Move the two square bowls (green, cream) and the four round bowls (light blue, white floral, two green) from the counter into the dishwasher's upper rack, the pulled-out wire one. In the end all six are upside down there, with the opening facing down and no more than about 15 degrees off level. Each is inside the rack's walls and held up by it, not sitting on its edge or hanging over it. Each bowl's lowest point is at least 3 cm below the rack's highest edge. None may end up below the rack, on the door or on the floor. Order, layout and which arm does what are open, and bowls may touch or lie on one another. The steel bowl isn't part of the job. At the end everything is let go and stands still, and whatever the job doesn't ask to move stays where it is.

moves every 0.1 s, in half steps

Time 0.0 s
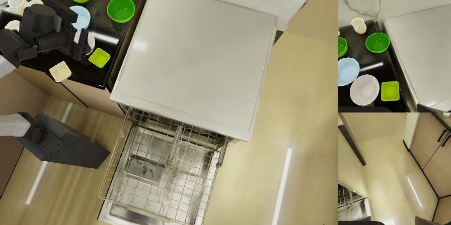C575 R615698216545567559579500439074 L426699362545568558579499439073

R488508514498494501500 L504500509497496499470
R478514526496488502500 L505500517495492498470
R448534557491474504500 L513504540489482494484
R427554578485464506500 L516520558482472492506
R403572590480456508500 L519536570475466493500
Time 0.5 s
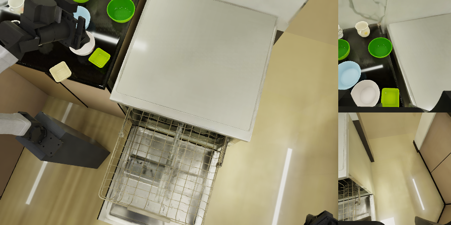C575 R605702226535570563588500452074 L428696369543567560583495445044

R393578586477452507500 L519540572475464491500
R383576577477450503500 L517538577476460488500
R380574570477450501500 L513540577476460488500
R374574557478450500500 L508544577476458490500
R370576548478452498500 L506550576476460490500
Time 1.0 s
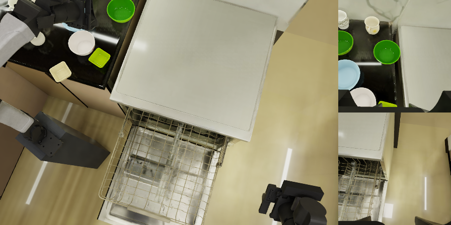C575 R582715240513578561598498482074 L432700383537571560592484463044

R367578534480452498500 L502558573477460492500
R363580525479452496500 L500562574477460492500
R364582511478452494500 L500566572477460492500
R364584501478452494500 L497568571477460492500
R364582490480452493500 L492572568477460492500
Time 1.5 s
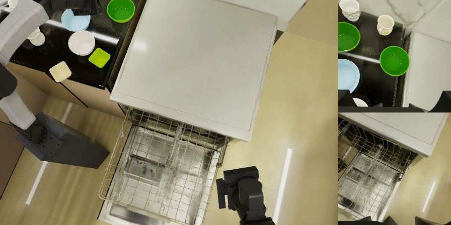C575 R549730244492586551598497520074 L434707400528575560596473488044

R364582481479452491500 L491574567479460491500
R370580470481452491500 L488576564480462493500
R378580462483454490500 L488578559480464493500
R410564466485464491500 L489568546483470496500
R437554470487474490500 L488560533486474497500
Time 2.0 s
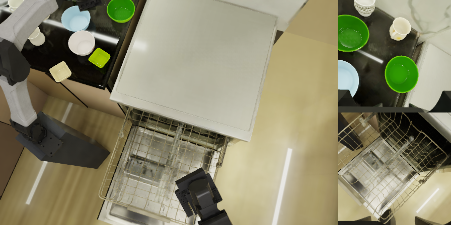C575 R523742238482590539588497548074 L433716412521578559594468509044

R472536484491486493500 L490546517488482498500
R491524493494492496500 L492538508489488500500
R499518498497494497500 L492536506490492502500
R501518497496496495500 L493536503491494504500
R500518496496496495500 L492540501491494504500
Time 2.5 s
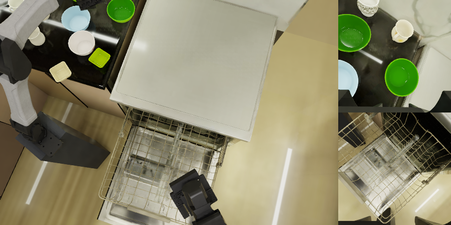C575 R521743237482591537586497551074 L433716413520578559593466513044

R500518496496496495500 L492542501489494505500
R500516496497496497500 L491538499491494504500
R500512496 L494524500495496504500
R498506496 L496506502
R498506496
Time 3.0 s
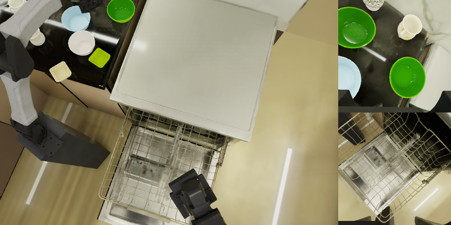C575 R521745237482592536585496552074 L432721413517581557593468517044

R500506496
R503504497
R503504497
R502504495
R503504497
R503504497
R502504495
R503504497
R500508504502494499500 L500516511
R496512512508488499500 L499532524
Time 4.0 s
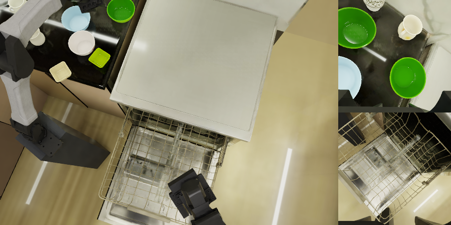C575 R520745238481591537584495553074 L432722414517580557593468517044

R490520528518476497500 L499564548
R486526534524464496500 L497588564
R483526537529456492500 L500596563
R482524534530452489500 L507592549
R481518532531452487500 L517566530
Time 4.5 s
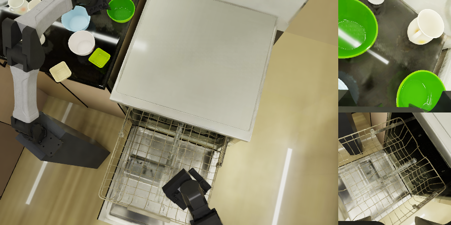C575 R517749248472580553571481567074 L432741424514582556593470520044

R481514532533452486500 L521544519503506497500
R480510530534452483500 L516516513503506497500
R481508527536452483500 L512506508501506497500
R480504524537454480500 L510502504
R481500521539456479500 L510500504
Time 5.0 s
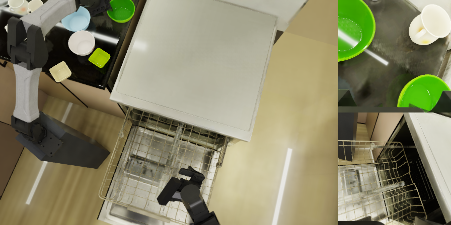C575 R512749257461565565550455574074 L433745426515581556593470520044

R479494517540458477500 L510498502
R480490515542460476500 L510500502
R481486512542462476500 L509500501501504497460
R482482510543464473500 L506502500500504500460
R484478504545466473500 L504500500500502500471
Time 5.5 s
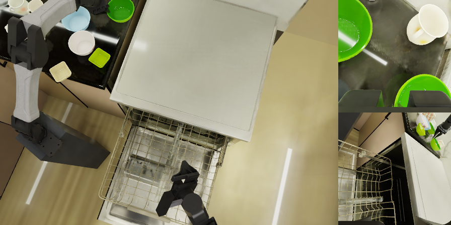C575 R509744263452547574527427563074 L433745426516581557593469518006

R483474501547468472500 L503500501500502500492
R484470494547470472500 L500490500502500499500
R485468491546472470500 L501476502506500498500
R486466488546474470500 L507440501511500495500
R485464489549476471500 L510404502518502490496
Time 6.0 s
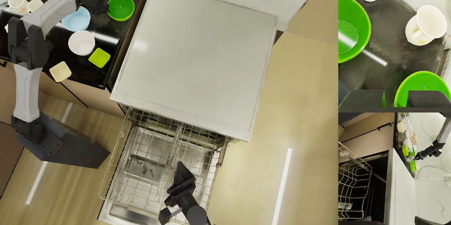C575 R507736263446529579509409540074 L433745427516581557593469517004

R474478504538482476500 L535384479520506490496
R465496521524486479500 L560366457521512487496
R463504531512490486500 L592378420514522488496
R462486540511494495500 L613408392508528488496
R469472530511496500500 L613442370498530490496
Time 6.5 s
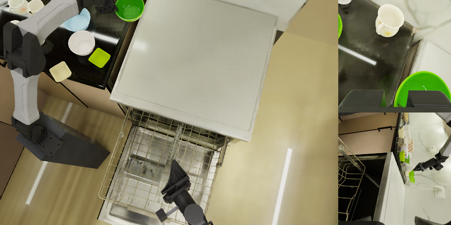C575 R503736267442523579496403525074 L448731416527576558593464503004

R477478518507496501500 L603462362492530490496
R487486510 L590464358492528490496
R489488511 L581456356492526490496
R489486511 L572448351494526490496
R489486511 L568446346494526490496
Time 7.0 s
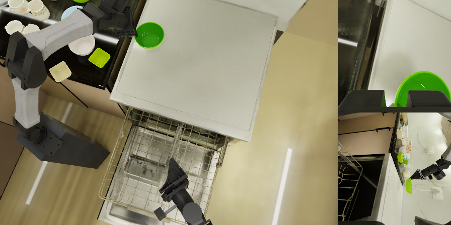C575 R501735268442522579496403524074 L466733391538580546592464486004

R490488508 L557452340492526490496
R494494502 L548458339490526491496
L535464336488526492496
L528466334488526492496
L516468331489526494496
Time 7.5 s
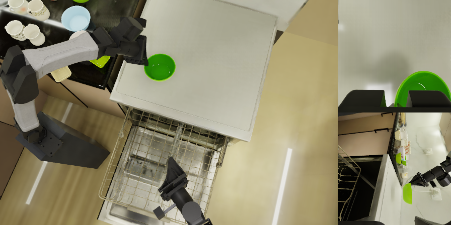C575 R500733269441521578496403522074 L478731356548583529586462467004

L510470331487528495496
L497482332487528495496
L488492336487526495496
L475504337486526497496
L470508341486526497496
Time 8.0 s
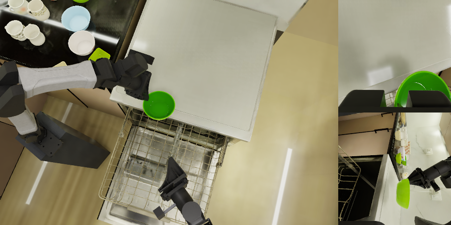C575 R500733269441521578496403523074 L478735322550586510577460450004

L461510349488526496496
L455510356488526496496
L456502390490518498496
L464494420490512498496
L479484459493502494496
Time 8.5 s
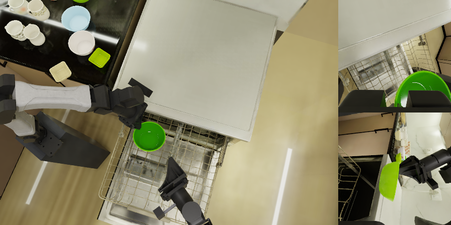C575 R500733269441521578496403523074 L471741299548588496569459440004

L488478481497498493496
L492474490497496493496
L492476490497496493496
L492476490497496493496
L492476490497496493496
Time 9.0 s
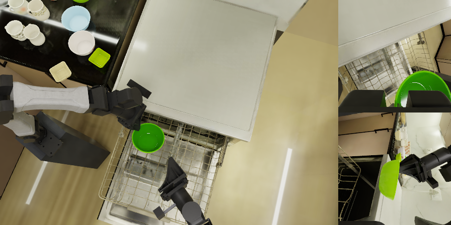C575 R500733269441521578496403523074 L470740298549587495569458441004

L495478493498498494496
L498488494
L497498497
L497502497
hold
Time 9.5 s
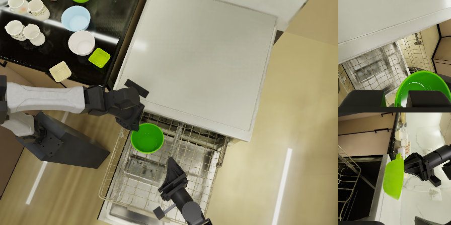C575 R500733269441521578496403523074 L470738297551586495568456442004

hold
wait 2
R489504515497502508500
R476510532494504518500
R457520559492506523500
R447534574488508524500
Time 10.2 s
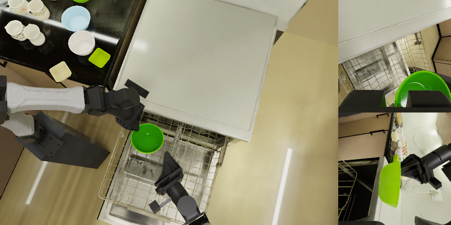C575 R495734275440517578502403523074 L470738297551586495568456442004

R441538583490506517500
R445538586494506511500
R458526572496506506500
R470520558495506504500
R486512534497506503500
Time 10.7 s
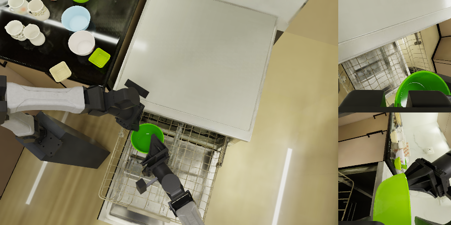C575 R483738289439517578506404526074 L470738297551586495568456442004

R497508519498506505500
R505514507497506503500
R507520506496506502500
R506520504496506502500
R506520504496506502500
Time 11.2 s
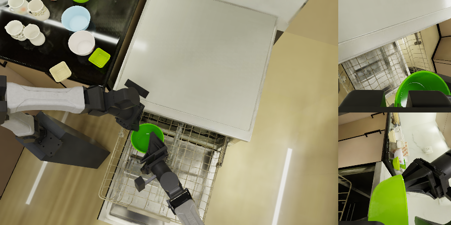C575 R483738290440516578507404526074 L470738297551586495568456442004

R505518502496504502460
R503514501499504503460
R501504502501502502460
R499498503503500501460
R501496502501500502460
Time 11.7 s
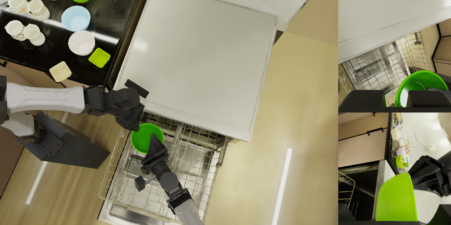C575 R483741290441518579508404527042 L470738297551586495568456441004

R501496502501500502460
R501496502
R501496502
R501496502
R501496502
R499496503
R501496502
R501496502
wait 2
L501500502502500499530
L501500502502500499530
L501500502500500500524
hold
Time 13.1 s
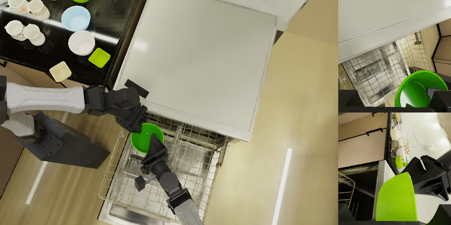C575 R483741290441517579509404528042 L470738297551586495568456441035

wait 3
L494490502
L490480502
R504506500 L474452504
R508514499 L462426507
R506540493490500506490 L461414527502494495500
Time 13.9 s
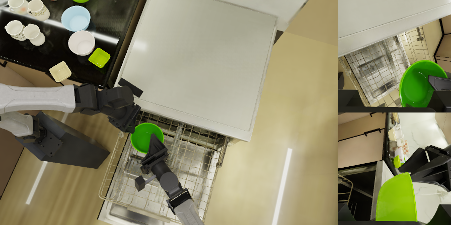C575 R483740291441515579510404526042 L463731296548588495570458442034

R502570488478498514490 L471410551503490492500
R479602476450498536490 L478438583503482497500
R457618466426496557490 L485466604505476502500
R434616452406500572490 L481486614504474505500
R421606440398504582490 L476494618503472507500
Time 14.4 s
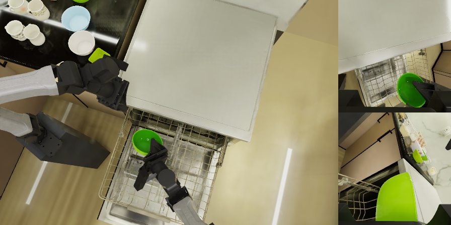C575 R479759287437528573533425557042 L458720314549587505578458454034

R407594424392510584490 L468500620502472510500
R401592414387512582490 L463506619501472513500
R405586403381518578490 L455512616500472515509
R410578399377522575490 L450512614500472515509
R416564397376528571490 L442512611499470513506
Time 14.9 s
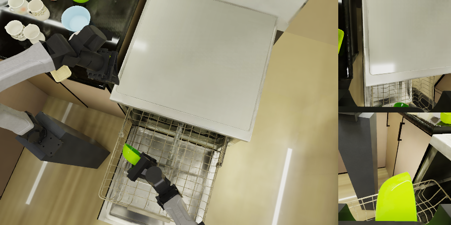C575 R463775272429542557562498579042 L449718337543589516589462473044

R417554396374532566490 L436510611501470513500
R422542396373536560490 L427512606499470513500
R424534395372540556490 L421512602498472516500
R428524400371544550490 L415514596496472517500
R432518405370546546490 L409514592497470514500
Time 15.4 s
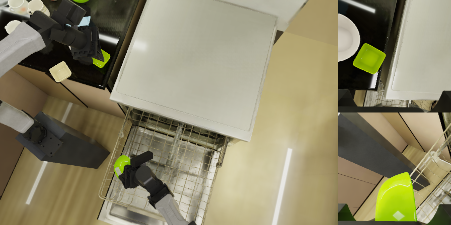C575 R449783255425554538566566535042 L433717357534591523594466495044

R441534421385544535490 L402514587497470514500
R451550434399540529490 L397512580495470515500
R469594452427528517490 L395512574493472514500
R485632463450518510490 L390514570493472514500
R491652467469508504490 L389514562492472512500
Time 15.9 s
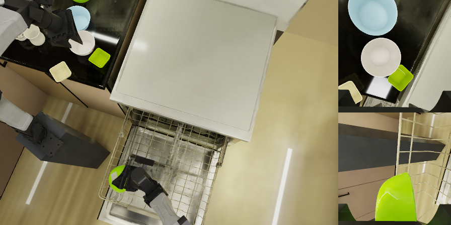C575 R441799247424558528557581486042 L412716372523593528594471517044

R488652466479504502490 L390514553492474512500
R482622466487500501490 L412516539491480510500
R472592470493498503490 L434516528493486509500
R475558482 L464518517492494508500
R485544489 L480518510494498507500
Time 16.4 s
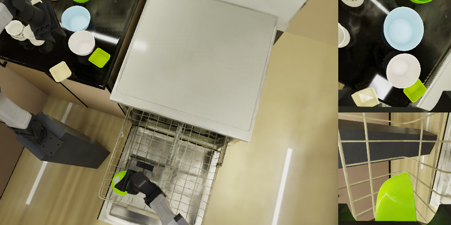C575 R439822243423559525556581483042 L399715377517594529592474529044

R496532491 L489518509493500505500
R502530490495502498490 L488518507493500505500
R504524488492500497490 L488518507493500505500
R504518488492500497490 L489518509493500505500
R504512488494500496490 L490516506495498504500
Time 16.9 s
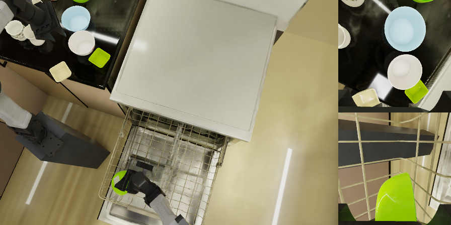C575 R438825243423558525556581482041 L398716378516595527592476530044

R504510488495500498490 L493510503
R504510488495500498490 L496502502
R504510488494500496490
R504510488495500498490
R502510490
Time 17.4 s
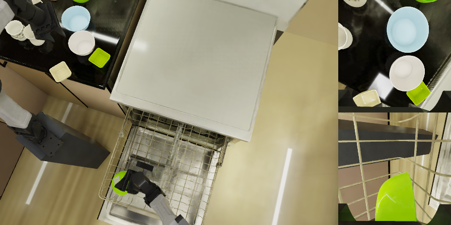C575 R438826243423559525556581481041 L398717378515595526593477530044

R501508491
R503508492
R504508494
R504508494
R505508496
R504508494
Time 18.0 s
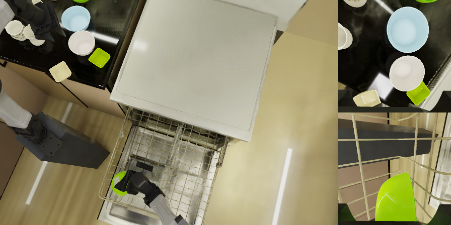C575 R438826243423559525556581481041 L398717378515595526593477530044

R503506497
R503504497
hold
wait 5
R498496501
R498496501500500500533 L499520503
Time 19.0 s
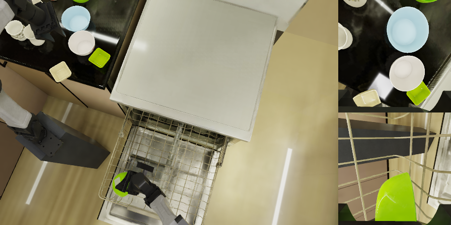C575 R439827242424560524557580480042 L398717378515595526593477530044

R499496503500500500533 L499540507
R497494503500500500532 L496580510
R497494503500500500511 L492616501492500501500
R505490502 L498630494488502503500
R511486500 L504624494490502502500
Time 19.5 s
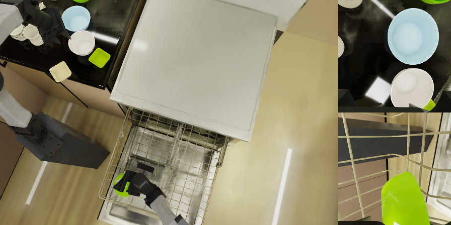C575 R440829240424561523558579479074 L397733384515594529592476530044

R529476497 L510596492492502501500
R534448508506500504500 L512574488492502501500
R537430515509500507500 L509546485494502500500
R546432522512500508500 L508530484
R553434523512500508500 L508520482
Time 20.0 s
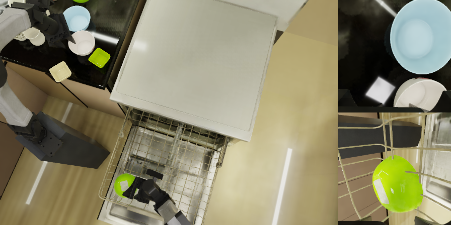C575 R452829233425563521558578476073 L398742385515595528592476531044

R553436519511500506500 L508518482
R542420517510498504500 L508518482
R532404519511498506500 L508518482
R509372531516498506500 L506512484496502502460
R495350541518498508500 L506504493498500501460
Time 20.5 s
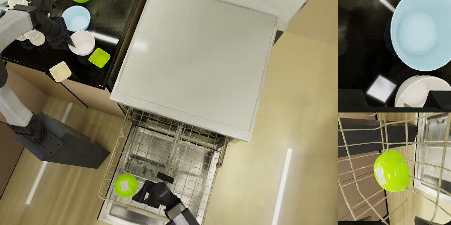C575 R463819229426564520559576474073 L398744383515595526593477530018

R490348550533490506500 L502500499500500500471
R496360554546484502500 L500500500500498500492
R513390557568474491500 L499488503504498500500
R529416559582468483500 L500474506508498499500
R537428567595466478500 L506436510520500496500
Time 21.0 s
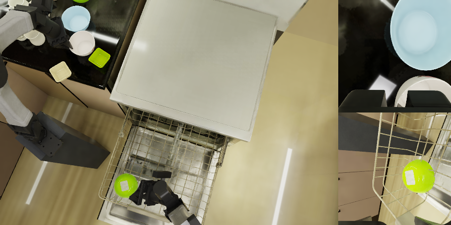C575 R463799233423558526562579506073 L399744382515595526593478530003

R541426576602466475500 L511398515532502493496
R544418584606466469500 L544382506535512490497
R547412587607468466500 L576386494530522489496
R549404590608470463500 L616426467512534488497
R552404589609472459500 L640452450500540489496
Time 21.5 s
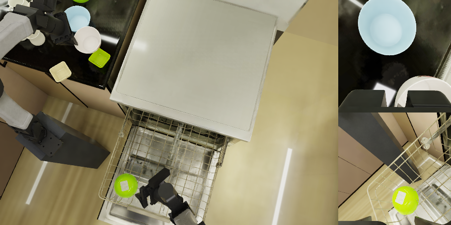C575 R471788242424552539564548560073 L411732379521592534595473515003

R558400586607474455500 L648458438495544487496
R561398585606476453500 L650462433492546486496
R564390581605478450500 L643472421488546488496
R568384580604480448500 L637480408485544489496
R570378575603482446500 L628480397485544491497
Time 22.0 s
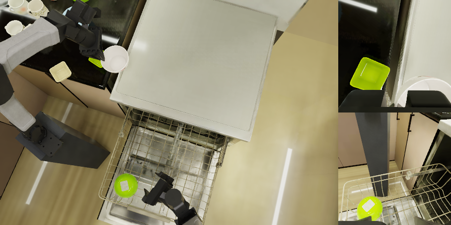C575 R481773251427543553554489584073 L439730360532593517594471485003

R571372570602484444500 L623476390485544491497
R574370562600488439500 L612476379484544492496
R573366556599490437500 L605476374482544492497
R574362547599492435500 L593484366482542494496
R576358542596494434500 L587492362482542494497
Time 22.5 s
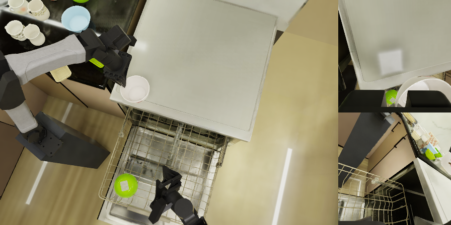C575 R492754258432533565529431566073 L459730333533594497585469458003

R575362534591498432500 L572504355481542497497
R571362529589500433500 L562514353480540500496
R544390538572502444500 L548518354481538501496
R521418550556506457500 L539518356481538501496
R505446554537506474500 L529508388485528500497
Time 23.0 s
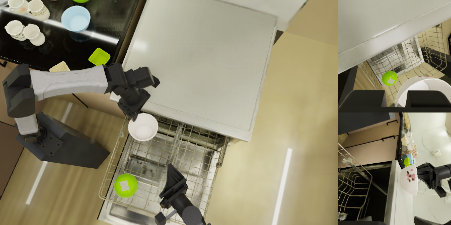C575 R499738263437525574500405532073 L467737303524595479571468437003

R493456557526508485500 L523502419486520497497
R496476543516508491500 L520492459491508495497
R505492528508508492500 L517488484493502494496
R510494520506506493500 L516486496493500494497
R508490518507506495500 L516486496495500493496
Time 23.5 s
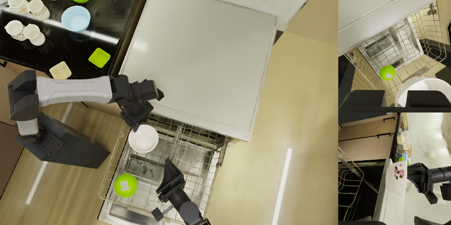C575 R497735267438522576496403525073 L468738296522594475567467434003

R506488519507506497500 L516488498495500493497
R506488519506506498500 L514488496496500495496
R506490515506506498500 L512488497496500495497
R506492510 L513488499
R504498505 L509492501
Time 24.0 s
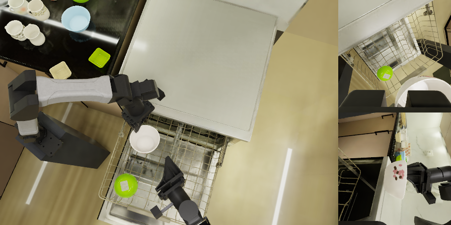C575 R498734269440521577495403523073 L470737295524593473566464434003

R503500503 L504496500
hold
hold
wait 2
R488498512499500507500
R474496526499502513500
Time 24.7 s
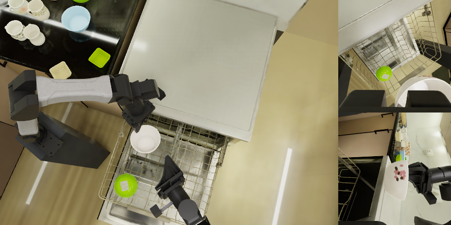C575 R497733271441520578496403522073 L470736295524593473566464434003

R455502547498502516500
R443510561496502517500
R437520567496502512500
R434528565494500507500
R443524550493500505500
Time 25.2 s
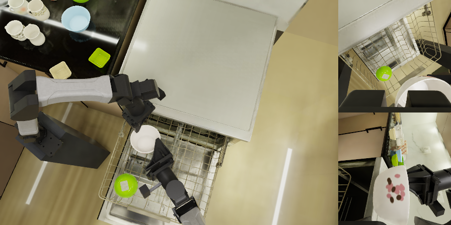C575 R487736286442516579502402522073 L470736295524593473566464434003

R453512539495500504500
R469502519
R480502504
R486508493
R485510491
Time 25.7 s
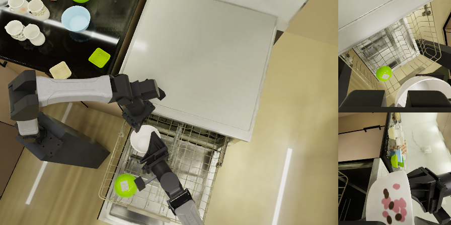C575 R484736291442516580503402521073 L470736295524593473566464434003

R485510491
R485510491
R488512492496498502460
R493512494498498501460
R497506499501498502460
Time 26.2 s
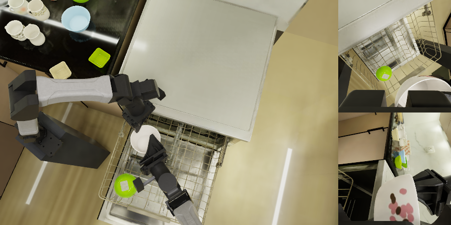C575 R483739290442518579503403525049 L470736295524593473566464435003

R497492499503498501460
R497492499503498501460
R497492499503498501460
R497490499
R497492499
R497492499
R497492499
R500492500
R500492500
R500492500
R500494500
R500494500
R500494500
R500494500
R500494500
R500494500
R500494500
R500494500 L501500502500500500530
R500494500 L501500502500500500530
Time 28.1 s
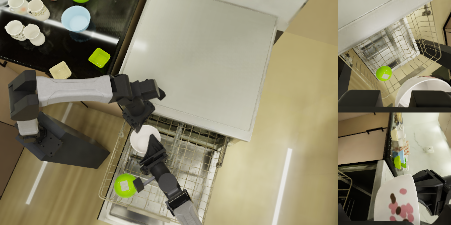C575 R483738290441516579504403523049 L470736295524593473566464435019

L500500500500500500525
R504510498
R504510498
R504508498
R502504499
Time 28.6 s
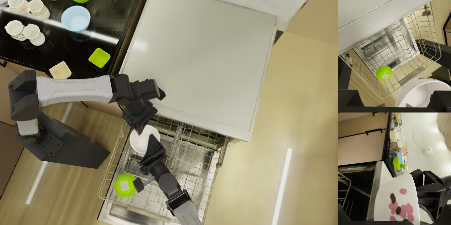C575 R482738290441516579504403523049 L470736295524593473566464435034

L497490503
L494480507
R504506498 L489446515
R507514495 L488414529
R505538491491504510490 L492404553506502489500
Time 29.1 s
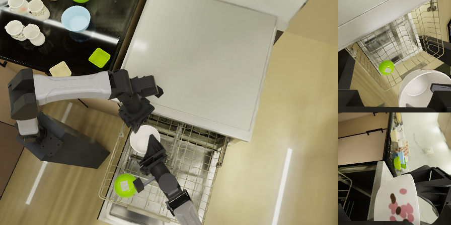C575 R483739289441516579504403523049 L466731297518594471569467436034

R504562490482506518490 L492404568511504485500
R495594489456512540490 L490430591520508481500
R486628486431516559490 L491458608526510480500
R471640482415522577490 L482480618531510485500
R458626483410530590490 L477488622535510490500
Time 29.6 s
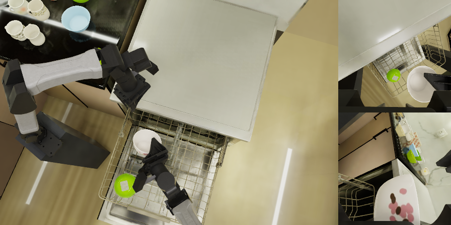C575 R481754286442526577531420551049 L464724315524595481568470433034

R447602481411538598490 L474490624536512492500
R442590481412542600490 L473490626536514492500
R442586475409548599490 L468490626537514495509
R442588470406552598490 L464492626536512498509
R440580471408556597490 L458492624535512501505
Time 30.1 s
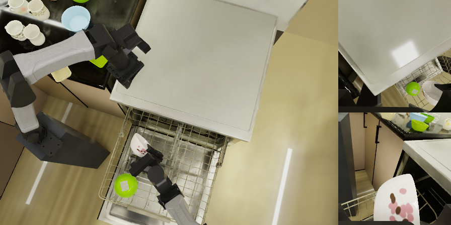C575 R471769281444537574575486564049 L457724339525597498566482427045

R437572470410560596490 L451494622534512503500
R437562474412564595490 L446494620534512508500
R436554477414568595490 L443494617532512510500
R438548482416572594490 L438492615531512511500
R442544485415574592490 L432494613530512514500
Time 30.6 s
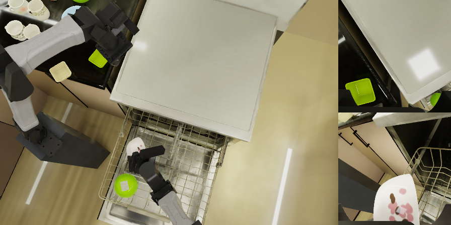C575 R460778276449549571581555520048 L446723361521597515564498423044

R448540494419578590490 L426496609527510517500
R450536499420582588490 L423494606526510520500
R459554506430576577490 L420494603524510522500
R467572509442568568490 L416494600523510523500
R482616508458548546490 L412492595521510524500
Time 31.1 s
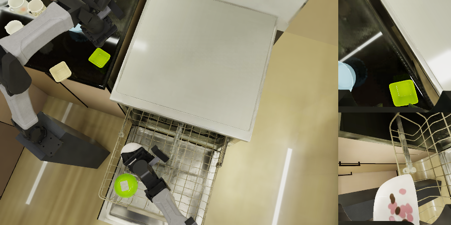C575 R452785276454557568544581461048 L429722380511595529563516424044

R494652502472532527490 L408490591521510524500
R503672497482520514490 L407488584520508526500
R506672493490514506490 L406488576516508528500
R505642496495510504490 L425490559512508523500
R500610500500508504490 L444492547510508518500
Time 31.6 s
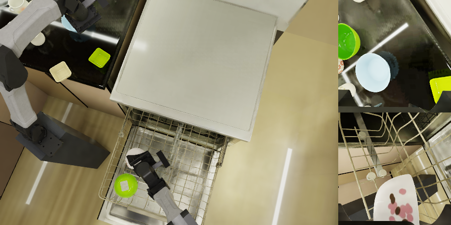C575 R452816276457562566534579449048 L412721393498593538559532425044

R496576502502506504490 L469494530505508513500
R496558502502506504490 L486496519503506507500
R499544498 L495500515502506504500
R502538495 L498500512
R503534492 L498502510
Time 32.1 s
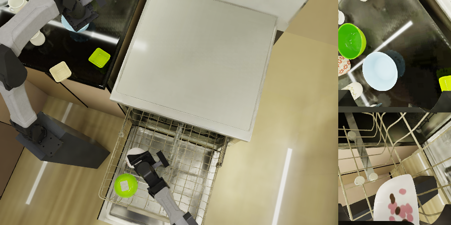C575 R452823277456560567533580450048 L410720395496592539556535425044

R505528491 L498502510
R504526490 L497502508
R506526489 L499500507
R504524490 L500498504
R506524489
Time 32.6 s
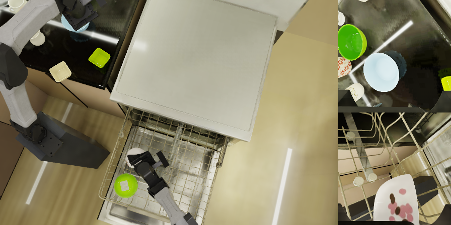C575 R452824277457560567532580449048 L409720396496592539555535424044

R504522490
R504516494
R504508498
hold
R498492505
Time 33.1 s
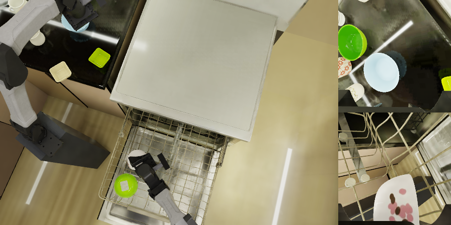C575 R452827275458561567532579448048 L409720396496592539554535424044

R498492505
R498492505
R497492503
R497494503
R497494503
R499496503
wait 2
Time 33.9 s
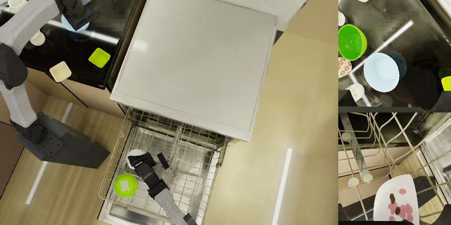C575 R452826276458560568531580449048 L409720396496592539555535424044

hold
R502504499499498498526 L500518506
R502504499500498500526 L501536513
R502502499500498500525 L495574519
R504510494499498498505 L490612517492500506500
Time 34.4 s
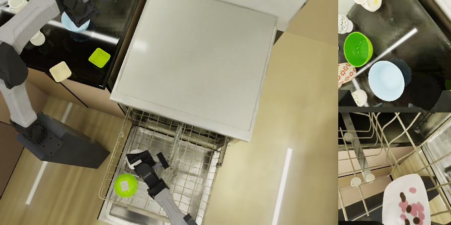C575 R451825276457560568531580449075 L411723403499589546557538427044

R504510490 L482636510484500509500
R508508488 L480636504484502509500
R514502477 L482608499485502506500
R514480477 L485582495487504505500
R508442482 L491554489491504504500
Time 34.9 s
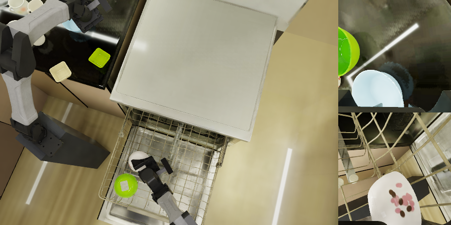C575 R457832269459563566533578447072 L408741408496590543557538427044

R508430477506500504500 L495538483490504502500
R512434467506500504500 L494532476488504503500
R519446457 L495528478490504502500
R520444455 L495528478490504502500
R519438457 L497530477490504502500
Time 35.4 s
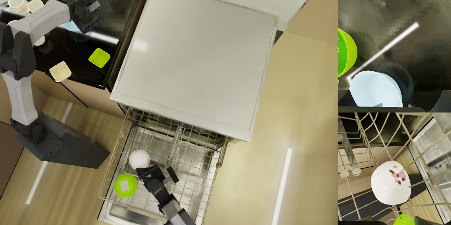C575 R464827258458562566533578447072 L408743407496590542556537426044

R510410472 L499522481492502501460
R499384487506500504500 L500514489494502500460
R488356507510498504500 L502508495496502500472
R482340518512496504500 L500506496498500501493
R485350521524482490500 L501492497502500499500
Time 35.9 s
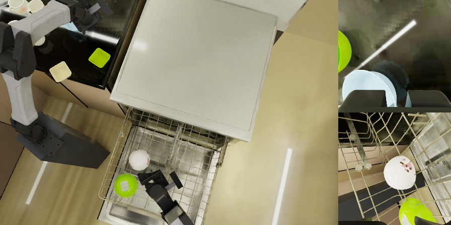C575 R467810254458562566535578448072 L408745406496591541555536424003

R496372517535470475500 L502480499504500498500
R514402507545456457500 L507442501512500493500
R527424502551448446500 L515404505521502489497
R534428503557444439500 L547388489522510486497
R540420512561442438500 L577376477524520484497
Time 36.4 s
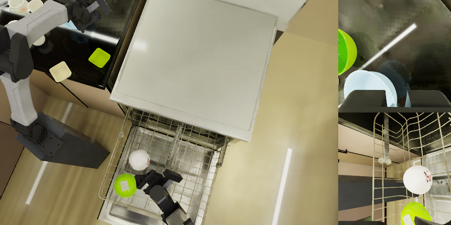C575 R469796254455556569565574482072 L410739405499590544554537425003

R542410517563442439500 L617400447517532484497
R541404520565442438500 L641430422508542488497
R543406519566444435500 L643454401500546489497
R546410517567446433500 L637462393498548490497
R551408518567446433500 L624458387498546490497
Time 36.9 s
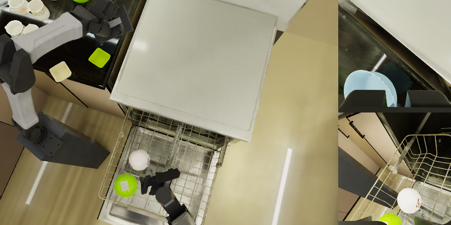C575 R477783256450548573585542531072 L437735388516590540532533411003

R553408519567448433500 L618450383500546489497
R554402521569452432500 L611446376502548488497
R554400521571452431500 L604448370500548489497
R553396519570454429500 L594452361498548490497
R553396517570456429500 L586454358497548488497
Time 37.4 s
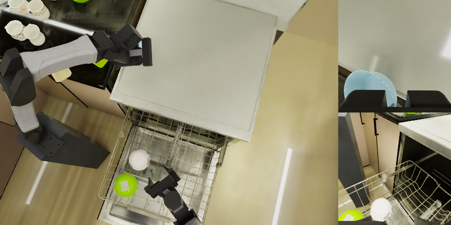C575 R487769260447540575578488562072 L459734361528592527501528404003

R552390515572460429500 L574454350495548489497
R551388513572460429500 L566454347495548489497
R551388509572462429500 L554454343495550489497
R551386507574464428500 L544456341495550489497
R548386500574466428500 L529462336494550492497
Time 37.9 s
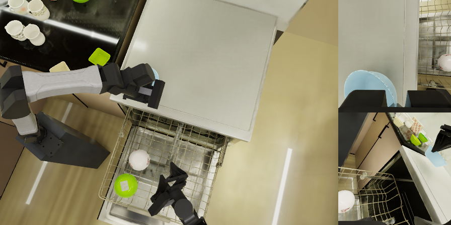C575 R497752262444531577546434560072 L471734329535593509468521408003

R543386495573468426500 L522468335492550492497
R537388491573470426500 L509474334492550492497
R533388491572474429500 L499478336491550493497
R513412505559480443500 L488476342491548493497
R494438522545484457500 L484474348490548491497
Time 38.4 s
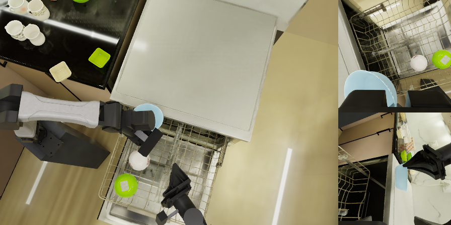C575 R503737263442524578505406532072 L470737295530595491437513424003

R483460531528490473500 L486470382491538489497
R477470538518492486500 L490468413493528488497
R486490523508496492500 L499464455496514486497
R495506509501496493500 L505462481498506486497
R498508501 L510460492498504486497
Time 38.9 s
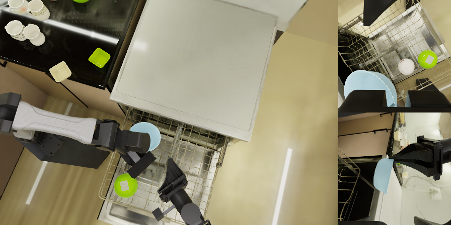C575 R500732268441520578497403523072 L467738282527595483426509433003

L510458494498502486497
L510458494498502486497
L510458494500502485497
L510464494499502487497
L507480495501502491497
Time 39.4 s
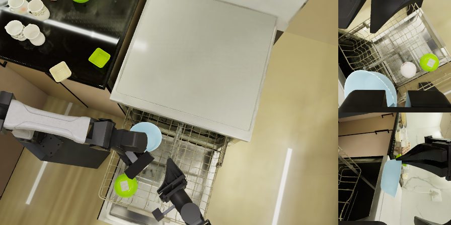C575 R499732268441521578495403523072 L468734281532593482426513434003

L504494498
hold
hold
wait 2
R490508517496504510500
R480516534491506519500
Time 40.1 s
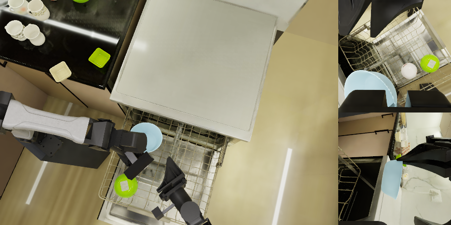C575 R498733270440521578496403523072 L468733281533593482426513434003

R462526559486508528500
R448532574483508531500
R437532583486506523500
R434532582489504515500
R445520566494504511500
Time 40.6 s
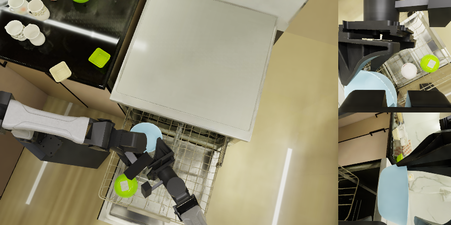C575 R488740287440520578508405530072 L468733281533593482426513434003

R455510549497504508500
R471502525498504505500
R482500508
R490502496
R491506493
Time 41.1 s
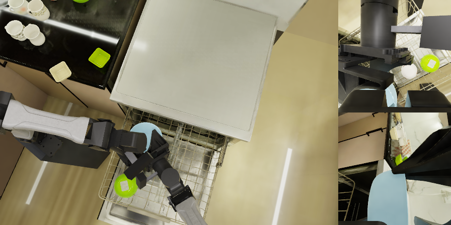C575 R484740292440519578509405530072 L468733281533593482426514434003

R492508492
R493508494
R496510495499502503460
R501510497499502503460
R502506499501500502460
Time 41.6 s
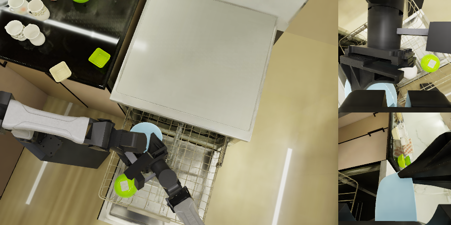C575 R483742291441520578510406532041 L468733281533593482426514434003

R502500499503500501460
R502498499503500501460
R502498499503500501460
hold
hold
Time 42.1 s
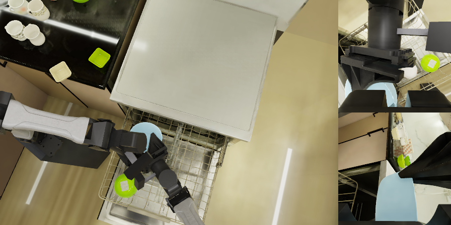C575 R483742291441519578511406531041 L468733281533593482426514434003

hold
hold
hold
L500500500498500501531
L500500500498500501531
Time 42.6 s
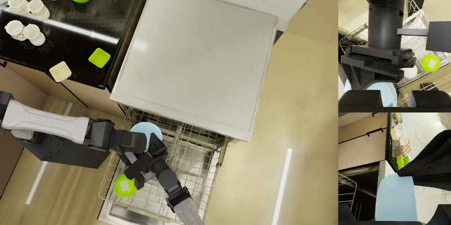C575 R483742292441518579511405530041 L468733281534593482426514434019

L500500500498500501524
R501504497
R502504499
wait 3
L496490502
L492480501
R503508497 L482448508
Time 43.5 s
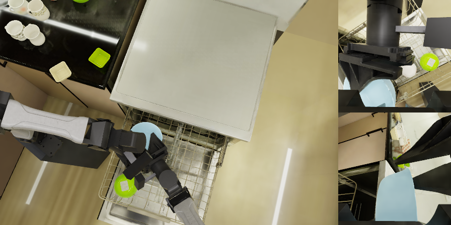C575 R483742291441518579511405531041 L466733281531593483426513434034

R507516495 L478416514
R509540496489504509490 L494400537499484492500
R513556499480506519490 L515400561496468486500
R510584502456514545490 L530434602495440487500
R508596508435522566490 L537468634494416492500
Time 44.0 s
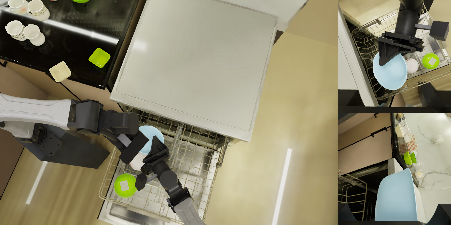C575 R484753289442524578522413543041 L465717293537592487439513422034

R503594512421534585490 L533492655493400494500
R494574516415542598490 L534504664495394493500
R483554516417550606490 L524520666493392494500
R476546514418554610490 L515524670493392494500
R474542511417560608490 L500520671492394492510
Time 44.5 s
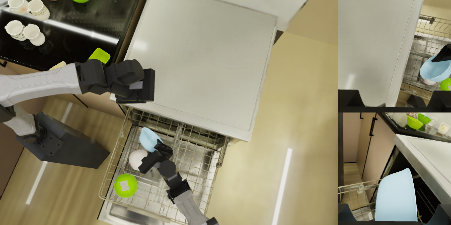C575 R483771288446538576571472564041 L468717327544589511503512401036

R476542510415564607490 L494518672493394488510
R475532513417568606490 L481518668495396487505
R475520517421574607490 L473520668494398485500
R476510525423578606490 L460520664496400484500
R477506529425582605490 L454522665496402484500
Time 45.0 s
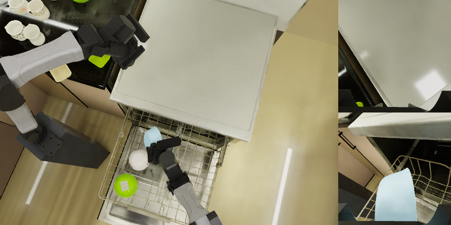C575 R479781286454550573585548522041 L461718360537586536564505423043

R483500537427586604490 L441522659498404484500
R487496542428588602490 L436522657499406481500
R491510547436584592490 L423522652500408480500
R497524551445578581490 L417522649502410480500
R500568541464558559490 L406522643504412479500
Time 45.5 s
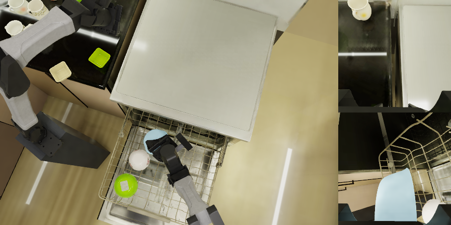C575 R477786290460559570549578461041 L447719388522582553594496466043

R502608532478540540490 L400524639505414481500
R505634522488524522490 L388524631505414481500
R507642517495514513490 L384524627507416480500
R506610519501508508490 L376524619509418479500
R504576524507506506490 L370522615510418478500
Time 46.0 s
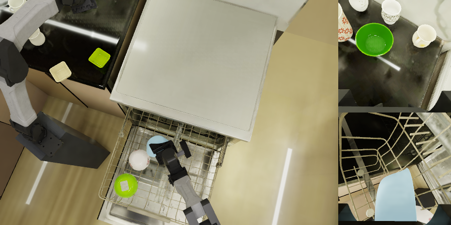C575 R478819290463564568530577444040 L420721415499577564595482524043

R499538529509506505490 L368522603511422480500
R498516531509504505490 L368524594512426482500
R499502529508504503490 L396524572511442485500
R499498524508504503490 L423522554509454490500
R502492521505504502490 L460522534504472494500
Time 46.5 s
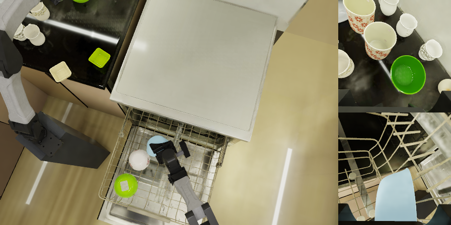C575 R477826292462562569529579445040 L397721428481573566578471555043

R503490518505504502490 L486522523501484497500
R505488517505504502490 L497522519499490498500
R503486518505504502490 L496522517499492498500
R505486517505504502490 L497524514498494501500
R503486518505504502490 L496526512
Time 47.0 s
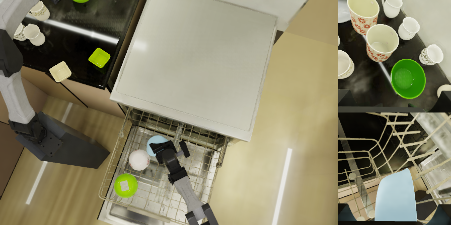C575 R477826292462561569529579446040 L396722430479573566575469559043

R504488516 L498522510
R505490511 L499512507
R504498505 L500500504
L499494503
hold
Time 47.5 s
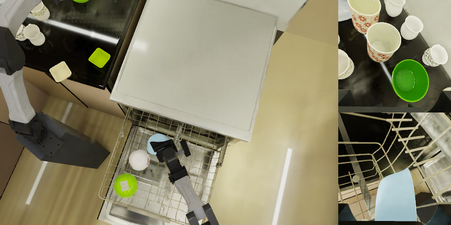C575 R478825294463560571527580447040 L396724431477573565574470560043

hold
hold
R497500499500500500534 L492512512
R497500499500500500534 L484524524
R499500498500500500533 L472548546
R499500498500500500512 L457572559
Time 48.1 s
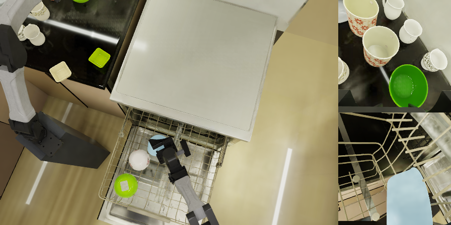C575 R478825294463560571527580447075 L394727436476571566573468561043

R500498496 L466590553
R501496493 L483596542494506500500
R509492479 L504578524495508498500
R509470479 L514560518497508497500
R508438484 L515530509499508498500
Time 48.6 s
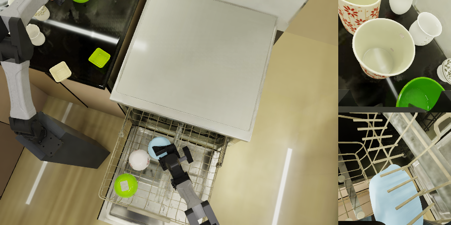C575 R482832285465564568529577443074 L389743444475573564572470563043

R507418486509498505500 L513514505499508498500
R511418480509498505500 L512506502499508498500
R518434466506498504500 L511506500499508498500
R523440458 L511506500499508498500
R525440455 L512508497497508499500
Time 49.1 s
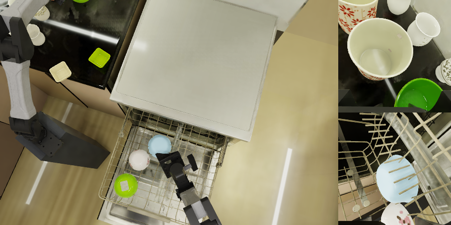C575 R487825276464562570528579445074 L389743445476572565572469562043

R518414471 L509508496497506499460
R507386491 L507508495497504499460
R496356510513494499500 L505508496497504499471
R488342522518490497500 L503508497498502501493
R488356518529474481500 L501494497500500500500
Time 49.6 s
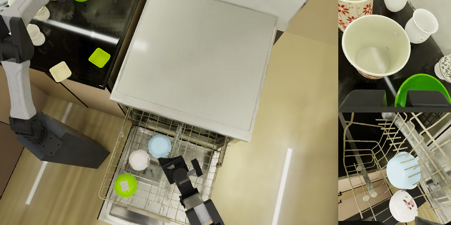C575 R490811271465563569529578444074 L390743445478573565574469560003

R491382504537460465500 L500480500504500498500
R498412490544448449500 L505442502510500498500
R503428481549442441500 L510406502518500497497
R503426481553438435500 L542386491520506496497
R504420483557438433500 L573368478521512493497
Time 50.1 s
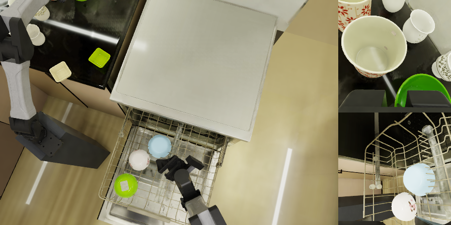C575 R491796270462556574565573478074 L393740444479572567575468558003

R505410491560438431500 L615376458518522492497
R505408491560436431500 L639400440513526490497
R504410490561438429500 L645430422505528491497
R505410487561438429500 L641450413501528491497
R508410488561440429500 L630452407500526489497
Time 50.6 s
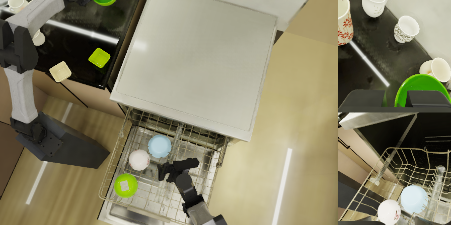C575 R495784269457547577588540525074 L422732431496571570585465540003

R511408489563442428500 L623446401502526488497
R511404491565444427500 L616440395502524488497
R511402489564446425500 L614438389501526487497
R511398489564448425500 L607440384501526487497
R511394489567448427500 L600446376499526487497
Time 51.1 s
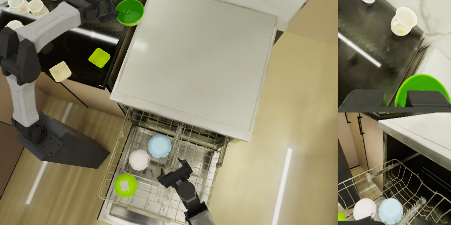C575 R500770268452539579582486556074 L448731409513574566591465522003

R511390489569450426500 L592452368497526488497
R510390487569452426500 L587454366497526488497
R508388482568456424500 L578454359495526489497
R507386480570456423500 L572456355495526489497
R503384477571458425500 L561458351495526489497
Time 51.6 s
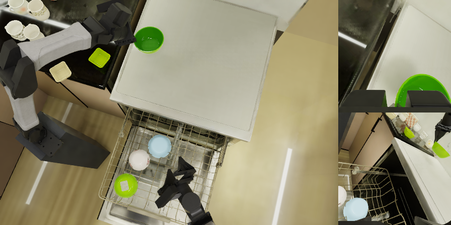C575 R504753267448531580548434557074 L467730381528577557593464502003

R502384473572460424500 L553460348494526490497
R498388470571464425500 L542464346494526490497
R494390466569466428500 L535466345492526490497
R479414487556472442500 L522472341492528490497
R466436506542476456500 L516478342492528490497
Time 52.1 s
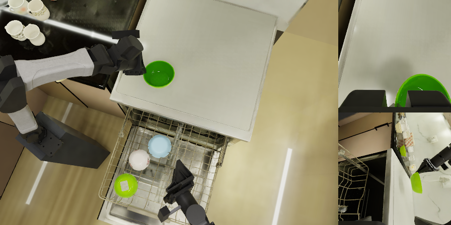C575 R506738266445524580507406532074 L476731348541580544591464481003

R459460517528482473500 L503488341491528493497
R456470525519486483500 L498492345491528493497
R466490512509490490500 L485496346491528493497
R478506498502490490500 L479498346490528491497
R484506492501492493500 L467500353491528493497
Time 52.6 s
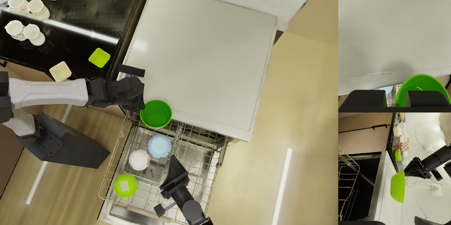C575 R502733270444520580498403523074 L475736314548583527585464460003

R484502492502492495500 L461502360489528494497
R484502492502492495500 L463496396491520495497
R484502492500492496500 L472490427491512493497
R486502493501494497500 L486480467494502492497
R490500496 L492476486496498491497
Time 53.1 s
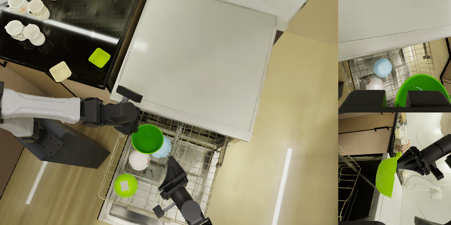C575 R500733269442521579496403523074 L469740297549585516579464450003

R495500498 L496474495498494490497
L497474497498494490497
L497474497498494490497
L497474499499496492497
L500478500499496492497
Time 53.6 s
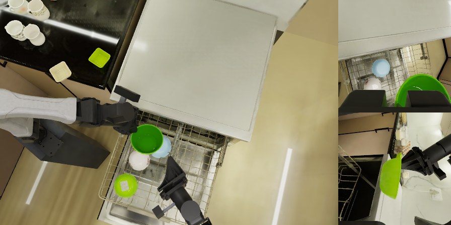C575 R500734269442521578495403523074 L469738296552584516578461451003

L500488500
hold
hold
hold
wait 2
R488504514497502508500
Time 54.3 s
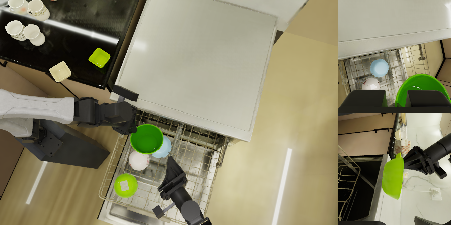C575 R500733269441521578496403523074 L469737296553583516578460452003

R476510525494504516500
R456516551492504518500
R445520566491506519500
R441526577493506514500
R446530579493506509500
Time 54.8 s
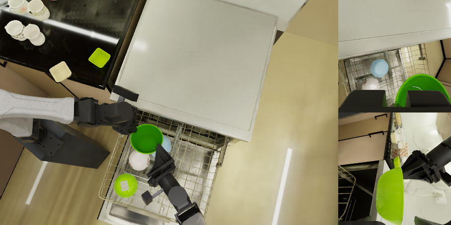C575 R488737281439517578504403524074 L469737296553583516578460452003

R461526566493506505500
R474516552494506502500
R489504531496506502500
R500502515496506502500
R505506507496506502500
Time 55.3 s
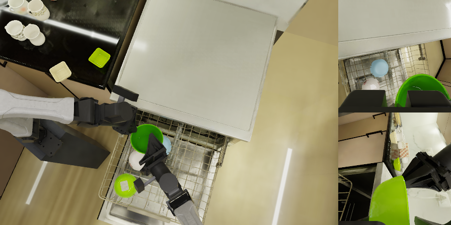C575 R482738289439517578505403525074 L469737296553583516578460452003

R508512503496506500500
R508512503496504500500
R506510504496504500500
R505512502496504502460
R504512500498504501460
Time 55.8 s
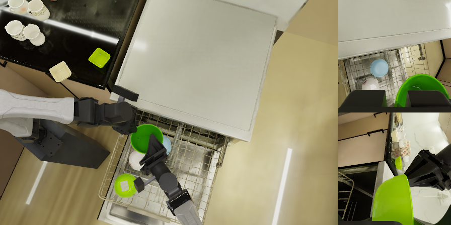C575 R483740290441518578506404527051 L469737296553583517578460452003

R503510501498502501460
R500498500501500502460
R501496502503500501460
R500496500501500502460
hold
R501496502
R501496502
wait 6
L500502500499500503531
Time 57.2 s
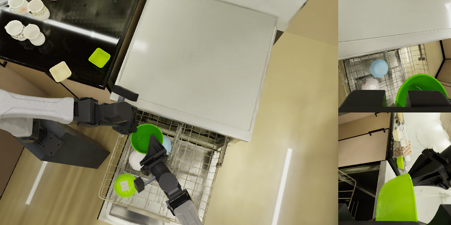C575 R483741289441519578506404527043 L469737296553583517578460452006

L500502500499500503531
L500500500501500502524
hold
hold
hold
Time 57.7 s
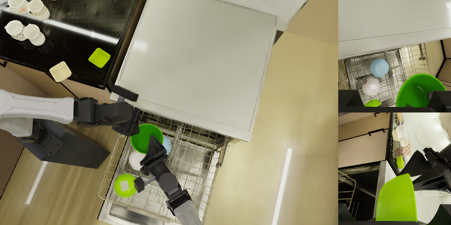C575 R483741289441519578507404528043 L468737296553583517578460452034

L504498500
L504498500
L499488498
L494480496
R504504500 L479450491
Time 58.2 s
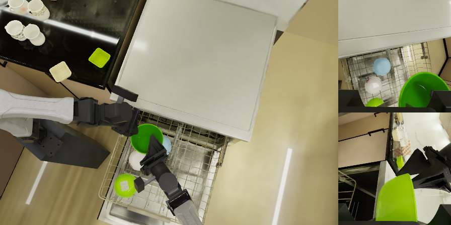C575 R483741289441518578507404528043 L466737296549585516579463452034

R510512502 L467420488
R518536501492504508490 L467400505501500491500
R530568500478508514490 L471400523501500493500
R537598489451518538490 L483434559503500501500
R537610480431528559490 L492460590505502507500
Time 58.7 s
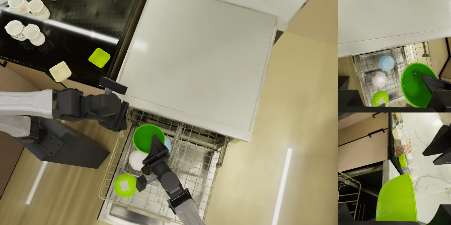C575 R484747289441519579518408536043 L459722300547587517581466452034

R530614463418538578490 L493480607505506511500
R527622452406544587490 L489496609502512516500
R525626442402552593490 L481506605499514518500
R522622434401556596490 L478506602498516516500
R519610431406564596490 L473502600496516512509
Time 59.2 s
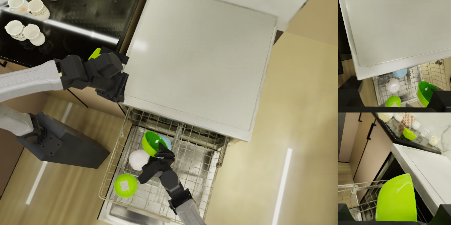C575 R486763283449532580568459560043 L455721323537591517584475452036

R516602430408568597490 L469500602496516510509
R515590431411574598490 L462500601494516507506
R511582433413576597490 L459502599493516505500
R511572437417582597490 L453502595491516504500
R511564443423586595490 L450504593493516503500
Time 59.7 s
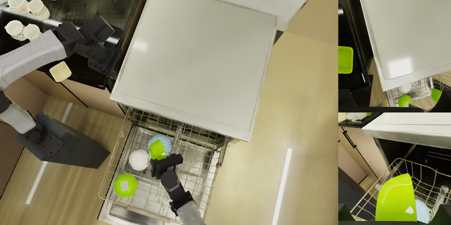C575 R485773273460547579591533526042 L445720344531594511584478451044

R514556451426592594490 L445504590491514499500
R518554456428594593490 L440504590493514499500
R524548464433600593490 L437504587492514497500
R528544469436602592490 L433506584493514494500
R533558475444596580490 L427508580492512492500
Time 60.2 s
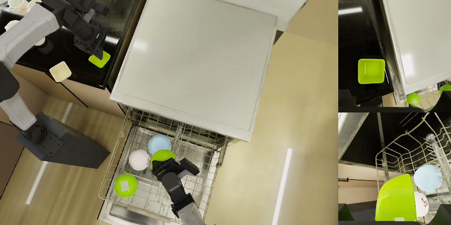C575 R486778269474560576554574460042 L431719362531595504583475450044

R535572481453588569490 L424508577494512490500
R534616482465566547490 L422508572495512489500
R529648481476544530490 L424508567497512488500
R522662486485528515490 L441508551498510490500
R516652491490516508490 L459508537498510490500
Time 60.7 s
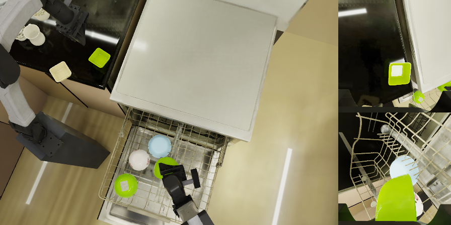C575 R490804266483568571519573435042 L415720376536593500581469450044

R510620498498510505490 L480508519499508492500
R505596502499508503490 L493508509500506494500
R505568502499506503490 L498508505
R505552502 L498508505
R506534500 L498508505
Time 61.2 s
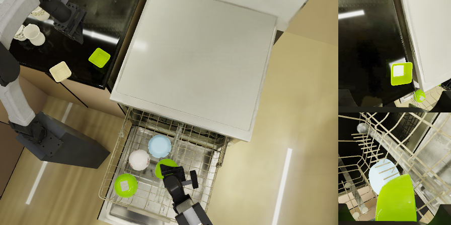C575 R490822266483568571516573434042 L414720377539592499578467447044

R506526498 L498508505
R507516497 L496508506
R507510497 L498506505
R507506497 L499504503
R507506497
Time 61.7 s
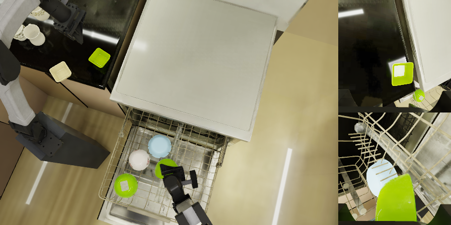C575 R490824267483568572516574434042 L414721377539592498578466448044

R508508494
R508508494
R508508494
R507508495
R507506495
R505504496
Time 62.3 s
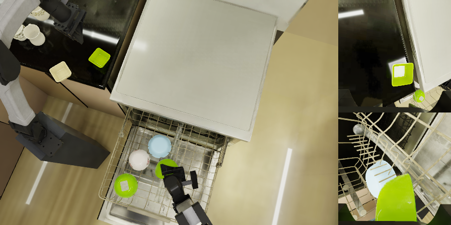C575 R491824266484568572514574434042 L414721377539592499578466447044

R503504497
R503502497
R503502497
R503502497
R502504495
R503502497
R503504497
R501502497
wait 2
R501500497499500498532 L506520500
R502500499499500498532 L514540498
R500500500500500500531 L523578488496502502500
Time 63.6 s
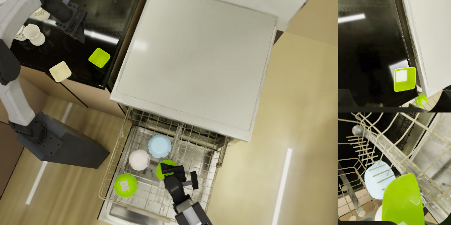C575 R491825266484568571515573433070 L415725380540592502578467446044

R498498501500500500510 L533602480493504503500
R501494491 L537610474491502504500
R503488481 L534612473489500505500
R506480463 L522594474487498505500
R504464457 L514576477487496505500
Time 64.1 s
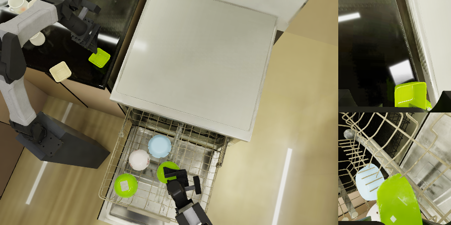C575 R496828258487571569516570431074 L421744378541591501576467444044

R496452458508500503500 L508544482492496506500
R485442463511498506500 L505526485493496505500
R481430469512500508500 L502516484493498505500
R484426468509500507500 L501514487493498505500
R485406480508502508500 L501514487493498505500
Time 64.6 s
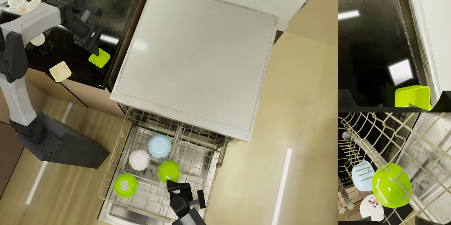C575 R500824244487572568518570430074 L422746378541591500576466445044

R482384492509502507500 L501514487493498505500
R471360514514492503500 L499514487495498504460
R463348526518482497500 L496510491495498504460
R459368530527456476500 L496506495497500503471
R460396523534434457500 L496502502501500502493
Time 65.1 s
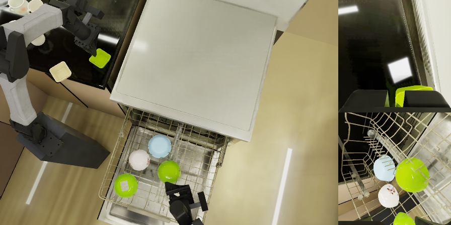C575 R497802244485567573528573438074 L422748376539592498577466446000

R469424513537418439500 L500486504504500500500
R476434506542410428500 L500474506508500499500
R479426513546408424500 L506438510519502494500
R481418521552408422500 L511402517528502488499
R486410530556410422500 L541384500529508486499
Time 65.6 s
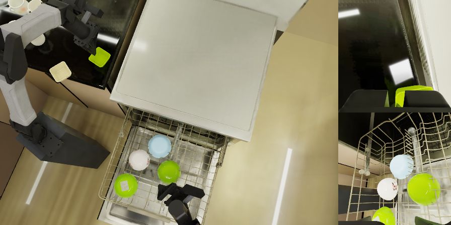C575 R495792245474559576579558482074 L423744377540592502577468444000

R492410534560410421500 L568380482525514483499
R498408538563414417500 L603412450511522485499
R504404540565418417500 L623436431500528485499
R505396543569422415500 L629448416494530485499
R505388548571424416500 L628456407489530485499
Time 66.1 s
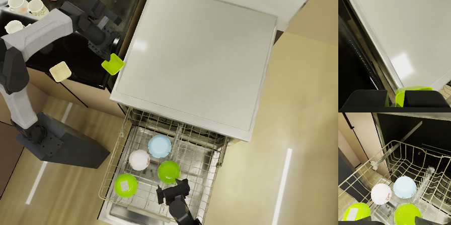C575 R497779250462549579592509539074 L443734362543590495564466431000

R505380548575428415500 L622468397484528487499
R505376548577430414500 L613478388481528491499
R502368547580434412500 L603480379480526493499
R500362546583438413500 L599476374480526493499
R497356540585442413500 L590476367481526495499
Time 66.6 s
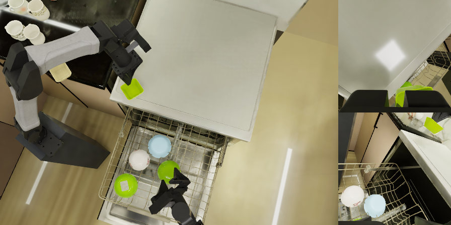C575 R499761258452537580558445560074 L463734337538589476548458423000

R495350535587444412500 L582480364479526496499
R491348530586450414500 L571492358478526498499
R487348525586452416500 L562500357478526500499
R473376535573462435500 L549504358479526502499
R461408542555472451500 L541506359481524501499
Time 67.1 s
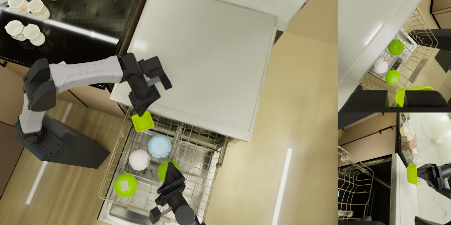C575 R498741264444526579506407535074 L473738307525588459534452419000

R458436546538482471500 L530498390482518499499
R457456546524486486500 L525492420486512497499
R470484528511490491500 L522486460489504494499
R479498513506492493500 L522482486492500492499
R483494507505494496500 L521480498494498490499
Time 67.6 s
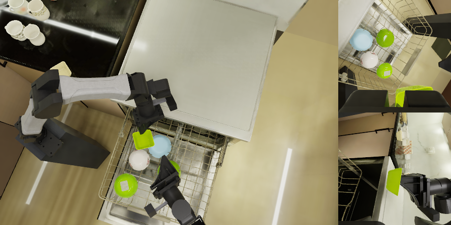C575 R494735270443522579497403524074 L474740294518586453530449419000

R484490509504494498500 L522478500495498489499
R484488509504494498500 L520480500495498489499
R484488509504494498500 L520480500496500491499
R487488505504494500500 L517480499496500491499
R492494501 L513484501497500493499
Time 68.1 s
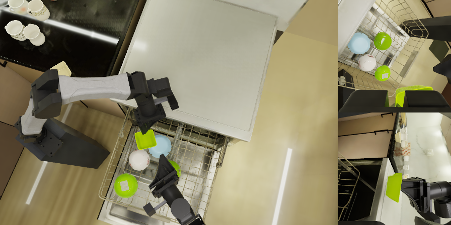C575 R493734271441521578496403523074 L476738293521585451529447420000

R496500500 L504492500
L503494501
L502496504
L502496504
L502496504
L502496504
L502496504
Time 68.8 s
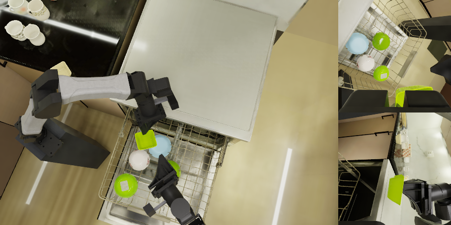C575 R492734271441521578495403523074 L476738293522584451528446421000

L502498504
hold
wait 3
R488498518498504510500
R474498537495506519500
R455506562493506525500
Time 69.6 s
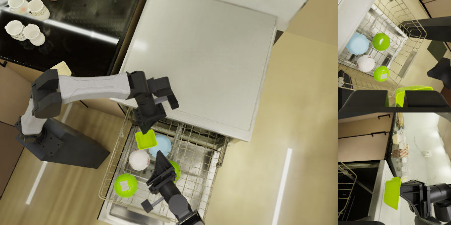C575 R489733275440517578500402522074 L477738293522584451528446421000

R441520577490506524500
R447528565489506515500
R461528551490504508500
R480518526493504505500
R490510508494504502500
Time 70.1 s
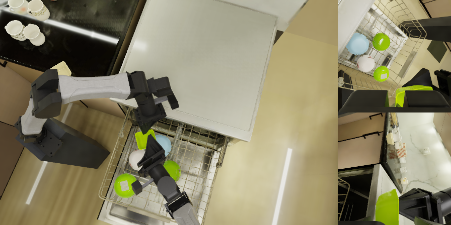C575 R481735288440514579508403523074 L477738293522584451528446421000

R497510499494504500500
R498512496494504500500
R498510496494504502500
R498510496494504502500
R496512495496502502460
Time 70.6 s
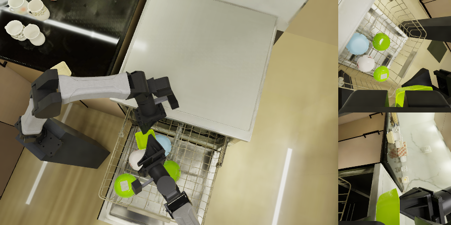C575 R481736288441515579509404525067 L477738293522584451528446421000

R496514495498500501460
R496512495497500499460
R499506498500500500463
R497494499502500499471
R497494499502500499472
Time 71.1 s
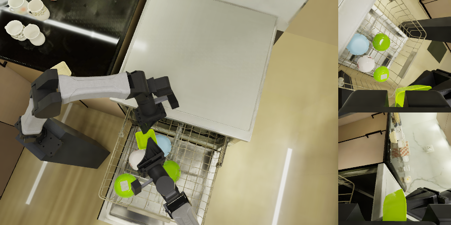C575 R481739287441517579509404527029 L477738294523584451528446421001

R497494499502500499472
R497494499
R497494499
R497494499
R497494499
R497494499
R499494498
R497494499
R500496500
R500494500 L499500498500500500527
R500494500 L499500498500500500527
R500496500 L498500501500500500520
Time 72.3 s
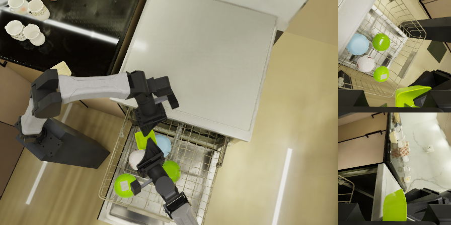C575 R480739287441517579509404527029 L477738294523584451528446421028

R501496502
R503496501
R503496501
L495490504
R503496501 L493480509
R503504497 L487452527
R506512493 L484428546
R506540482489500511490 L486412571504492494500
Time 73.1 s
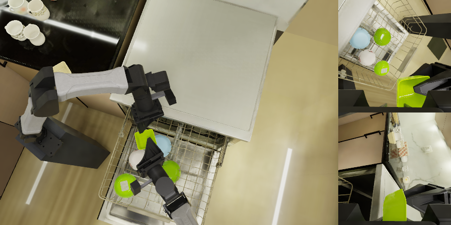C575 R480737287441515580510404525029 L473731297519584450531446421028

R507572471476500516490 L483408585505486491500
R499620455446498536490 L470430595508476492500
R489654444420498553490 L463454602509468496500
R478672431399500568490 L447474600508460503500
R474682418384502575490 L432488596506456508500
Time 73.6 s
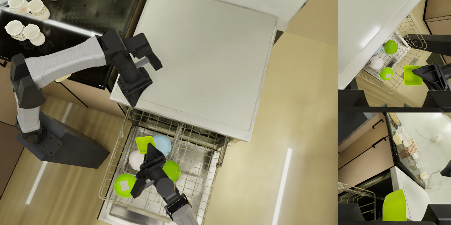C575 R478751282437522574534422553029 L466717317533585460543449426028

R473674405378508577490 L424496588505452511500
R471662395374512577490 L423496586505450511500
R474646387370520574490 L418494580505448511516
R477634382367524571490 L415496577505446511516
R478616379367530566490 L410500570503444512507
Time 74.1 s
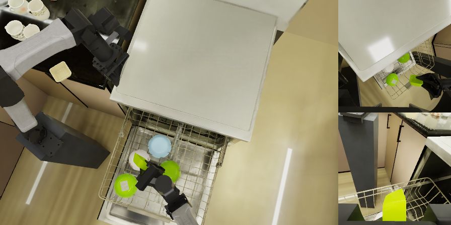C575 R472772265429540558561495579029 L449714335541588478566454441045

R480604378366534563490 L406502565502442510500
R483590381364538559490 L401506559500442511500
R486578384363542555490 L399506553500440511500
R490564394362546549490 L395508544500440511500
R493552401363550544490 L393512538500438511500
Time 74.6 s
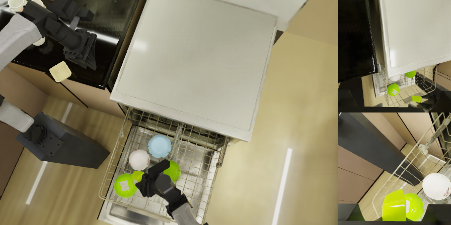C575 R467783246425554538566566538029 L428712347543590499586459469044

R497562419379548538490 L389516529500436511500
R499576435393542530490 L389518525499434509500
R504618453423530519490 L387522515498432510500
R505644470448520511490 L386524508498430510500
R506654472468514507490 L386530498497428508500
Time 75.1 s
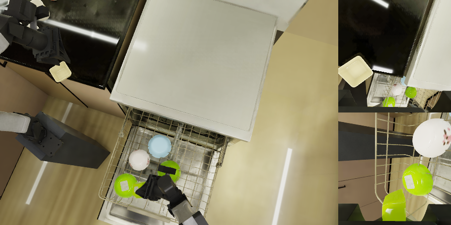C575 R465801238423558526558581489029 L404714351535591521593463507044

R506654467480508504490 L386532491497426508500
R504632464486506502490 L391536483497428508500
R502614464487504501490 L398538480497430508500
R499586472489502500490 L424534480495444504500
R499568481492502501490 L447530481493456503500
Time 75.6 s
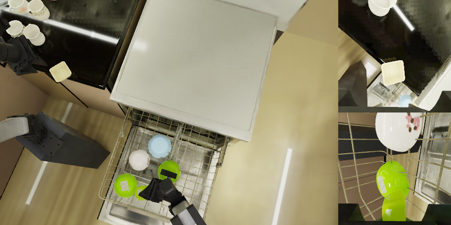C575 R466823234423559525556581483029 L384718348518591537583466544044

R501550487494502500490 L474524489492474501500
R505542485494504500490 L487520495491484499500
R508532482493502499490 L495516498493490499500
R508528482493502499490 L497516497492492497500
R508526482493502499490 L498516496492492497500
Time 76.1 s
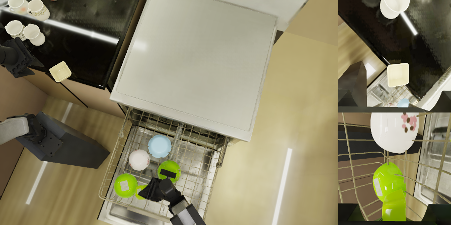C575 R465826235423558525556582484029 L382719348515591538580467549044

R509526481492502497490 L498516496492494497500
R510528478490502498490 L499512498493494499500
R510528478490502498490 L500510500495496498500
R509524481492502497490 L500508500
R505514487495502498490 L500506500
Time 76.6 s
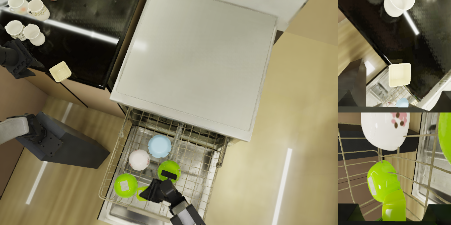C575 R466829233423559524556580481029 L382720347515592536578467553044

R500504496
hold
hold
hold
R502500499500500500538 L500522504
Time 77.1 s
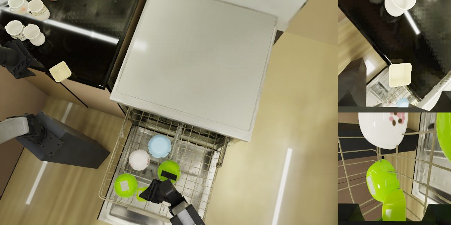C575 R466829233423559524556580480029 L381721348515592536578467553044

R502500499500500500538 L502542510
R502500499500500500535 L503580512
R502500499500500500514 L505606513496502500500
R512496497 L511612511494504500500
R519490494 L516606506494502500500
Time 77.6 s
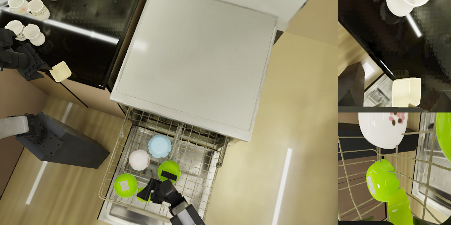C575 R467830232423560524556580480066 L381739353514592537578466552044

R542484487 L519578505
R554472488 L519558503
R558452499 L513530501
R552434515509498507500 L508512499
R535408522513494510500 L507502497
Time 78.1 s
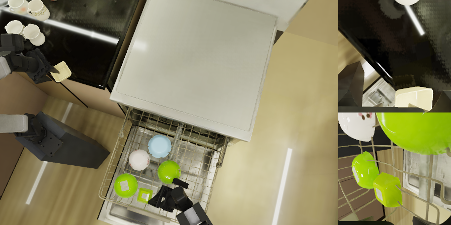C575 R480830224426564522559577474066 L383748353515592536578467553044

R524396522515492509500 L506502500
R509376522515492509500 L506502500
R497362525515492509500 L506502498
R491358530520490507500 L506500498498502501460
R491364534526488504500 L504500498498502501460
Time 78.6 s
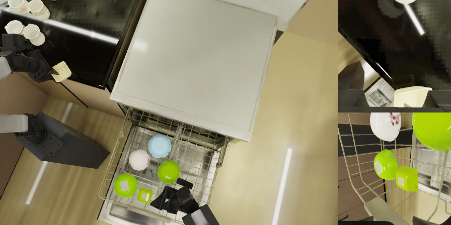C575 R483810224425562523558579478066 L384748353515592535579467553017

R495392541544480497500 L502500499500502500472
R501416545561472490500 L500500500500500500493
R507436549576466479508 L500486504506500500500
R512442554586464473508 L498474512511500500500
R513438562592462470505 L501438523530502500500
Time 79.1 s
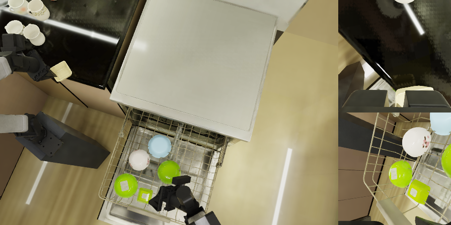C575 R484798231425558531565574516075 L384748354515592537579467552001

R514434570595462469500 L504402535546504502499
R511426573598462465500 L536388535547516498499
R512422571597462464500 L568398528535528496499
R512416571596464460500 L613424516514544492499
R514412570595466458500 L644438512502554488499
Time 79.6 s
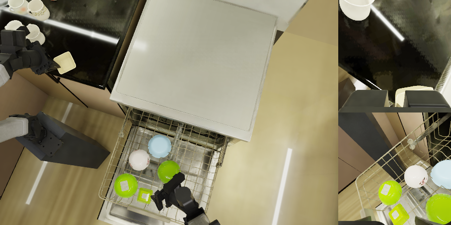C575 R486790240427553543567543560074 L393734357521583551585458533001

R517404571596468455500 L661456496493558488499
R518400568595468454500 L665470479484558487499
R521392567595470452500 L661474459482556488499
R523388564594472450500 L659474451482556488499
R523380560593476448500 L654476433483554490499
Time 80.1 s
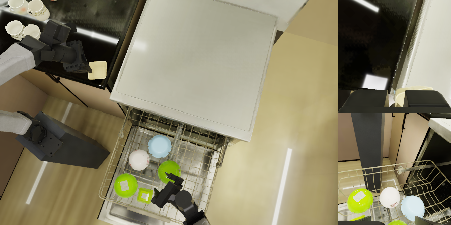C575 R490774252431544557555481582074 L428731350541588525591458497001

R523376555592478446500 L652480423482554492499
R523368551591480442500 L642486408482552492499
R526364546590482441500 L634488401482550494499
R527358539591484438500 L620492387481548497499
R527356532590486436500 L614494379480546498499
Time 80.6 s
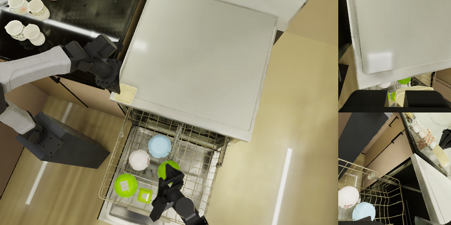C575 R494754261435533568529428563074 L454734328543590497585458468001

R526358526586490436500 L602496371480546500499
R524358520584492437500 L594500363481544501499
R506386530567496448500 L580500360481542501499
R490416539550498459500 L568502363482540503499
R479444543533500475500 L548498393486530502499
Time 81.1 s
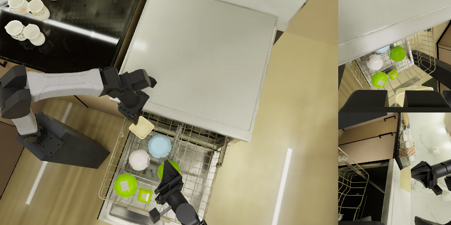C575 R495737266440523577501404529074 L470738300532591475574460446001

R475460545522500486500 L539494421488520498499
R484486528511500489500 L524486460490510498499
R493502514503500492500 L520484485491504495499
R496498506502500495500 L516484496493500494499
R494492507 L516484496493500494499
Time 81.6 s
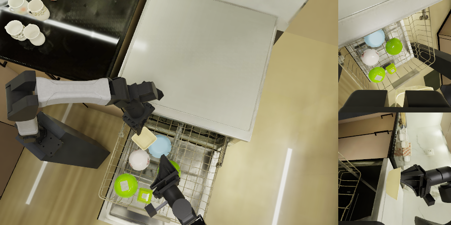C575 R494734270441521578497403524074 L472739293529591471571459443001

R494492507505498496500 L514484498494500496499
R494490507505498496500 L514484498496500495499
R495492504 L513486499496500495499
R496496502 L508492499
L504496498
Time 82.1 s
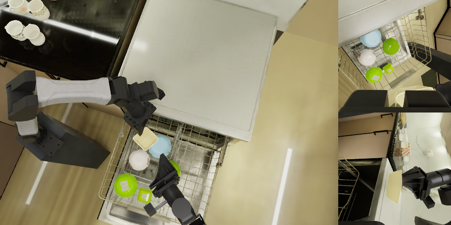C575 R493733271441521578495403522074 L473737292531590469570456443001

hold
hold
hold
R484502518500502511500
R469504535500506522500
R449510560498506527500
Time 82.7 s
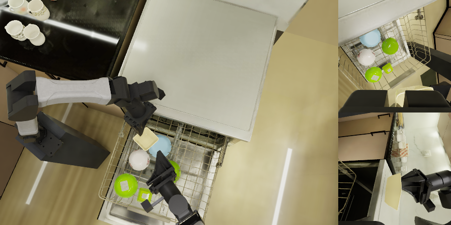C575 R489734275441517578499402521074 L473737292531590469570456444001

R441516577496508528500
R450510573496506521500
R464510559495506515500
R483506531497504508500
R495504515498504505500
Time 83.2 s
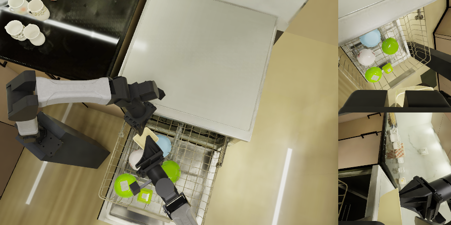C575 R480735287441512580508402521074 L473737292531590469570456444001

R503506503498502505500
R503508501495502504500
R503510501495502504500
R503506501
R503510501497502503460
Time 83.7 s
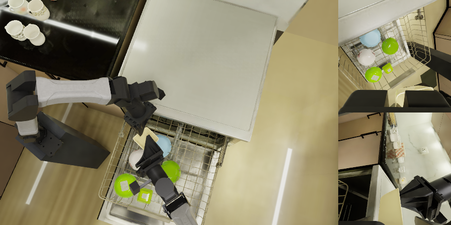C575 R480736288441512580509403522067 L473737292531590469570456444001

R502510499499502503460
R502508499501502502460
R502502499501500502463
R500494500501500502471
R500494500503500501471
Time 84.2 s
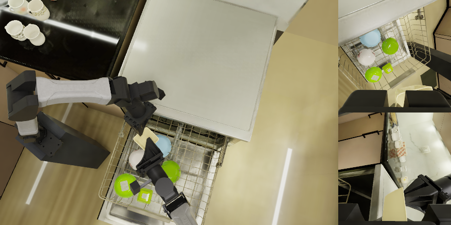C575 R480738287441513580510403523029 L473737292531590469570456444001

R500494500503500501471
R500494500
R500494500
R500494500
R500494500
R500494500
R500494500
R500494500
R500494500
R500496500 L500500500500500500527
R500496500 L500500500500500500527
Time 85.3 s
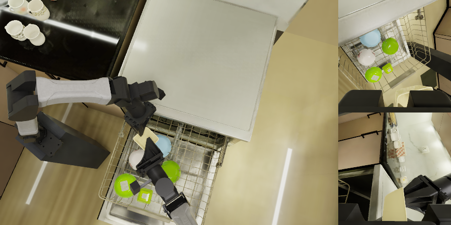C575 R480737288441512580511403522029 L473737292531590469570456444017

L500500500500500500520
R501504497
R501504497
R501504497
R501504497 L495490504
R501504497 L493480509
R503510497 L484448520
R506518493 L478420531
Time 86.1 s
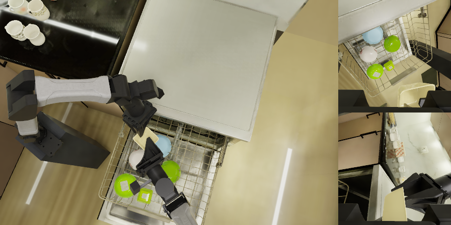C575 R480737288441511580511403522029 L471735293527591468573459445028

R510550487484498504490 L477404544501500493500
R514584481472496510490 L479394548503500486500
R514634470441494525490 L487410551504496483500
R510674461411492537490 L490432550504494483500
R513694443387498547490 L491452547502492488500
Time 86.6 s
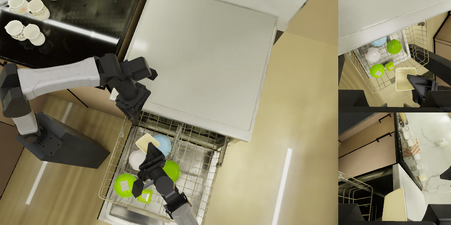C575 R481754283439529574519415549029 L468722304530591471576459449028

R518688430376504556490 L487462547501490493500
R514654414373516560490 L488462548501490491500
R507632404372524562490 L488462548501490491500
R502598395373532560490 L487462547501490491516
R499576394372538558490 L487462542501490491516
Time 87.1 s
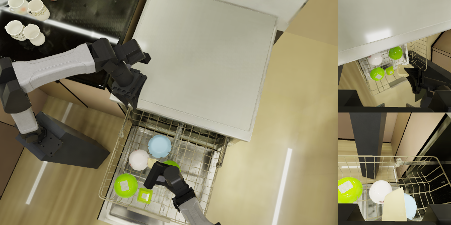C575 R487784262436563543547487588029 L466719314533591475581459458041

R498550392372546551490 L489466531501494493507
R499534394372552547490 L489470520501496493500
R497512395373556542490 L493474509501500493500
R497498399372558536490 L493478503501502493500
R496502417382556530490 L494478500501502493500
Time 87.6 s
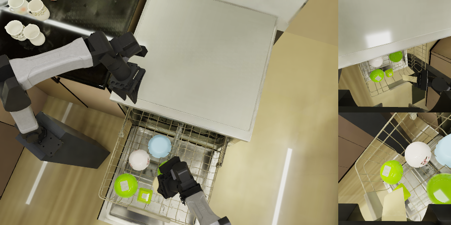C575 R490790240432572509568558545029 L466718318534591476582459461044

R493508436396552526490 L495478498501504493500
R492556460426538520490 L495478498501504493500
R494598474448526515490 L495478498501504493500
R496632486470516511490 L495478498501502493500
R501642491482510508490 L497480497500502494500
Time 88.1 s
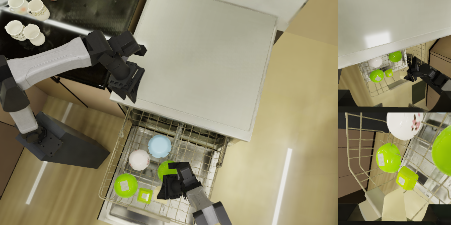C575 R489808232428569496569572504029 L465716318536590476581457460044

R501620497492506506490 L497488497
R500598504496504506490
R500568511499502507490
R499550513501502508490
R500532511500502506490
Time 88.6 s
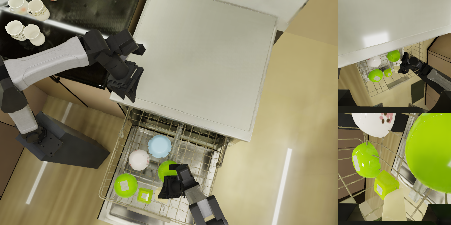C575 R489826232428569495569572502029 L465715318537590476580456460044

R500524506500502506490
R502514506499502507490
R503510503498502505490
R503506503498502505490
R503504503498502505490
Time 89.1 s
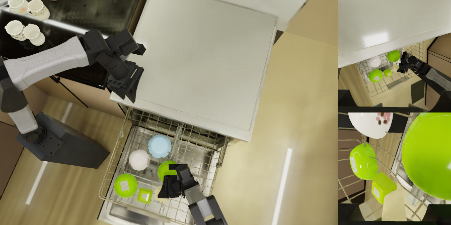C575 R488828232427569496569573502029 L465715318537590476580456460044

R503504501498502505490
R503504501498502505490
R504504500
R504502500
hold
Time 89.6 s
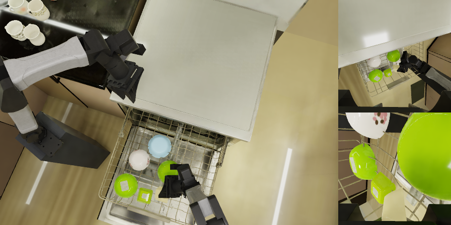C575 R489829232426567496567574500029 L465715318537590476580456460044

hold
hold
hold
hold
R500500500500500500530
R500500500500500500530
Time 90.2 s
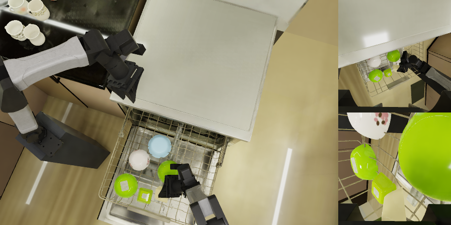C575 R489829232426567496567574501040 L465715318537590476580456460044

R500500500500500500528
R500502500500500500508
R511496500
R522488502
R546484500
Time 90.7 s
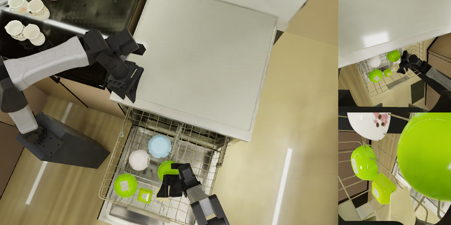C575 R491829233425566496567575500058 L465715318537590476580456460044

R566478498
R572464500
R566446513507494501500
R546412526514492503500
R534386534517492504500
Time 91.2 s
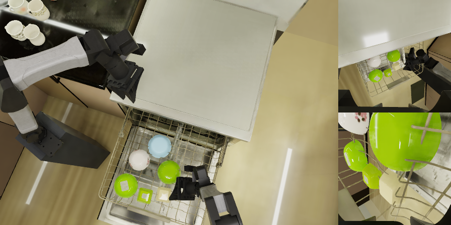C575 R505825230427568494568573494058 L465715318537590476580456460044

R516356528514494503500
R503338523513496501500
R494366502508514488516
R490402487503532477516
R493438468496558469507
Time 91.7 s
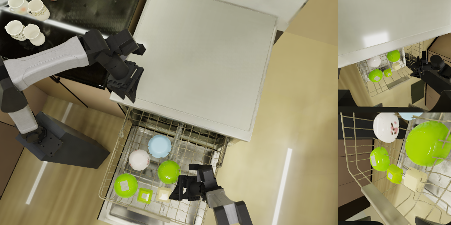C575 R506801232428569506569572495075 L465715318537590476580456460044

R495458452488574466500
R505452450487588473500
R515438463492598480500
R527418476497606493500
R534406482502610504500
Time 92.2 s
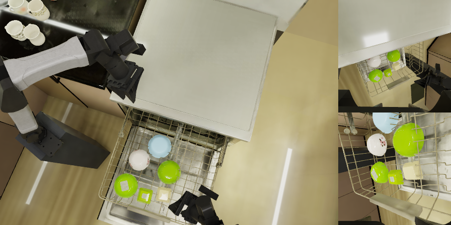C575 R506790221446575538564566460074 L465715318537590476580456460044

R539412484502598510500
R540426487502584514500
R532452499499558509500
R522474506500536504500
R513482510503520501500
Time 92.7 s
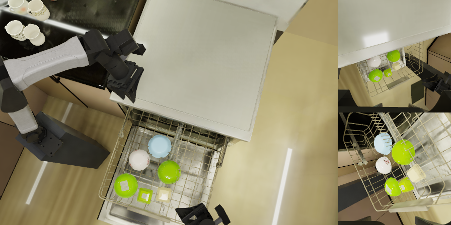C575 R510780219460572556540569440074 L465715318537590476580456460044

R508486503504510498500
R506488500503506497500
R506488498
R504488498
R502494499
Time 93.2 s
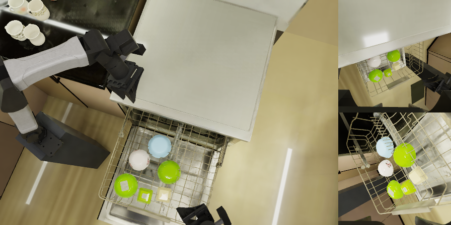C575 R511778220462571559537570439074 L465715318537590476580456460044

hold
R501502497
hold
hold
hold
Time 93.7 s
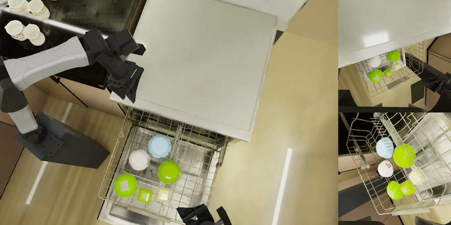C575 R511778220463572559538570439074 L465715318537590476580456460044

hold
hold
hold
hold
hold
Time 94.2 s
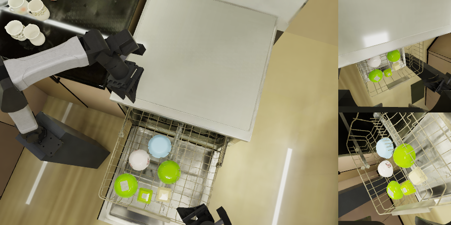C575 R511778220463572559538570439074 L465715318537590476580456460044

hold
hold
hold
hold
hold
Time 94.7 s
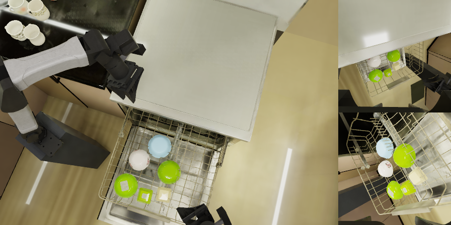C575 R511778220463572559538570439074 L465715318537590476580456460044

done
